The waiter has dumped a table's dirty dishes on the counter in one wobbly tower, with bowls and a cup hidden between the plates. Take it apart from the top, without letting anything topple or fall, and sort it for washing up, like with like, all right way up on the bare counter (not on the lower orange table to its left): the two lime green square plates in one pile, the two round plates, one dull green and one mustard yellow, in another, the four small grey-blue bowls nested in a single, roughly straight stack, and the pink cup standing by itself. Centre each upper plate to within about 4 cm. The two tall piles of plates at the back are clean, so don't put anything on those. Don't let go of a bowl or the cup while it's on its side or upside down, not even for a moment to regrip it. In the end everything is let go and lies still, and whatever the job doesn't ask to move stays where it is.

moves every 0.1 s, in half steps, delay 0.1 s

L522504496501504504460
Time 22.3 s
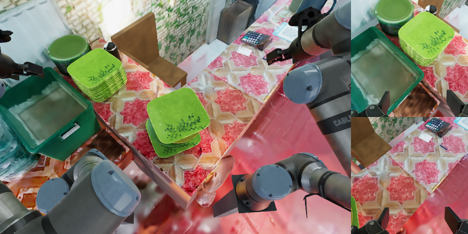C559 R596629385498588548600499506087 L371629370497587548600499509087

L542510494501506509460
L588520487505512518460
L627528482506518527490
L667536474508524536460
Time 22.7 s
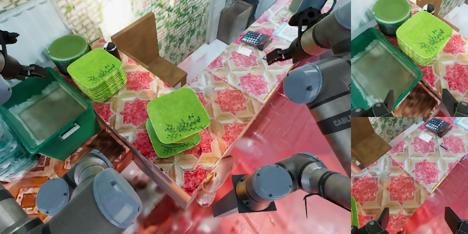C559 R596629385498588548600499506087 L380631369493587550600505504054

L697542471508528542473
L716546466509532545487
L726546465511534547487
L731548462513534548493
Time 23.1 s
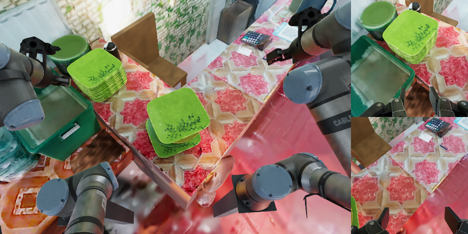C559 R596629385498588548600499506087 L401636366485584552598521493035

L736548461514534548500
L737550458514534550500
L738552454514536550500
L736556447514536550500
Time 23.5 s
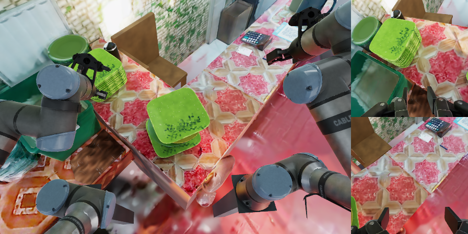C559 R596629385498588548600499506087 L429643362477578558589541481034

L736560440514538550500
L732562433516538551500
L730566426515538553500
L724572416513538552500
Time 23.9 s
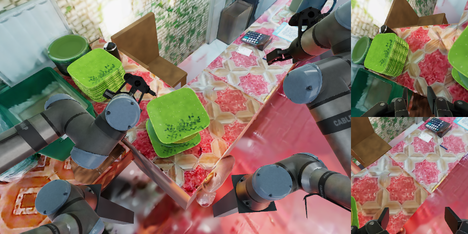C559 R596629385498588548600499506087 L457650355470569566575560471034

L720576409513538552500
L713582400512536550500
L708586394512536550500
L695588390513534548500
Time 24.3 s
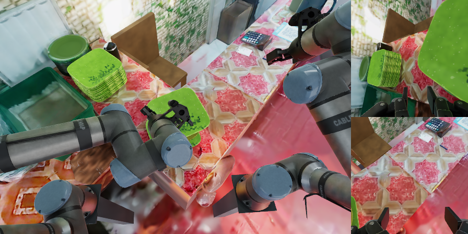C559 R596629385498588548600499506087 L483660345467559574555575464034

L685590387511534547500
L662582395510530543500
L641576403508528536500
L608560422506522529500
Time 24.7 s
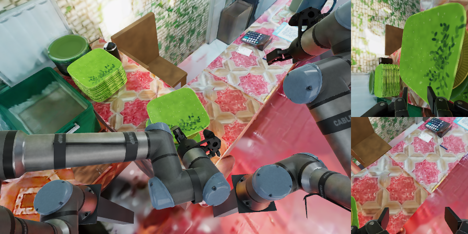C559 R596629385498588548600499506087 L504670332467550580534586461034

L583548440506516523500
L554530460504510514500
L532518476503506509500
L519510487
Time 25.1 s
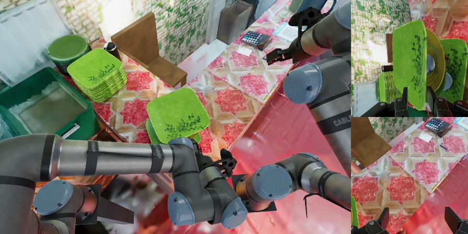C559 R596629385498588548600499506087 L513675325468545583524589461034

L510504495
L505502497
L504500499
hold
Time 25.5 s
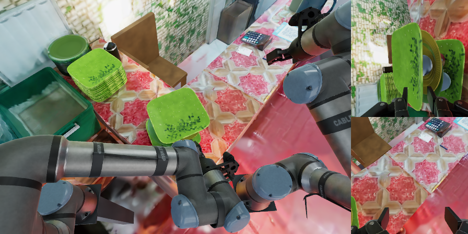C559 R596629385498588548600499506087 L514676324468544584523589461034

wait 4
L498512512504500501500
L499522525508498502500
L498540547517498505500
L496556568524496510500
L491560577524498510500
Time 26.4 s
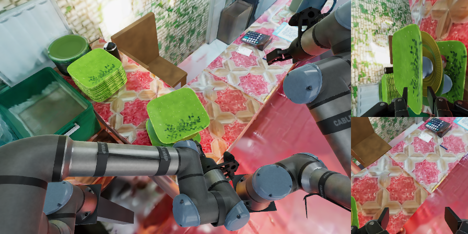C559 R596629385498588548600499506087 L514678328467540586522591466034

L488558580524498510500
L482552578517498507500
L479544575511498504500
L478534564506500502500
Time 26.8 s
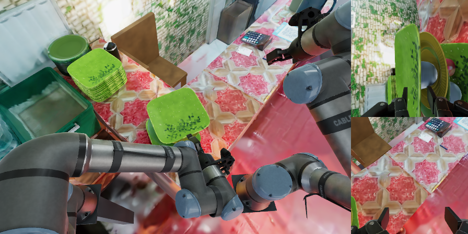C559 R596629385498588548600499506087 L513685337465531589519595474034

L479526556
L484518539
L488510526
L491506514
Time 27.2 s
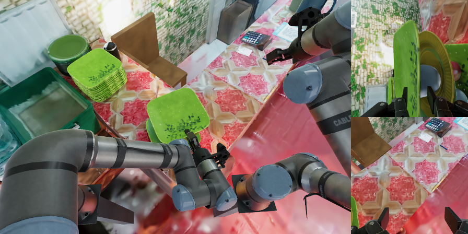C559 R596629385498588548600499506087 L511688343465530589519595476034

L496504507
L497502503
L498502501
hold
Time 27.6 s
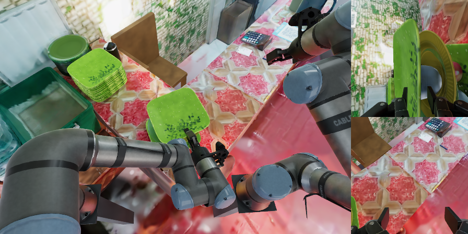C559 R596629385498588548600499506087 L511688344465530589519595476034

hold
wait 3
L500500500500500500466
L500500500500500500466
L500498500500500500466
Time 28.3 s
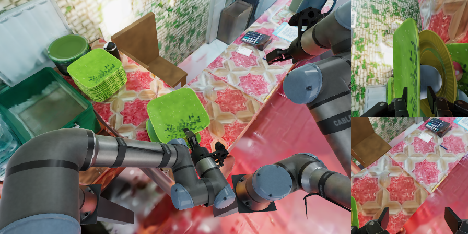C559 R596629385498588548600499506087 L511688344465530589519595475034

hold
L502480494499498502477
L503462490499498502493
L497430461
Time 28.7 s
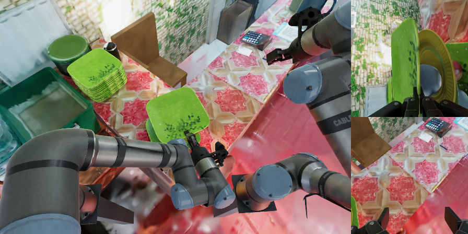C559 R596629385498588548600499506087 L510688344465530589518595475004

L491404433498498501500
L468414388495496503500
L448430350495496503496
L427452321494496505496
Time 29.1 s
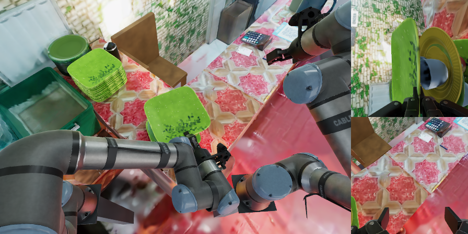C559 R596629385498588548600499506087 L509679335463530588517595474004

L414470302496496505496
L406482294496496505496
L401488290496496505496
L403492297497496503496
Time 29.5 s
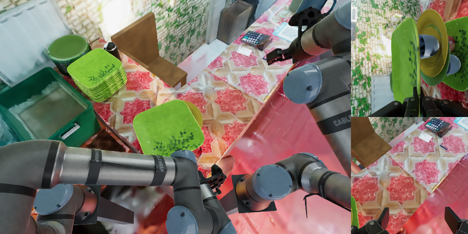C559 R596629385498588548600499506087 L499676311461532587515595472004

L407492304497496503496
L419494329
L429494349497496503496
L444496382
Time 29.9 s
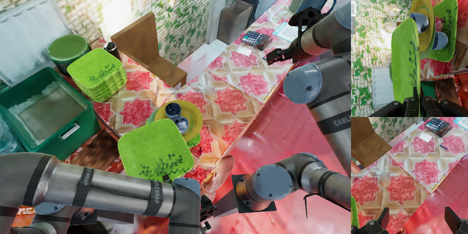C559 R596629385498588548600499506087 L488675289460532586514595471004

L457496409
L473498439
L484500464
L492500479
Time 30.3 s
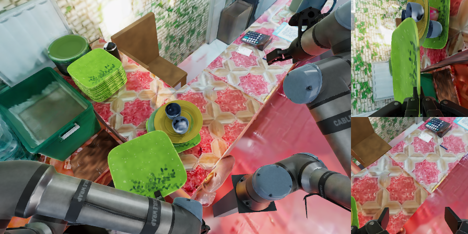C559 R596629385498588548600499506087 L483675278458532585513595471004

L497500489
L498500493
hold
hold
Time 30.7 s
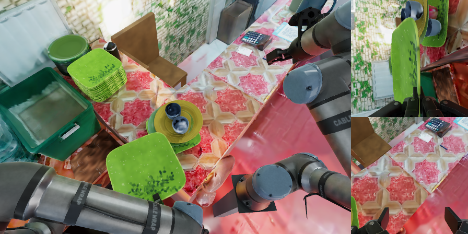C559 R596629385498588548600499506087 L483675277458532585513595471004

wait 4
R482510499498500499500
R465518498496498499500
R427538492490496497500
R397554489487494496500
R360574486481492494500
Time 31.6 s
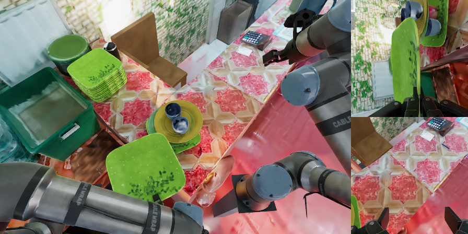C559 R590632385498589546600499507087 L483675277458532585514595471004

R333588484477490493500
R315598483475490492500
R305604480474490490500
R300606478474490490500
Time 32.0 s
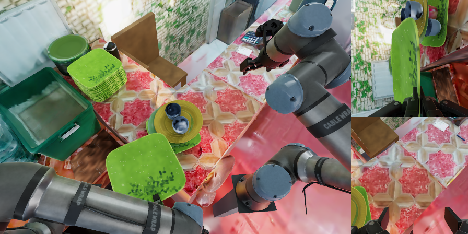C559 R570642383499593537599497511087 L483675277458532585514595471004

R298608478474488490500
R296608477474488490500
R296608477473488492500
R295608479473488492500
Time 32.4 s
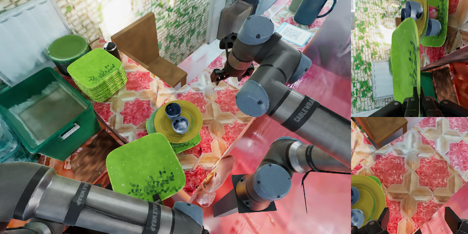C559 R546655381501596527599494516087 L483675277458532585514595471004

R293606478473490492500
R293606478473490492500
R293606478473490492500
R305606480473490492500
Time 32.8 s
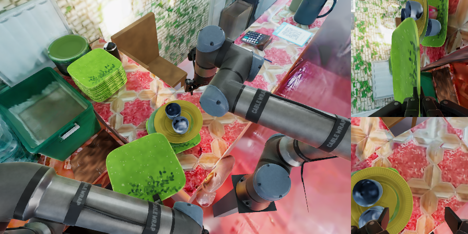C559 R521668379503599516598493521087 L483675277458532585514595471004

R315606481475490492500
R352606486479492494500
R384606490485492495500
R425594494490496497500
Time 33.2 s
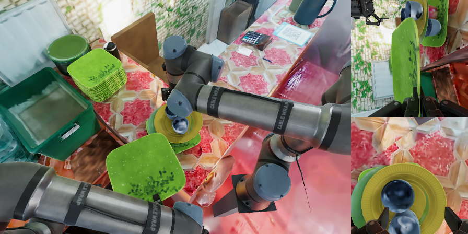C559 R501680377506600506596493526087 L483675277458532585514595471004

R455580497494496498500
R477556499
R490538499
R496522499
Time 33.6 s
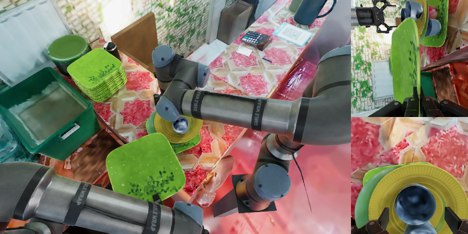C559 R495689376507600504596493527087 L483675277458532585514595471004

R499512498
R501506498
hold
hold
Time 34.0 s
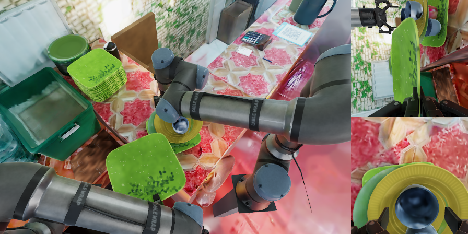C559 R495691376507600504596493527087 L483675277458532585514595471004

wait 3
R502508499
R505518497502502501500
R505532497
R504544499
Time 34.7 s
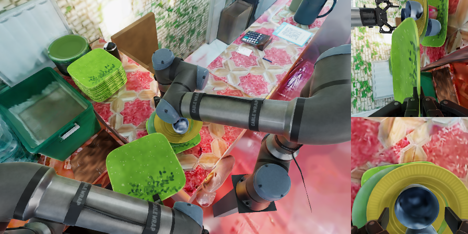C559 R495692376507600504596493527087 L483675277458532585514595471004

R504546501
R504548501
R504536501
R504524501
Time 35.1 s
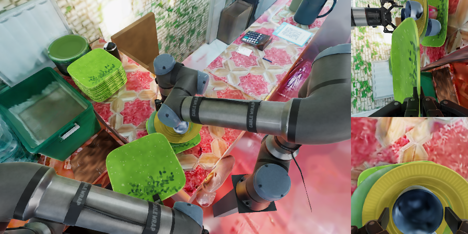C559 R496697376506600504596493527087 L483675277458532585514595471004

R501514502
R501506502
hold
hold
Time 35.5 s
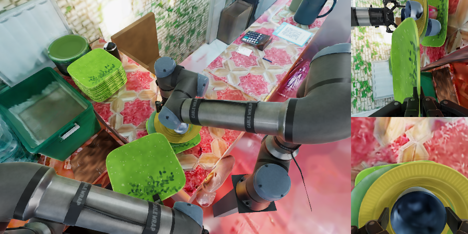C559 R496699376506600504596493527087 L483675277458532585514595471004

hold
hold
hold
R500498500500500500460
R498498499500500500460
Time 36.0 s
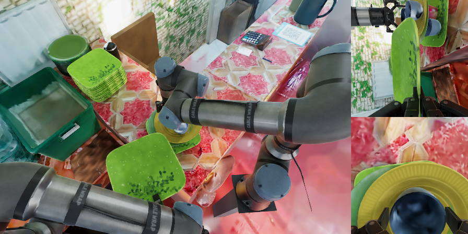C559 R496699376507600504596492527087 L483675277458532585514595471004

R498498499499500502460
hold
R498478499499500502460
R499458498499500502460
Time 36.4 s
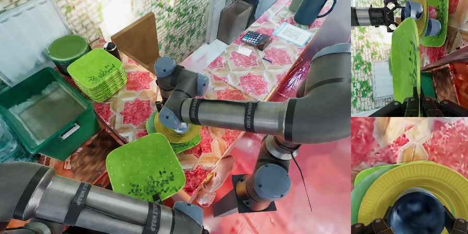C559 R496699376506600504596493527077 L483675277458532585514595471004

R491414508497500503460
R482378518
R453384565496500505490
R425400607496500507490
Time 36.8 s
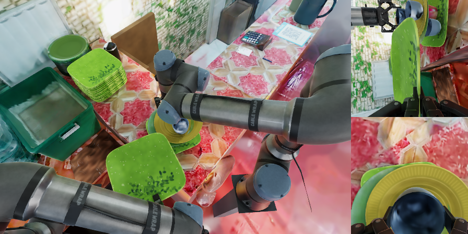C559 R494689378505600503596494527077 L483675277458532585514595471004

R402434648496500507490
R386464674494500506490
R382506681494498506490
R383542684494498506490
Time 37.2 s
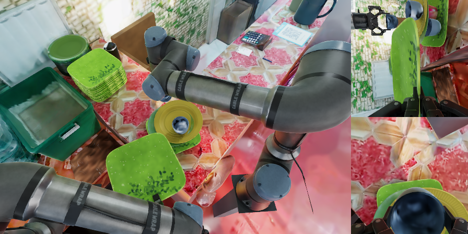C559 R482680395502600501596498527077 L483675277458532585514595471004

R410602642496500505490
R437652602
R462676562
R480686531
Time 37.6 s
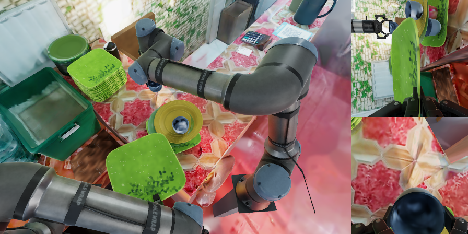C559 R472692412500600500596500527077 L483675277458532585514595471004

R491668514
R498646506
R502616501
R502594499
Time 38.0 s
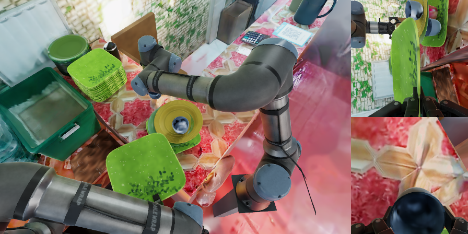C559 R470712414499600500596501527077 L483675277458532585514595471004

R502576499
R502564499
R502546499
R502532499
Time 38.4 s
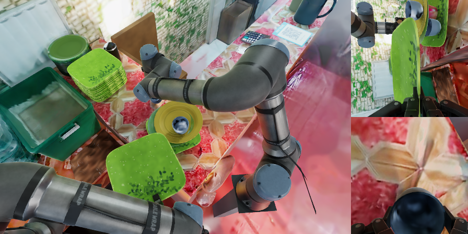C559 R470720414499600500596501527077 L483675277458532585514595471004

R502520499
R501512498
R501508498
hold
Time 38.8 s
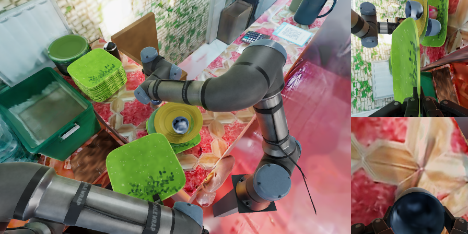C559 R471722414500600500596500527077 L483675277458532585514595471004

hold
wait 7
R499496502
hold
R499498502500500500514
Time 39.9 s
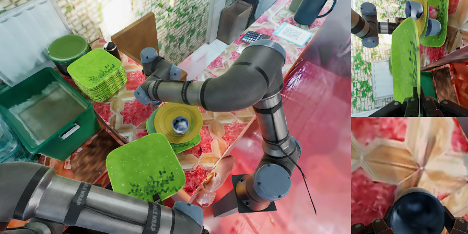C559 R471723413500600500596500527077 L483675277458532585514595471004

R499498502500500500510
R500500500500500500510
R500500500500498500510
R502500501500498500510
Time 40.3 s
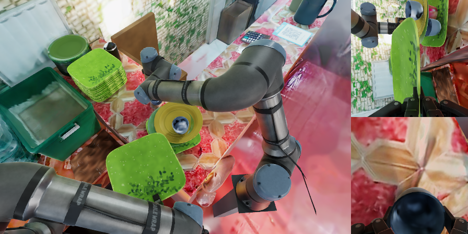C559 R471722414500600500596500527088 L483675277458532585514595471004

hold
hold
hold
hold
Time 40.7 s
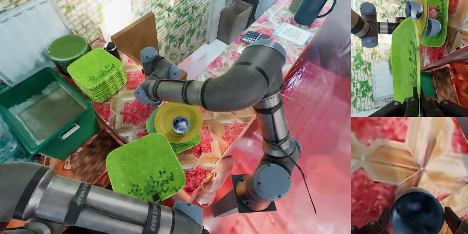C559 R471722414500600500596500528086 L483675277458532585514595471004

hold
R501482498
R500462500
R501418496
R502378494
R515346471
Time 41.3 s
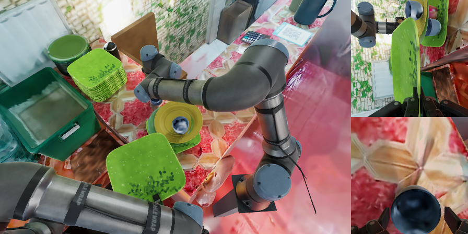C559 R471716413500600500596500528086 L483675277458532585514595471004

R527324446
R550338405501502496500
R571358369504502495500
R589394339504502493500
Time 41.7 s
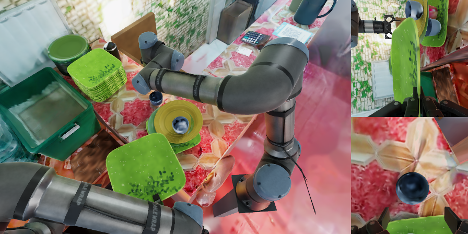C559 R475696406500600500596500527086 L483675277458532585514595471004

R601422320504500493500
R609444309504500493500
R613456302504500493500
R611466308504500493500
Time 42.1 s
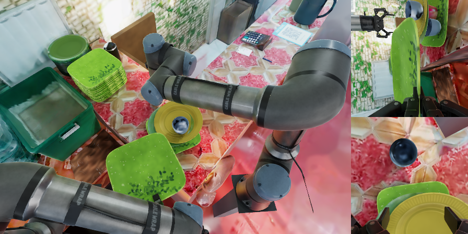C559 R487687384503600502596497527086 L483675277458532585514595471004

R607472315504500493500
R593500347502500492500
R578524375502500494500
R555542416
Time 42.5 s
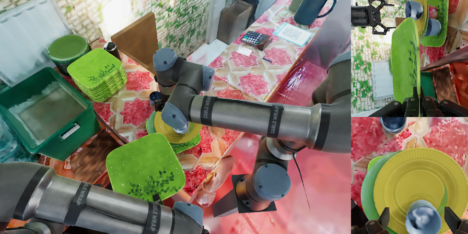C559 R499684363506600503596494527086 L483675277458532585514595471004

R537550448
R519540472
R510528486
R504516495
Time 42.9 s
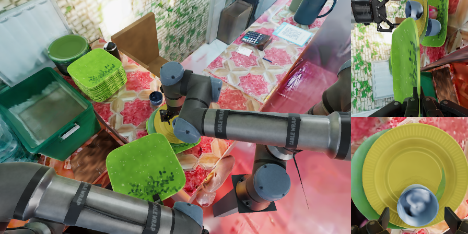C559 R503690357507600503596493527086 L483675277458532585514595471004

R501508498
hold
hold
hold
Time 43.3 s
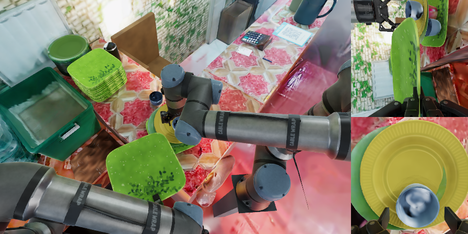C559 R503691357507600503596493527086 L483675277458532585514595471004

hold
R504510499502500501500
R509520499504500501500
R509534499
R508544500
R506548502
R506548502
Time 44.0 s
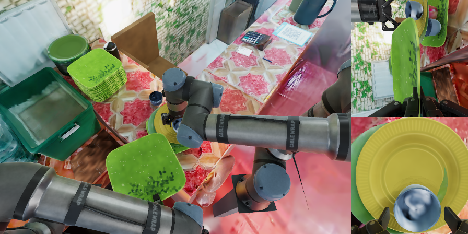C559 R504695357506600505596493527086 L483675277458532585514595471004

R504538501
R504524501
R502514501
R502506501
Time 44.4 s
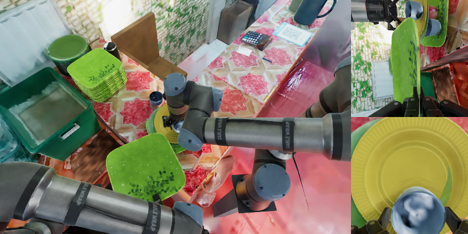C559 R505699357506600505596493527086 L483675277458532585514595471004

hold
hold
hold
hold
R500500500500500500460
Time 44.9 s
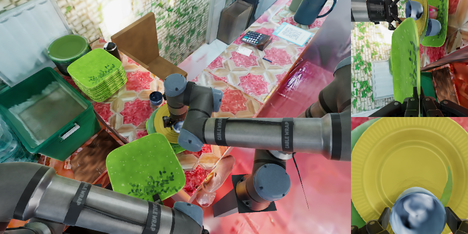C559 R505699357506600505596493527086 L483675277458532585514595471004

R500500500500500500460
R500500500500500500460
hold
R500480500500500500460
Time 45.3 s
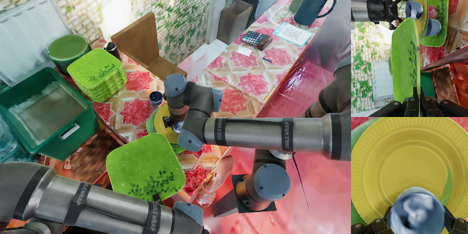C559 R505699357506600505596493527077 L483675277458532585514595471004

R498462499500500500460
R486426517499500502460
R473394534499500504490
R446404580496500505490
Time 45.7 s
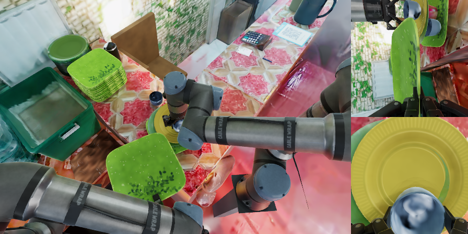C559 R504694358506600505596493527077 L483675277458532585514595471004

R425422621496500505490
R406450655496500505490
R395472679496500505490
R389486692496500505490
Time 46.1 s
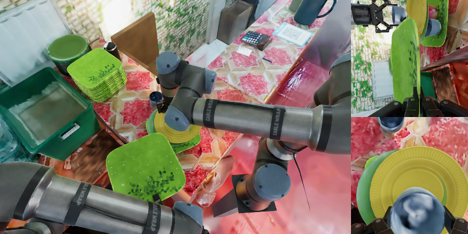C559 R495685372504600503596495527077 L483675277458532585514595471004

R385494697496498505490
R385504699496498507490
R385512699496498507490
R402550671496500505490
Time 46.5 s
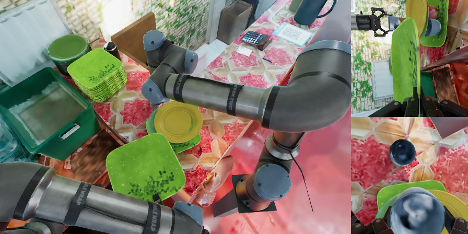C559 R481684396502600502596498527077 L483675277458532585514595471004

R419586642
R445610598
R467620561
R481606534
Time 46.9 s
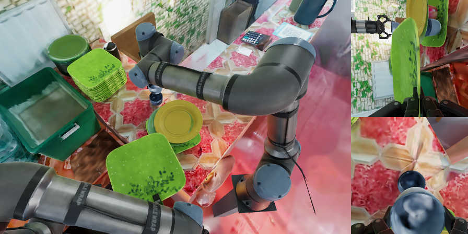C559 R472695411501600501596499527077 L483675277458532585514595471004

R491588516
R496562507
R499538502
R500520500
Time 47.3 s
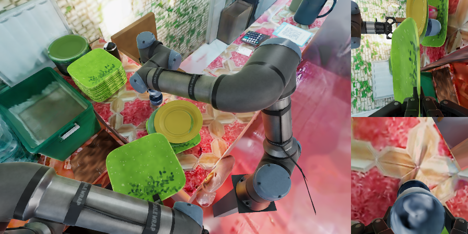C559 R471704414500600501596499527077 L483675277458532585514595471004

R500510500
R500506500
hold
hold
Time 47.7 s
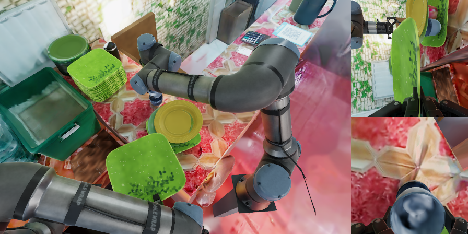C559 R471705414500600501596499527077 L483675277458532585514595471004

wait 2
R498514499
R498530499
R498542499
R499548498
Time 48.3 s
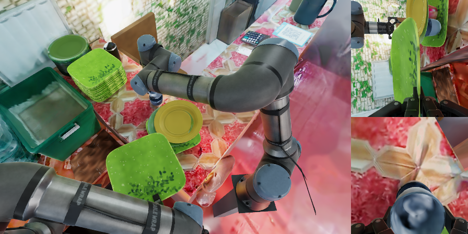C559 R471709414500600501596500527077 L483675277458532585514595471004

R499548498
R499546498
R499534498
R498522499
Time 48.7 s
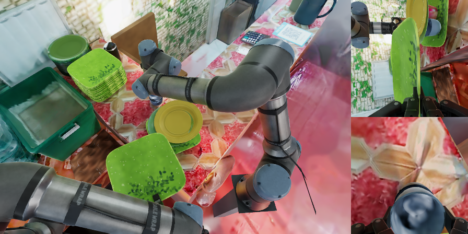C559 R471714413500600501596500527077 L483675277458532585514595471004

R498512499
R498504499
hold
hold
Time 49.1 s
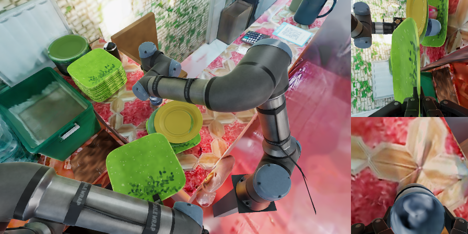C559 R471715413500600501596500527077 L483675277458532585514595471004

hold
R500500500500500500514
R500500500500500500510
R500500500500500500510
R500500500500500500510
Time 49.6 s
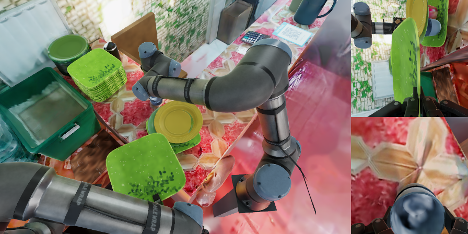C559 R471715413500600501596500527077 L483675277458532585514595471004

R500500500500500500510
hold
hold
hold
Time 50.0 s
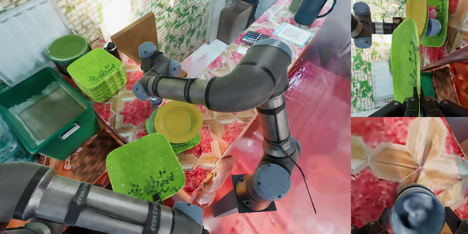C559 R471715413500600501596499527086 L483675277458532585514595471004

R500478500
R500454500
R509406499
R518362497
R565354484496500520500
R613358472491500537500
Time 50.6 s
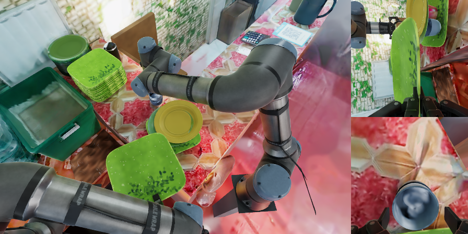C559 R472704413500600500596500527086 L483675277458532585514595471004

R663384460485498554500
R697410452484498564500
R714430442483498570500
R724442433483500574500
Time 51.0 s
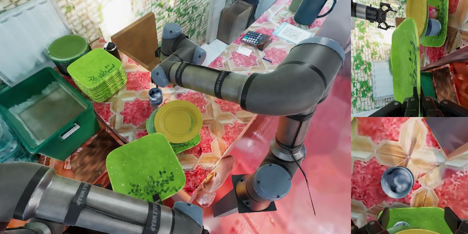C559 R492691408478597494594523527086 L483675277458532585514595471004

R721456413483500576500
R716464397482500578500
R697476376483500576500
R679484360483500574500
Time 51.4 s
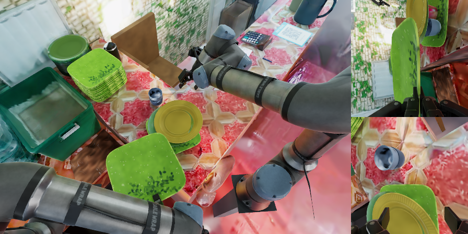C559 R518686398449585486582553524086 L483675277458532585514595471004

R647494361486500565500
R620500367489500557500
R588502391492500546500
R565504411493502536500
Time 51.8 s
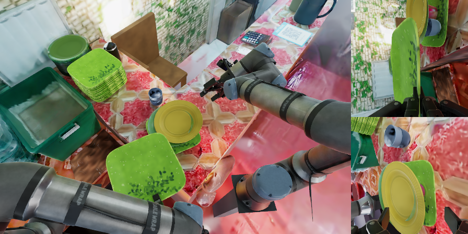C559 R536686382429568481565574520086 L483675277458532585514595471004

R541502441495502524500
R524500463498502514500
R512498481500500506500
R507498490
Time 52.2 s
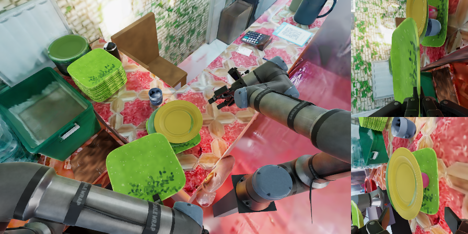C559 R541686375423560480558580518086 L483675277458532585514595471004

R504498495
hold
hold
hold
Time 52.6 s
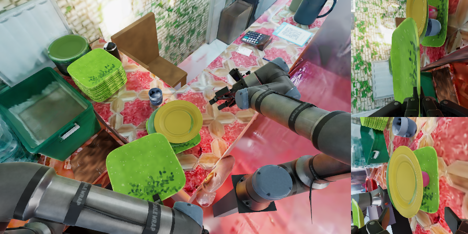C559 R541686374423560480557580519086 L483675277458532585514595471004

hold
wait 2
R486518504496500507460
R471536506493500515460
R450562506490500524460
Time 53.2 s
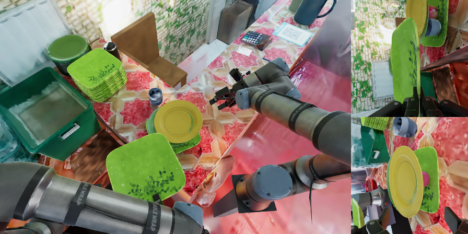C559 R540687374422559480556581518086 L483675277458532585514595471004

R432580504488500532490
R421582499490500526460
R419578492492500520472
R424562487495500511487
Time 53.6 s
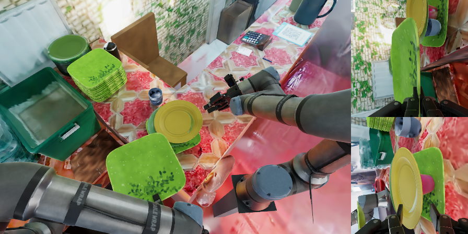C559 R532696375416549478547587515047 L483675277458532585514595471004

R434550484496500505487
R452534487499500504493
R469522491
R483512495
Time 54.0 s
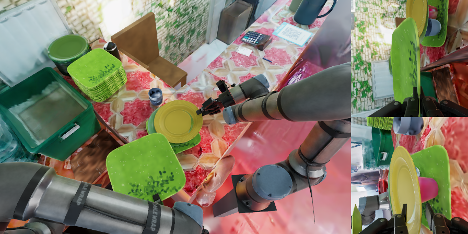C559 R525701374414546477544589514033 L483675277458532585514595471004

R490506497
R494504498
hold
hold
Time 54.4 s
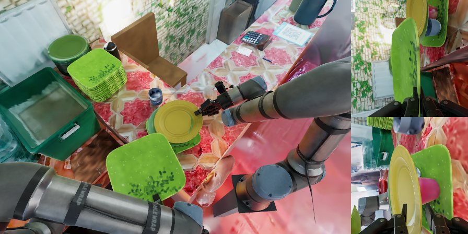C559 R524702373414546477544589514033 L483675277458532585514595471004

hold
hold
hold
hold
R502498501500500500466
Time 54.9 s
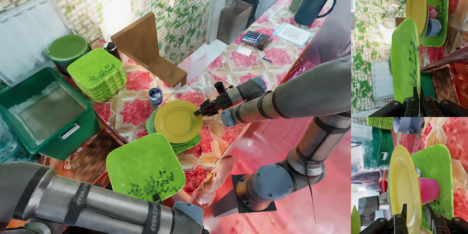C559 R524702373414546477544589514033 L483675277458532585514595471004

R502498501500500500466
R502498501500500500466
hold
R507476504501502498476
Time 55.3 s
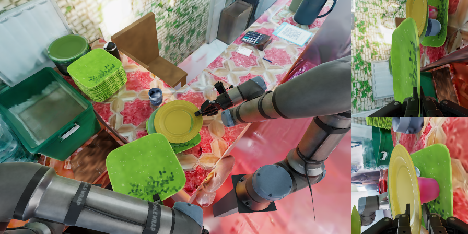C559 R524702373414546477544589513008 L483675277458532585514595471004

R515456507501504498492
R549432523501508498493
R584412540499512498493
R630426567499516498493
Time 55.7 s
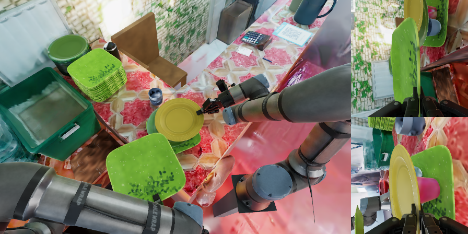C559 R527697375414547479545588513006 L483675277458532585514595471004

R666444586499518496493
R690466602499520496493
R706482611499520496493
R716490614499520496493
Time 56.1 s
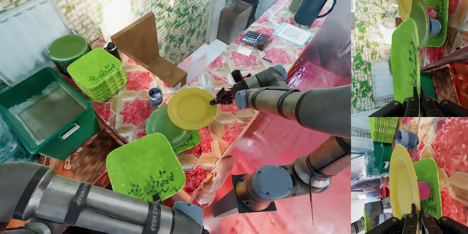C559 R547690386414548486547588509006 L483675277458532585514595471004

R719496617499520498493
R719512617499520498493
R719528617497522497493
R685578599499518498493
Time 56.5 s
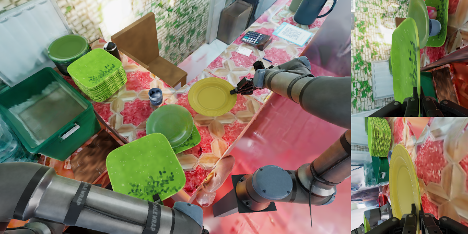C559 R573690401413549493549587504006 L483675277458532585514595471004

R653624580499512498493
R603652553499508498493
R563668532
R535652517
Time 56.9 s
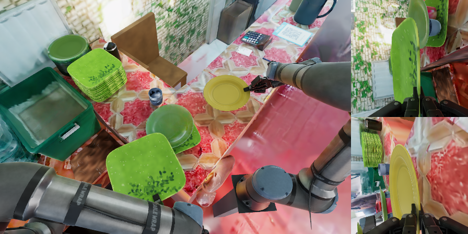C559 R590704410413550497550587501006 L483675277458532585514595471004

R517632507
R506604500
R502584499
R501558498
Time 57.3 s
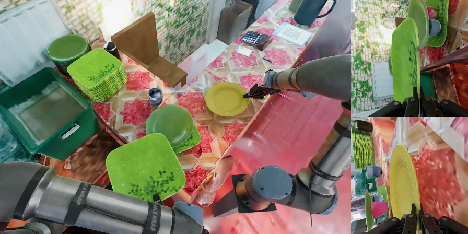C559 R592719411414550498550586501006 L483675277458532585514595471004

R501538498
R501522498
R501514498
R499510498
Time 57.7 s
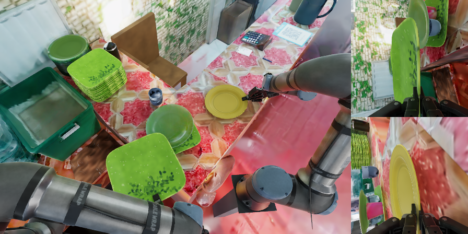C559 R592722411414550498550586501006 L483675277458532585514595471004

R499508498
R499506498
R499504498
hold
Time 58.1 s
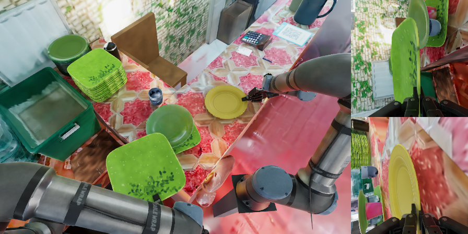C559 R592723411414550498550586501006 L483675277458532585514595471004

hold
hold
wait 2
R499498502500500500527
R499498502500500500527
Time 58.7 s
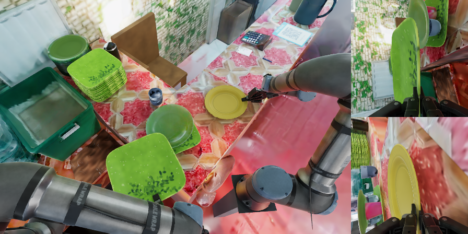C559 R592724411414550497550586501006 L483675277458532585514595471004

R501498502500500500527
R501496502500500500527
R516498503500500500521
R531498501502500501505
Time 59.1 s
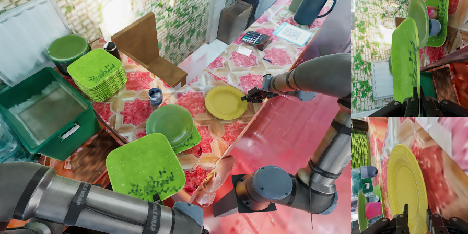C559 R592723411414550497550586501033 L483675277458532585514595471004

R554496502
R573494501
R577480501
R577468501
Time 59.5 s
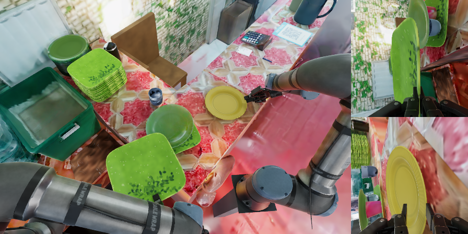C559 R599722411414550498550586501033 L483675277458532585514595471004

R565464501
R552464499
R535472500
R523482501
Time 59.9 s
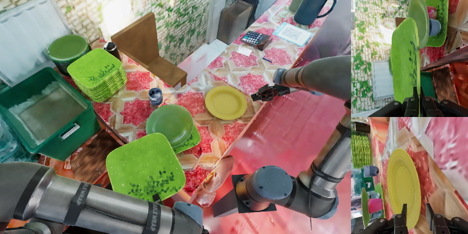C559 R606718411413550497550587501033 L483675277458532585514595471004

R513490500
R506494500
R504496499
hold
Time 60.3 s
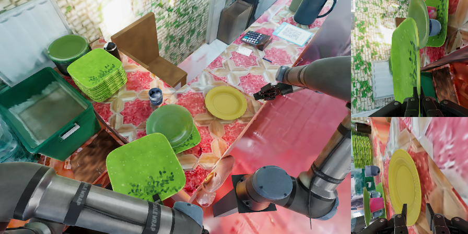C559 R607717411413550497550587501033 L483675277458532585514595471004

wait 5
R484490491
R470480482
R436456462501498498500
R408438445501498496500
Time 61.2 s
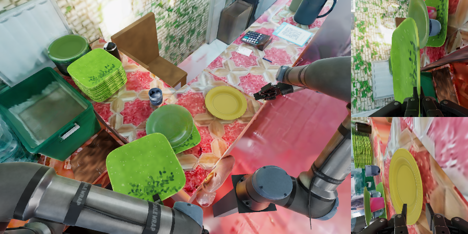C559 R604715409414551498551586502033 L483675277458532585514595471004

R375422422502496494500
R351414406502496492500
R332416394502494492500
R320420384504494493500
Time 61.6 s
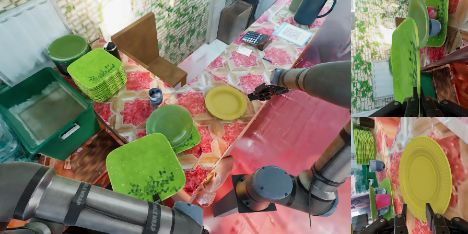C559 R591706401415553497553585503033 L483675277458532585514595471004

R313428380504494493500
R310436375504494493500
R307442374504496493500
R307448372504496493500
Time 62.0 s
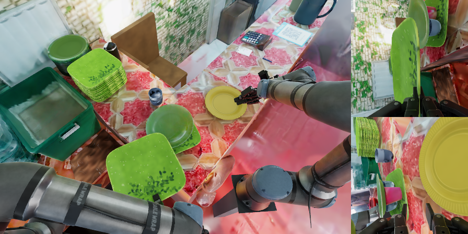C559 R568697387417556496556583506033 L483675277458532585514595471004

R312452376504496493500
R319454380504496493500
R342460393502496492500
R362464405502496494500
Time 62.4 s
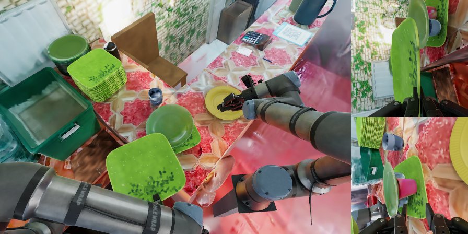C559 R545691373419559495559581509033 L483675277458532585514595471004

R393472425
R417478443
R445486462
R467492477
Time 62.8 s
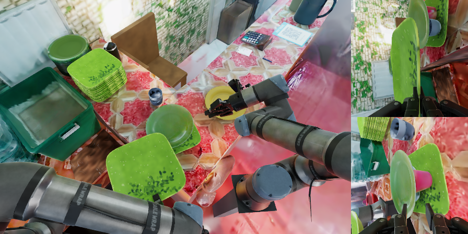C559 R533688364420560495560580510033 L483675277458532585514595471004

R481498486
R492500493
R495502494
R499502498
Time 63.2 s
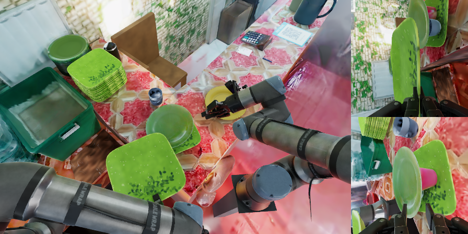C559 R531687363420560495560580510033 L483675277458532585514595471004

hold
hold
hold
R491512503501500504500
R484524505500500508500
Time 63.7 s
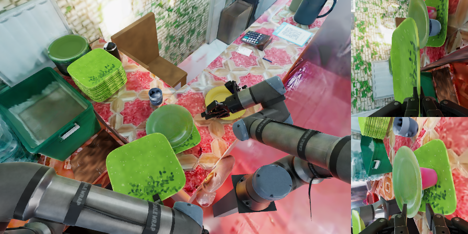C559 R530688363420560495560580510033 L483675277458532585514595471004

R467544511499498518500
R454562513496498526500
R446566513496498528500
R443566510496498526500
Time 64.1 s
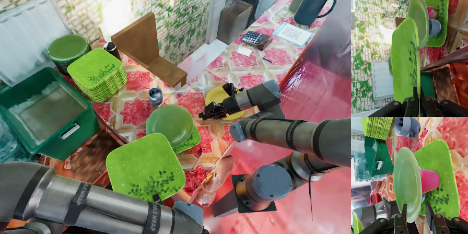C559 R525694365415553494552585509033 L483675277458532585514595471004

R438562504498498520500
R433558500498498512500
R436548497500500508500
R440540496
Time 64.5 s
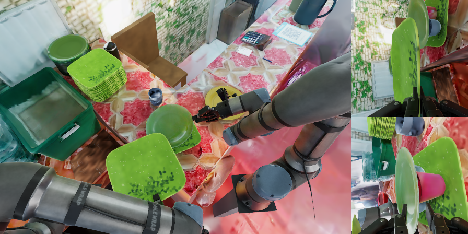C559 R519700365412547493546588509033 L483675277458532585514595471004

R457528497
R473518500
R485510500
R491504501
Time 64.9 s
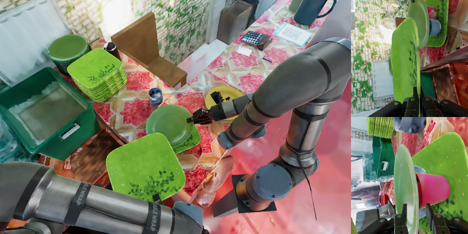C559 R514704364412546493546589509033 L483675277458532585514595471004

R496502501
hold
hold
hold
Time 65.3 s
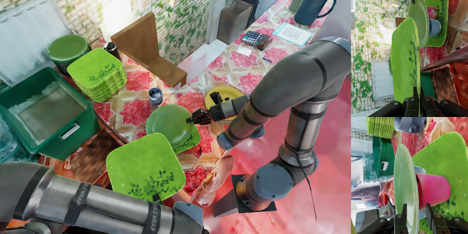C559 R513704364412546493545589509033 L483675277458532585514595471004

hold
hold
R502500501500500500466
R502500501500500500466
R502498501500500500466
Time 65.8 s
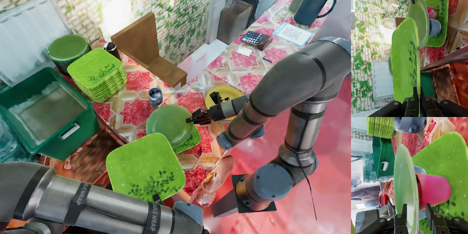C559 R513704364412546493545589509033 L483675277458532585514595471004

hold
R506476500500500500476
R512456502500500500492
R547428517498502501500
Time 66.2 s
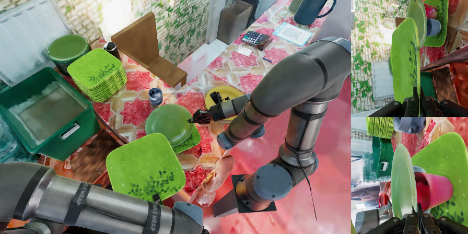C559 R514703365412546493546589509004 L483675277458532585514595471004

R580406533
R627420562497504503500
R665438584497504503496
R690460602497504503496
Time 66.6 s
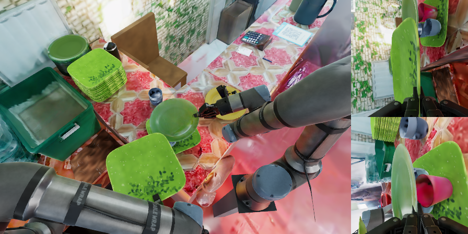C559 R524694370412546493546589507004 L483675277458532585514595471004

R706474611496506505496
R715482618496506505496
R724488623496506505496
R731490625496506507496
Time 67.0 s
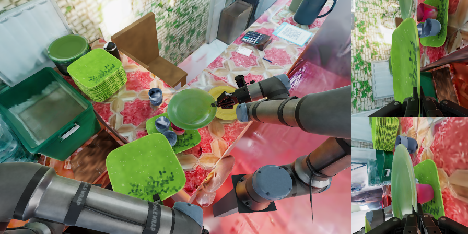C559 R547691383411545494545589505004 L483675277458532585514595471004

R737492627496506507496
R738502625496506507496
R736512625496506505496
R706554607496504505496
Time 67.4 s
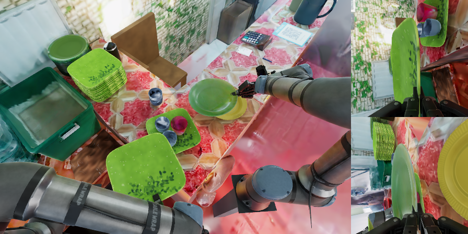C559 R574691399410543496543590503004 L483675277458532585514595471004

R677594592
R625622563
R583638542
R547624523
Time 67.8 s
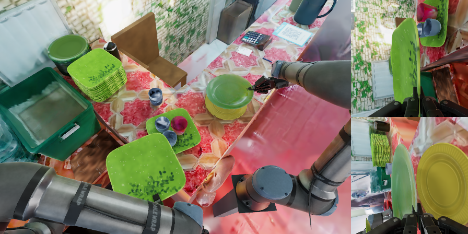C559 R594702409409542497542591501004 L483675277458532585514595471004

R526606512
R511574505
R506546502
R502526501
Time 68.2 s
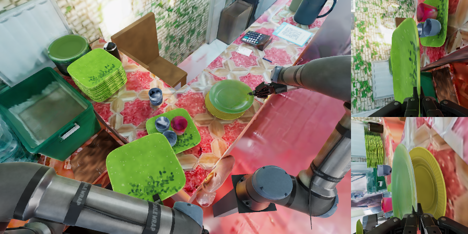C559 R597713411409542497542591501004 L483675277458532585514595471004

R500516500
R500510500
R500506500
R499504498
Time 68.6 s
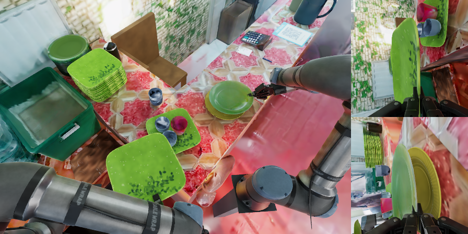C559 R597715411409542497542591501004 L483675277458532585514595471004

hold
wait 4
R501510502
R502520501504500499496
R502530501
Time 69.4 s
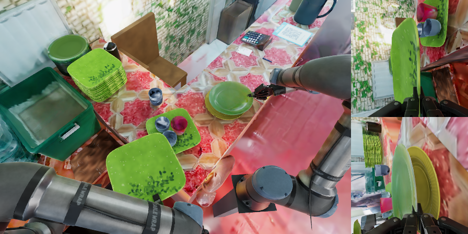C559 R597715411409542497542591501004 L483675277458532585514595471004

R502540501
R502540499506502500496
R504540499
R502530499
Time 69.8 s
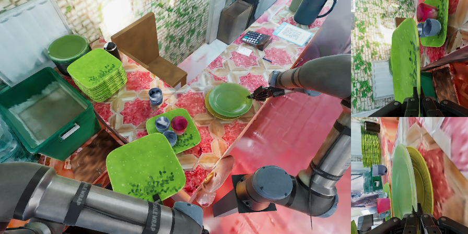C559 R597720411409542497542591503004 L483675277458532585514595471004

R502520501
R502512501
R502506501
hold
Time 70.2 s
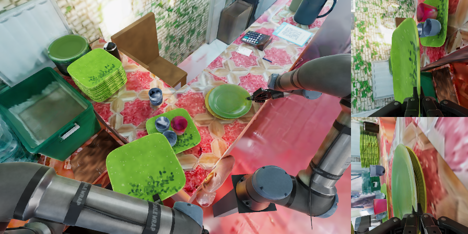C559 R597722411409542498542591504004 L483675277458532585514595471004

hold
hold
hold
R500500500500500500526
R500498500500500500526
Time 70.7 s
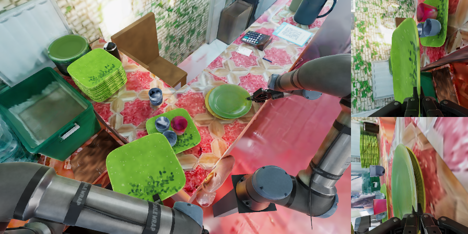C559 R598723411409542499542591504004 L483675277458532585514595471004

R500498500500500500526
R500498500500500500526
R515498500500500500518
R530500503
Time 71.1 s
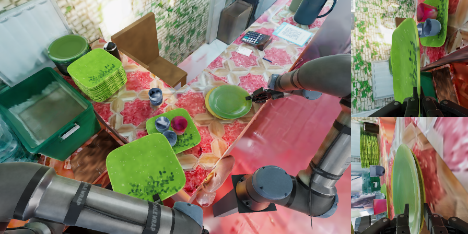C559 R598723411409542499542591504030 L483675277458532585514595471004

R553496504
R572494505
R579480503
R579466503
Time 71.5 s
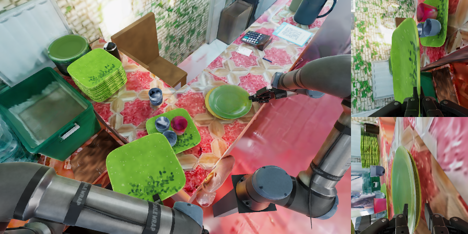C559 R604722411409542499542591504030 L483675277458532585514595471004

R566462502
R554464502
R535472500
R523480501
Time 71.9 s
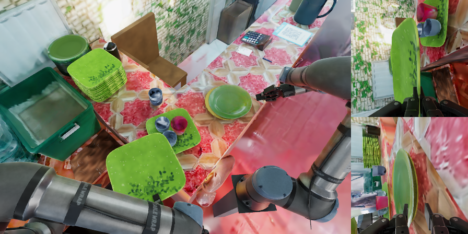C559 R612718411409542499542591503030 L483675277458532585514595471004

R512488502
R506492500
R504496501
hold
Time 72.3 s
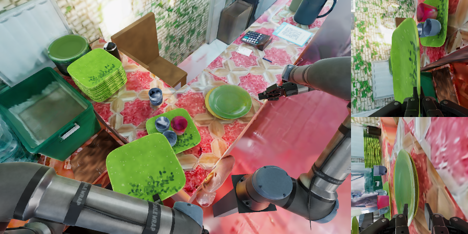C559 R613717411409542499542591503030 L483675277458532585514595471004

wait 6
R496480499501498496500
R494462498500496492500
R472426487502494480500
R450398478502492471500
R403396460505490457500
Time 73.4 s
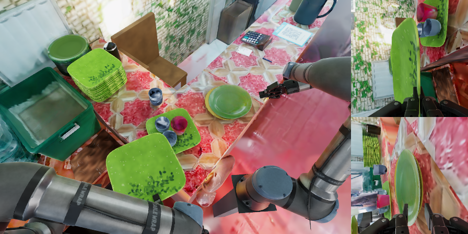C559 R612710411412547497546588505030 L483675277458532585514595471004

R365404444506488447500
R331434429507488444500
R309460419507488444500
R299480413508488446500
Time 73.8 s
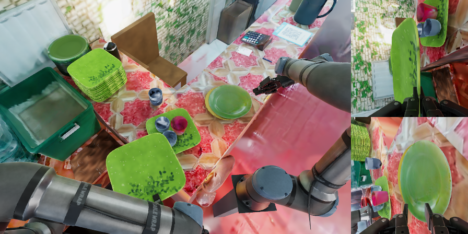C559 R595700404424565494564576510030 L483675277458532585514595471004

R291492411508490446500
R289498410508490448500
R287502410508490448500
R287504410508490448500
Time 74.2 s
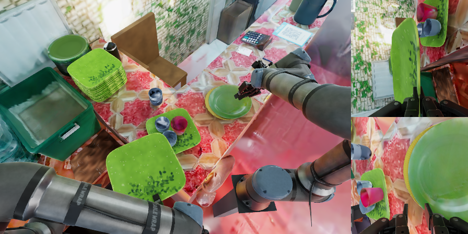C559 R570698394441580492579559515030 L483675277458532585514595471004

R287504410508490448500
R287504410508488448500
R287502410508488448500
R297504413509488450500
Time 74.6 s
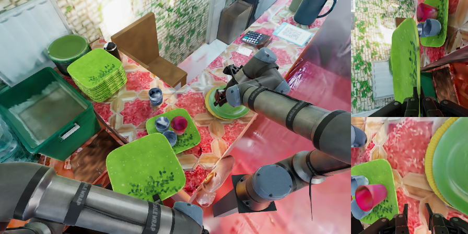C559 R544699384461592492589540521030 L483675277458532585514595471004

R304506415508490452500
R336526429508492461500
R363542441505494470500
R404554458504496480500
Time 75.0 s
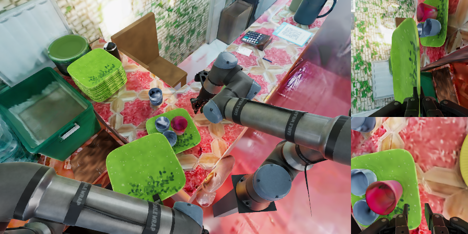C559 R522700374479597494594522526030 L483675277458532585514595471004

R437558472502496488500
R464546483500498494500
R482534490
R492520493
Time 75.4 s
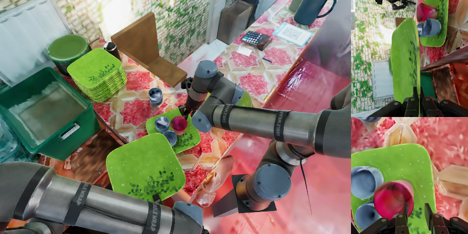C559 R514706371483598494595518527030 L483675277458532585514595471004

R497512497
R499508498
R501506498
R501504498
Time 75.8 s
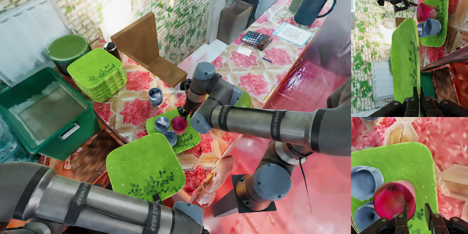C559 R514707371484598494595517527030 L483675277458532585514595471004

hold
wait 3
R497510497502500499500
R493520496505502497500
R489534495505502497500
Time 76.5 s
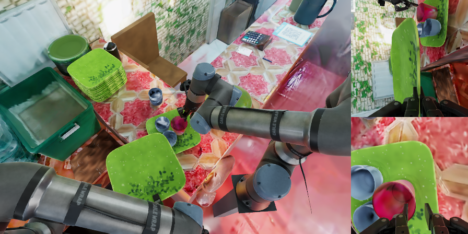C559 R513708370484599494595517527030 L483675277458532585514595471004

R489546496
R489550496
R490550497
R494538498
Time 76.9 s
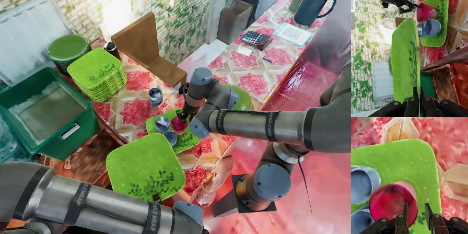C559 R512714370485599496595516527030 L483675277458532585514595471004

R496524499
R498514499
R498506501
hold
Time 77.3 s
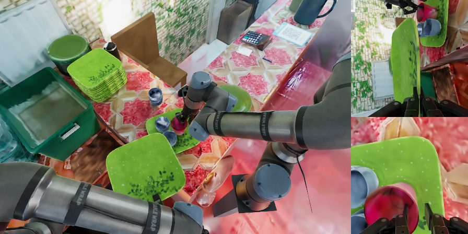C559 R512717370485599496595515527030 L483675277458532585514595471004

hold
hold
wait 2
R500498500500500500470
R500498500500500500470
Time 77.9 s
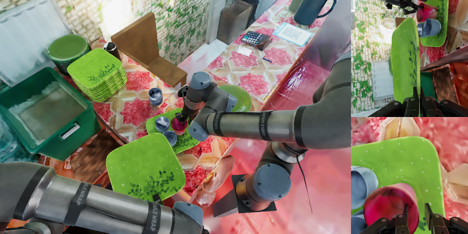C559 R512717370485599496595515527030 L483675277458532585514595471004

R500498500500500500470
hold
R500478500500500500480
R502456501500500500494
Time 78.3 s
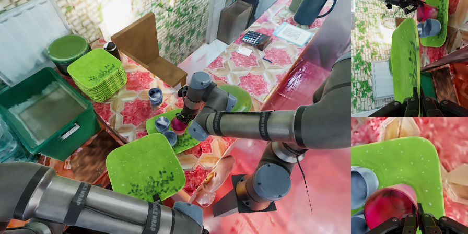C559 R512717370485599496595515527006 L483675277458532585514595471004

R507426531502500501494
R513400560502498501494
R525416616
R536436664
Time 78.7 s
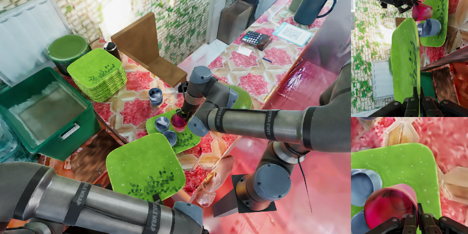C559 R512708374485599496595515527006 L483675277458532585514595471004

R543462699
R549482722
R553498730
R552506732
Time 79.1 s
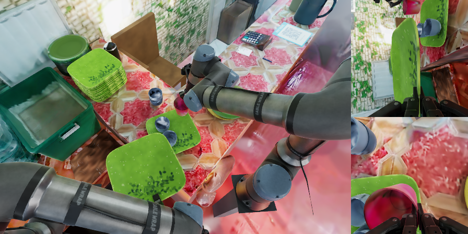C559 R517703398485599497595515527006 L483675277458532585514595471004

R547536694
R539562658
R526576606
R516584564
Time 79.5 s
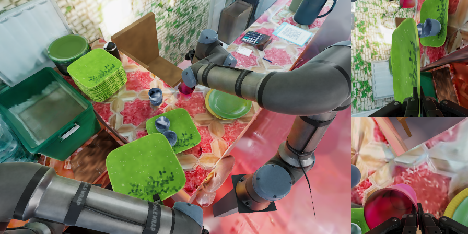C559 R522707421485599497595515527006 L483675277458532585514595471004

R508576534
R505568516
R502548507
R501534502
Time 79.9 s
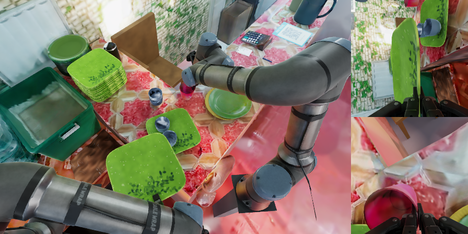C559 R523716425485599497595515528006 L483675277458532585514595471004

R502520501
R502512499
R502508499
R502506499
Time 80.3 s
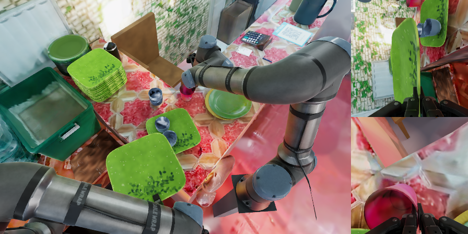C559 R523717425485599497595515528006 L483675277458532585514595471004

R501504498
hold
hold
hold
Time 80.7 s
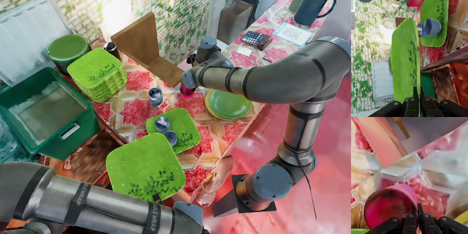C559 R523718425485599497595515527006 L483675277458532585514595471004

hold
R500500500500500500522
R500500500500500500522
R500500500500500500522
R500498500500500500522
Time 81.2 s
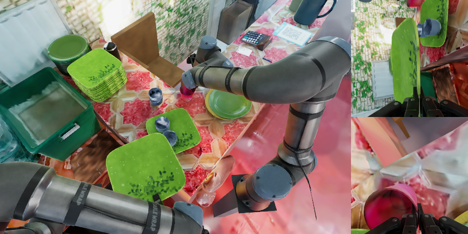C559 R523718425485599497595515527012 L483675277458532585514595471004

R500500500500500500516
hold
hold
R500480500500500500540
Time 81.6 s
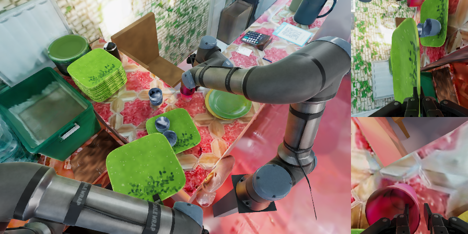C559 R523718425485599497595515527027 L483675277458532585514595471004

R500460500500500500540
R495418496500500500540
R490382493500500500540
R460382452501500496540
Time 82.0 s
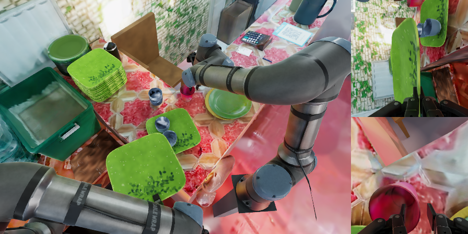C559 R523713425485599496595515527053 L483675277458532585514595471004

R431394412502500492534
R403426374503500490520
R384454347504500489520
R374476332504500487513
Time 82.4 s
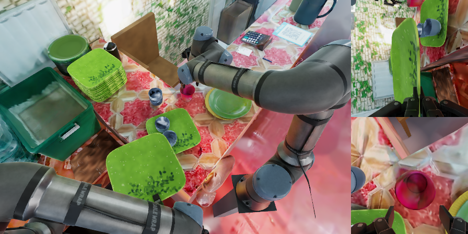C559 R514701414488599497595512527083 L483675277458532585514595471004

R370488324504502487500
R367498321502502486500
R365506320503502484500
R372520329502500486500
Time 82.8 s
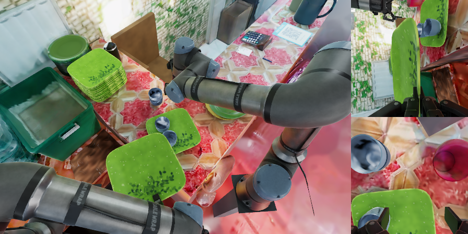C559 R498700393494600498596506527087 L483675277458532585514595471004

R380534340504500487500
R406554371503500490500
R428572401502500492500
R455574436
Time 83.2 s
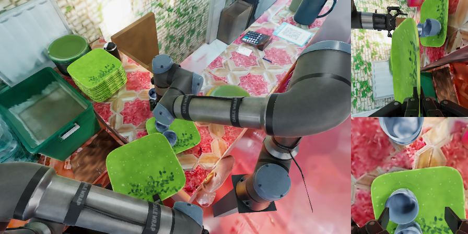C559 R484706374499600499596501527087 L483675277458532585514595471004

R474570463
R485550481
R493532489
R497518495
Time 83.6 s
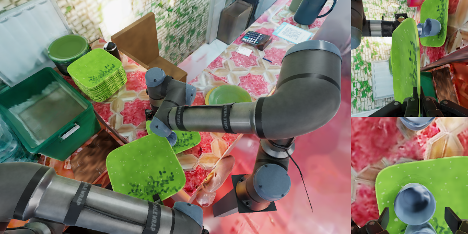C559 R481712370500600499596500527087 L483675277458532585514595471004

R499510498
R500506500
hold
hold
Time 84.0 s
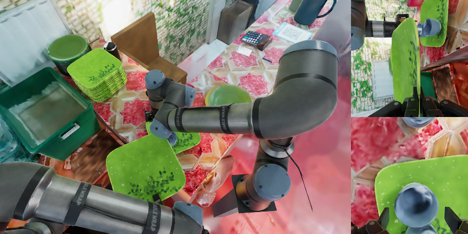C559 R481713370501600499596500527087 L483675277458532585514595471004

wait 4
R500510500
R500522500501500502500
R500536500
R500546500
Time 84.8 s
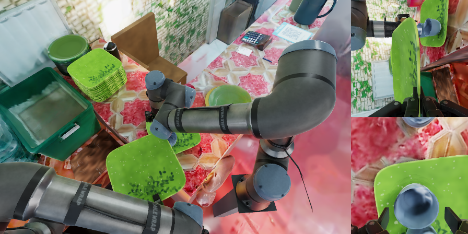C559 R481715370500600499596500527087 L483675277458532585514595471004

R500546500
R500544500504500501500
R500532500
R500520500
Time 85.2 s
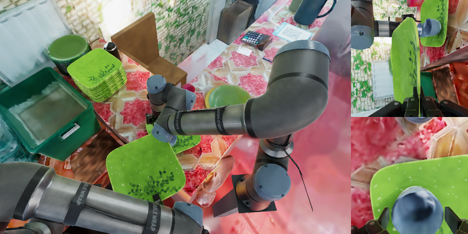C559 R481720370500600500596500527087 L483675277458532585514595471004

R500512500
R500506500
hold
hold
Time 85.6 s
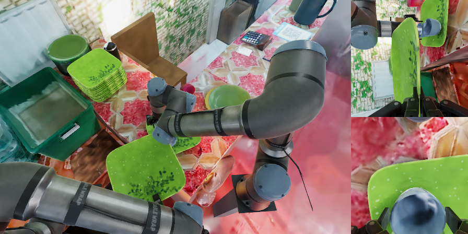C559 R481722370499600501596500527087 L483675277458532585514595471004

hold
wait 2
R500498500498500499460
R500498500498500499460
R500498500498500499460
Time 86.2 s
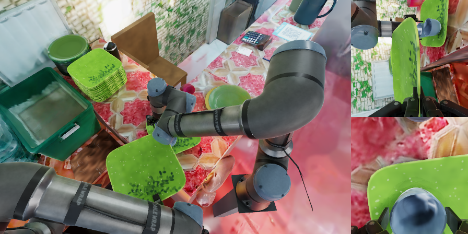C559 R481722370500600501596500527087 L483675277458532585514595471004

hold
R500478500500500500460
R500458500500500500460
R500414500500500500460
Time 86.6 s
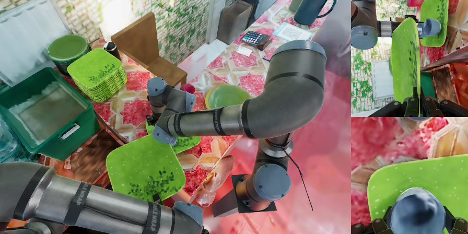C559 R481721370500600500596500527077 L483675277458532585514595471004

R500372500
R492348533
R484334564
R472370619
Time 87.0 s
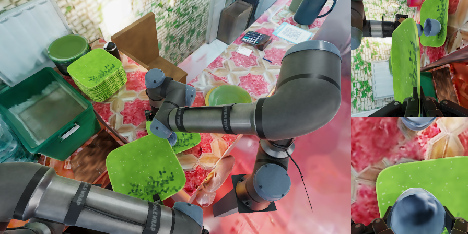C559 R480704373500600500596500527077 L483675277458532585514595471004

R461408662
R455446687
R454474697
R459492682
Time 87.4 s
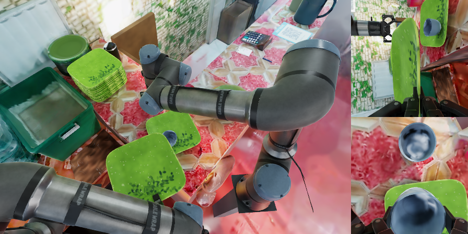C559 R476695391500600500596500527077 L483675277458532585514595471004

R462504664
R472516625
R478524592
R487522557
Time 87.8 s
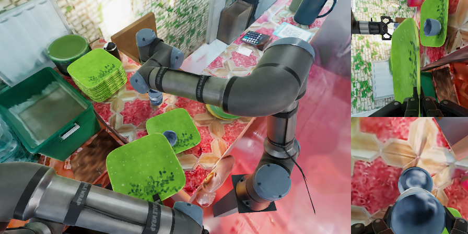C559 R471696409500600500596500527077 L483675277458532585514595471004

R493516531
R497510516
R498504508
R499502504
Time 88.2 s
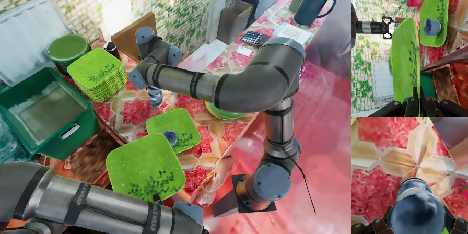C559 R471698413500600500596500527077 L483675277458532585514595471004

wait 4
R499516502
R499530502
R499542502
R500550500
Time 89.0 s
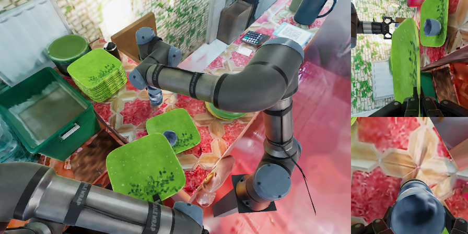C559 R470700414500600500596500527077 L483675277458532585514595471004

R502548501
R502546501
R502534499
R502524499
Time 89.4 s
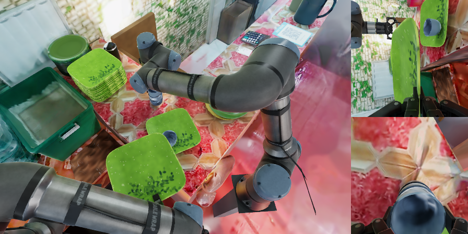C559 R470705414500600500596500527077 L483675277458532585514595471004

R502514499
R502508499
R501504498
hold
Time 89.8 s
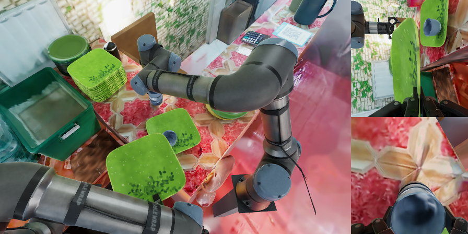C559 R470707414500600500596500527077 L483675277458532585514595471004

hold
hold
R500500500498500499514
R500498500498500499510
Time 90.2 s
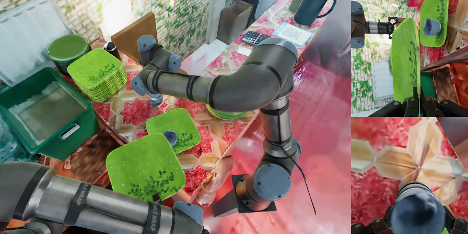C559 R470707414500600500596500527077 L483675277458532585514595471004

R500498500498500499510
R498496501498500499510
R499498502500500500510
hold
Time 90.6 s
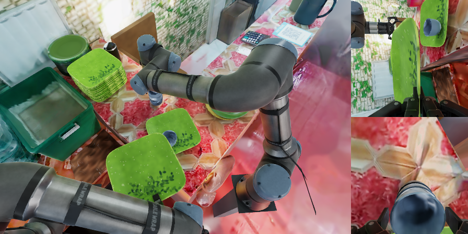C559 R470707414500600499596500527087 L483675277458532585514595471004

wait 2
R500482500
R500462500
R503422490
R505382485
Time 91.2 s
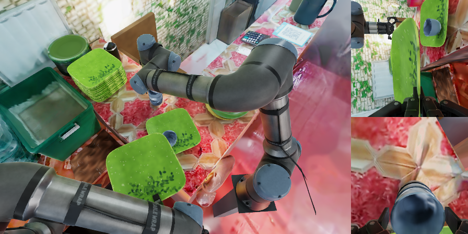C559 R471703414500600499596500527087 L483675277458532585514595471004

R521390433
R535408385
R551440340
R562470310
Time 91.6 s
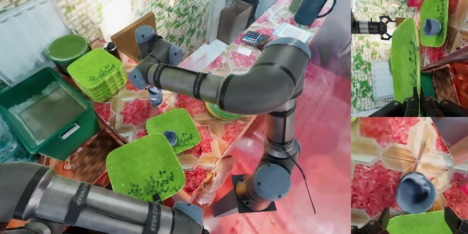C559 R473692405500600500596500527087 L483675277458532585514595471004

R568492293
R569506287
R570526285
R569540287
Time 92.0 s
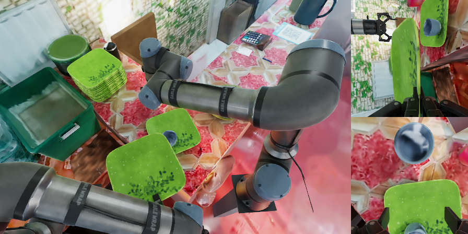C559 R481691380500600500596500527087 L483675277458532585514595471004

R563568308
R558592330
R546604372
R534610404
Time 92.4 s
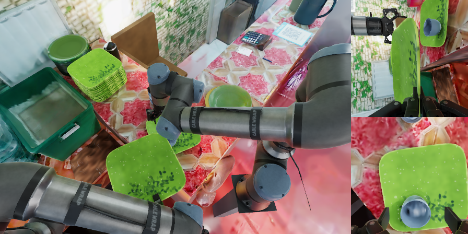C559 R488700358500600500596500527087 L483675277458532585514595471004

R523596440
R513582464
R508556480
R505536489
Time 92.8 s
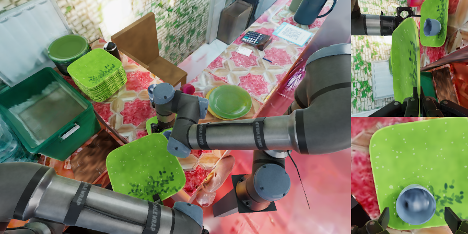C559 R490711351500600500596500527087 L483675277458532585514595471004

R504520495
R503510497
R501506498
hold
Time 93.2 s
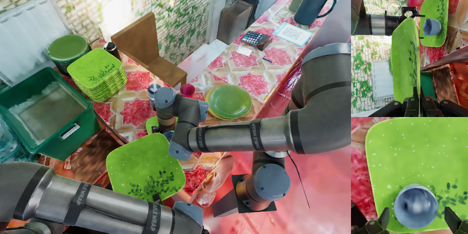C559 R490713350500600500596500527087 L483675277458532585514595471004

hold
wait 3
R500516500501498502500
R500532500
R500546500
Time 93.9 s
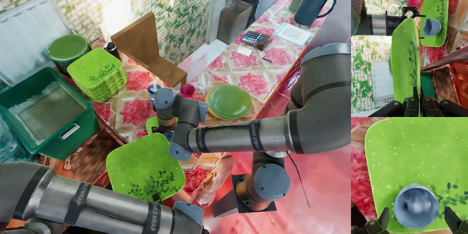C559 R490715350500600500596500527087 L483675277458532585514595471004

R501554498
R501542498
R501530498
R500516500
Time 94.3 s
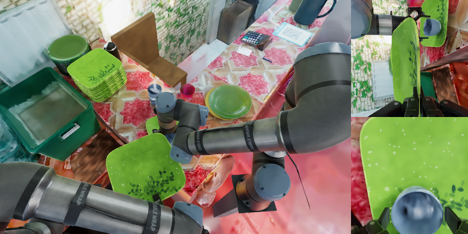C559 R490720350499600500596501528087 L483675277458532585514595471004

R500508500
R500504500
hold
hold
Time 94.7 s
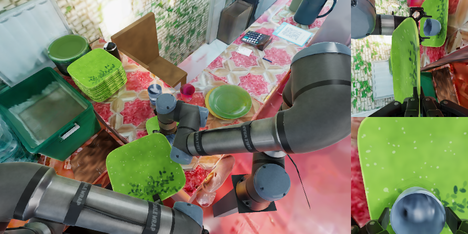C559 R490721350499600500596501528087 L483675277458532585514595471004

hold
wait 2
R500500500500500500460
R500500500500500500460
R500498500500500500460
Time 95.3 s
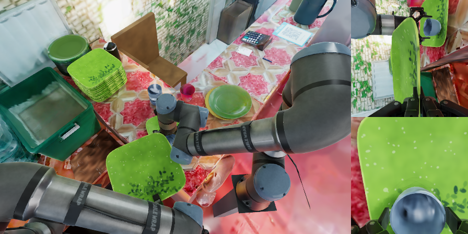C559 R490721350499600500596501528087 L483675277458532585514595471004

hold
R499478502500500500460
R499458504500500500460
R494412519500500500460
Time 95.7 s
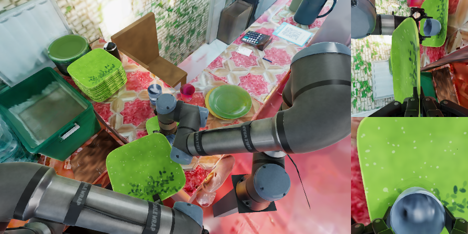C559 R491721350499600500596500528078 L483675277458532585514595471004

R487374536
R474354578
R462346616
R453352653
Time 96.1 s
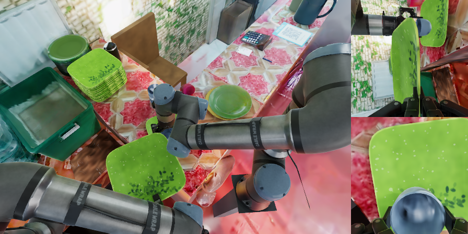C559 R488706356500600500596500528078 L483675277458532585514595471004

R445362678
R441388699
R437410713501502498490
R436440715
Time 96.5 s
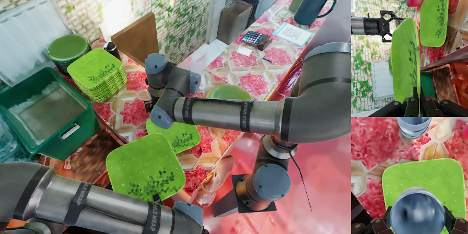C559 R481691377499600500596500528078 L483675277458532585514595471004

R436462715
R445484694
R451500673
R464514631
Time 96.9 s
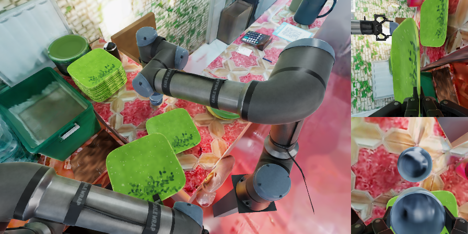C559 R474686402500600501596500527078 L483675277458532585514595471004

R473526594
R484524560
R491518535
R494510519
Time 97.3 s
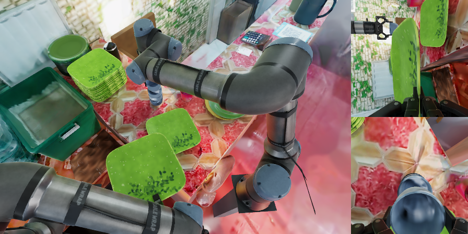C559 R471689412500600501596500527078 L483675277458532585514595471004

R497504510
R499502504
hold
hold
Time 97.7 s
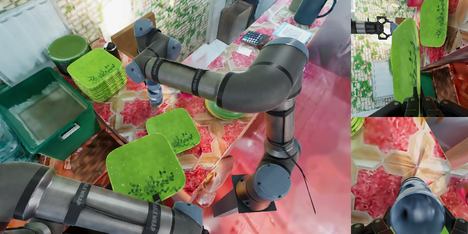C559 R470690414500600501596500527078 L483675277458532585514595471004

hold
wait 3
R501496498
hold
hold
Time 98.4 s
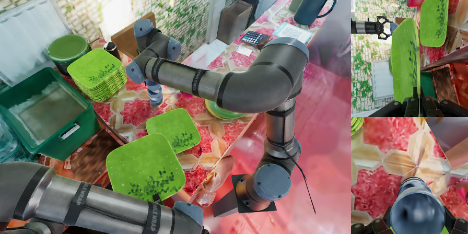C559 R471689413500600501596500527078 L483675277458532585514595471004

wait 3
R499516502
R499530502
R499542502
R499552502
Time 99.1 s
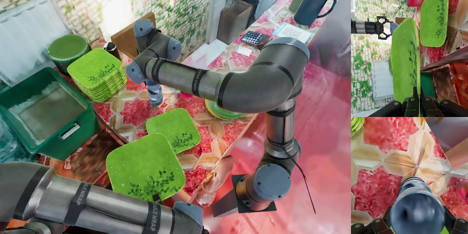C559 R470691413500600501596500527078 L483675277458532585514595471004

R499552502
R499550502
R500538500
R502528501
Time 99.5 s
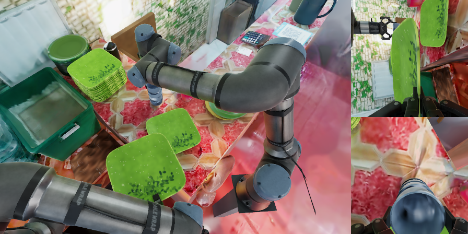C559 R470696414500600501596500527078 L483675277458532585514595471004

R502518501
R502512501
R502510501
R502508501
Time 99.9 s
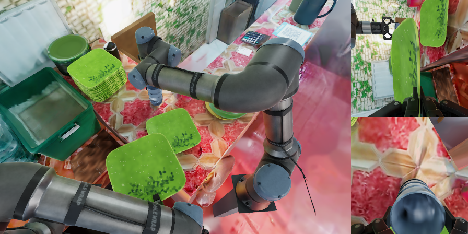C559 R470698414500600501596500527078 L483675277458532585514595471004

R500504500
hold
hold
hold
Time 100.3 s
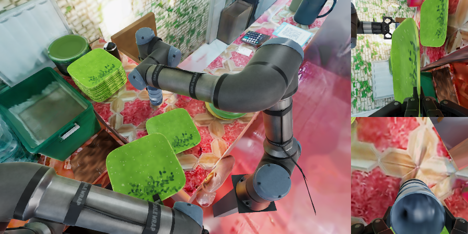C559 R471699414500600501596500527078 L483675277458532585514595471004

hold
R500498500500500500514
R500498500500500500510
R500478500500500500510
R500460500500500500510
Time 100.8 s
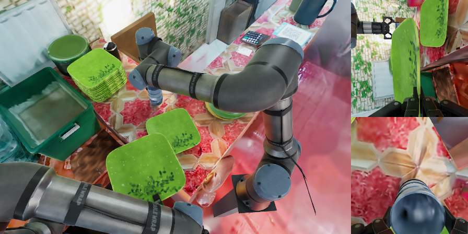C559 R471699414500600500596500527078 L483675277458532585514595471004

R500422500500500500510
R500386500
R500372500
R500366500
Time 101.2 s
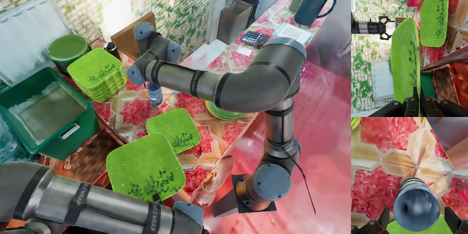C559 R470689414501600500596499527087 L483675277458532585514595471004

R500386500
R500406500
R500436500
R500460500
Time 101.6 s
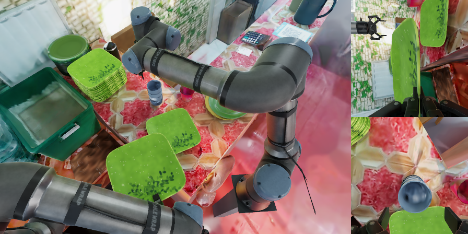C559 R470676414501600500596499527087 L483675277458532585514595471004

R500476500
R500486500
R500492500
R500498500
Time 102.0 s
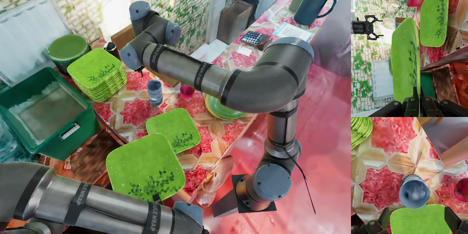C559 R470673414501600500596499527087 L483675277458532585514595471004

hold
hold
R500504500
R501504498
R502504499
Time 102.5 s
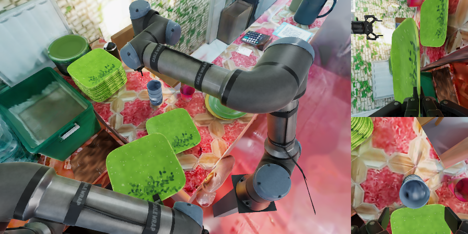C559 R470673414500600501596500527087 L483675277458532585514595471004

hold
hold
hold
hold
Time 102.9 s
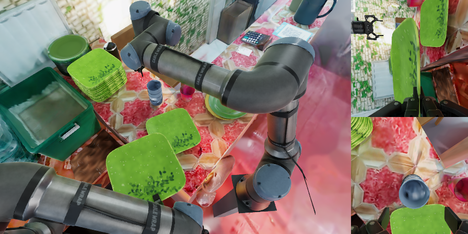C559 R471674413500600500596500527087 L483675277458532585514595471004

hold
L507508517
L515514534
L531530570496502499496
L545544600
L561560634495504496496
L570572660495504496496
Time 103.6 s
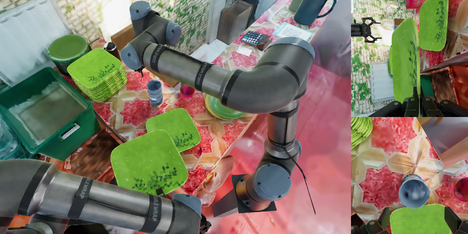C559 R471674413500600500596499527087 L487679286459534585514594469004

L578580677493506496496
L583582687493506496496
L582588690493506496496
L579592692493506496496
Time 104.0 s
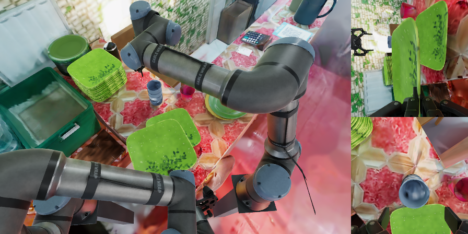C559 R471673414500600500596500527087 L497689307462538584515593466004

L567602677495506496496
L555610663497504497496
L535612632
L518612604
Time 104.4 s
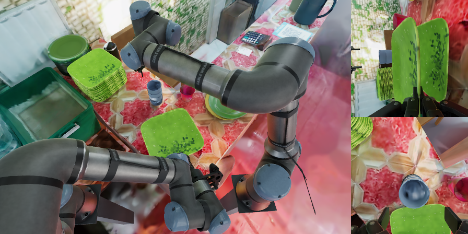C559 R471673414500600500596500527087 L505701327464540584516592463004

L506596571
L498580547
L496556528
L497534516
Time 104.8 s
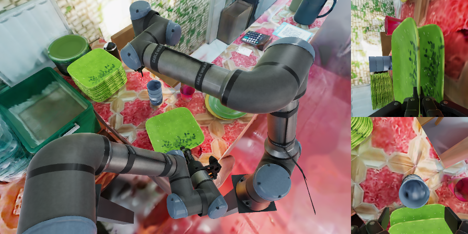C559 R471673414500600500596500527087 L506712336465540584516591463004

L497520510
L499510504
L499506502
L499502502
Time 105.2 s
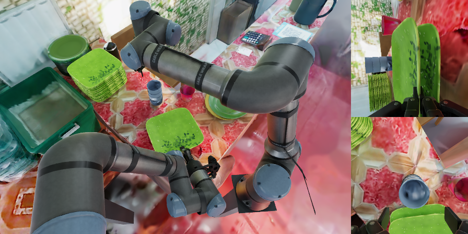C559 R471673414500600501596500527087 L506714337465540584516591463004

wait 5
L500510500
L500522500
L499532502
L499540502
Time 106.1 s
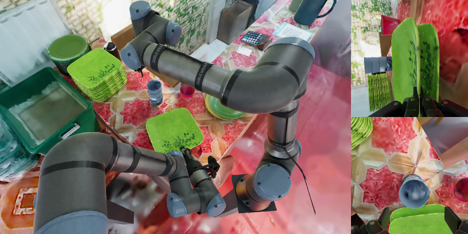C559 R471673414500600501596500527087 L506716337465540584516592463004

L499542502499500502496
L499542502
L499532502
L502520501
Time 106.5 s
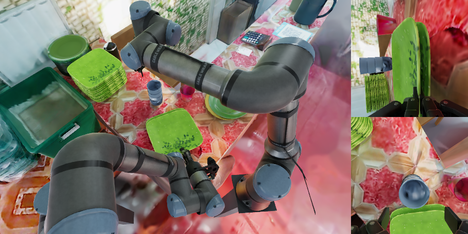C559 R471673414500600501596500527087 L506721337464540584516592463004

L502512501
L502506501
hold
hold
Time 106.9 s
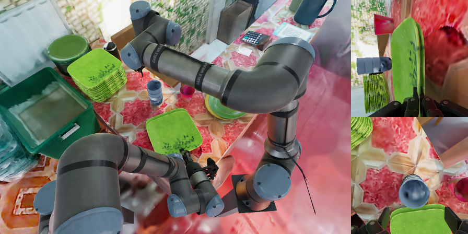C559 R471673414500600501596500527087 L506722337464540584515592463004

hold
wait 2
L500498500500500500526
L500498500500500500526
L498498499500500500526
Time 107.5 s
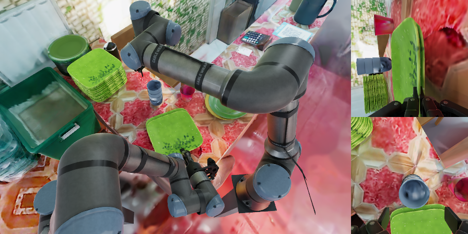C559 R471673414500600501596500527087 L506723337464540584515592463009

L498498499500500500526
L508498480502500501517
L516498461
L528482435
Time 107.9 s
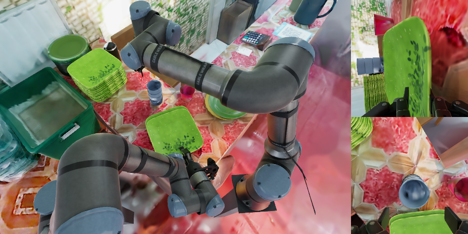C559 R471673414500600501596500527087 L507722335464540584515592463030

L538466417
L544430403
L548398391
L545384395
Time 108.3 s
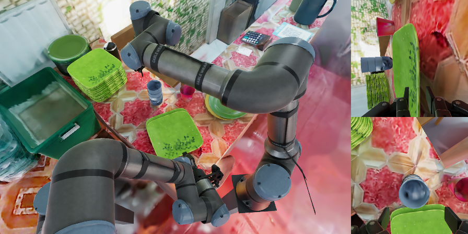C559 R471673414500600501596500527087 L511717326464539585515592464030

L541380400
L533398418
L526416435
L518442455
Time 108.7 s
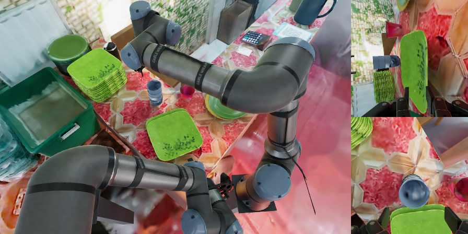C559 R471673414500600501596500527087 L516704315464539585515592464030

L511464472
L505480485
L502490492
L501494496
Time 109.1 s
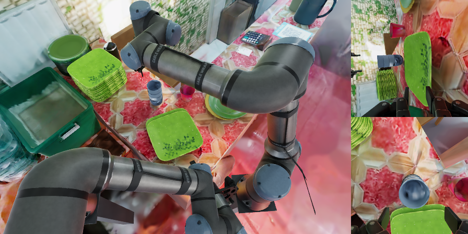C559 R471673414500600501596500527087 L517700312464539585515592464030

hold
hold
hold
hold
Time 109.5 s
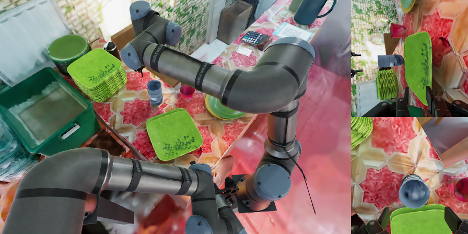C559 R471673414500600500596500527087 L517699312464539585515592464030

hold
hold
hold
hold
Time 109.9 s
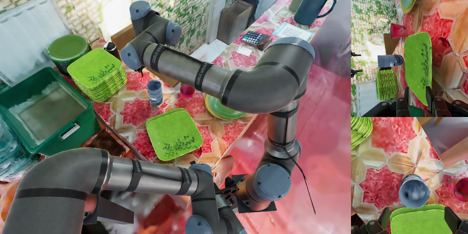C559 R471673414500600500596500527087 L517699312464539585515592464030

hold
hold
hold
hold
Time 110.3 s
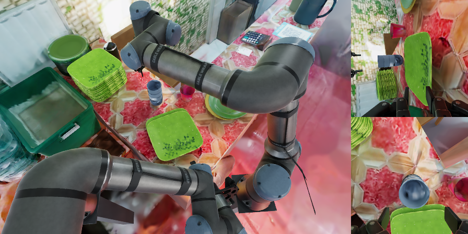C559 R471673414500600500596500527087 L517700312464539585515592464030

hold
hold
hold
hold
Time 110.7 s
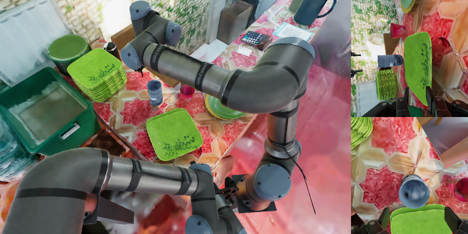C559 R471673414500600500596500527087 L517700312464539585515592464030

done
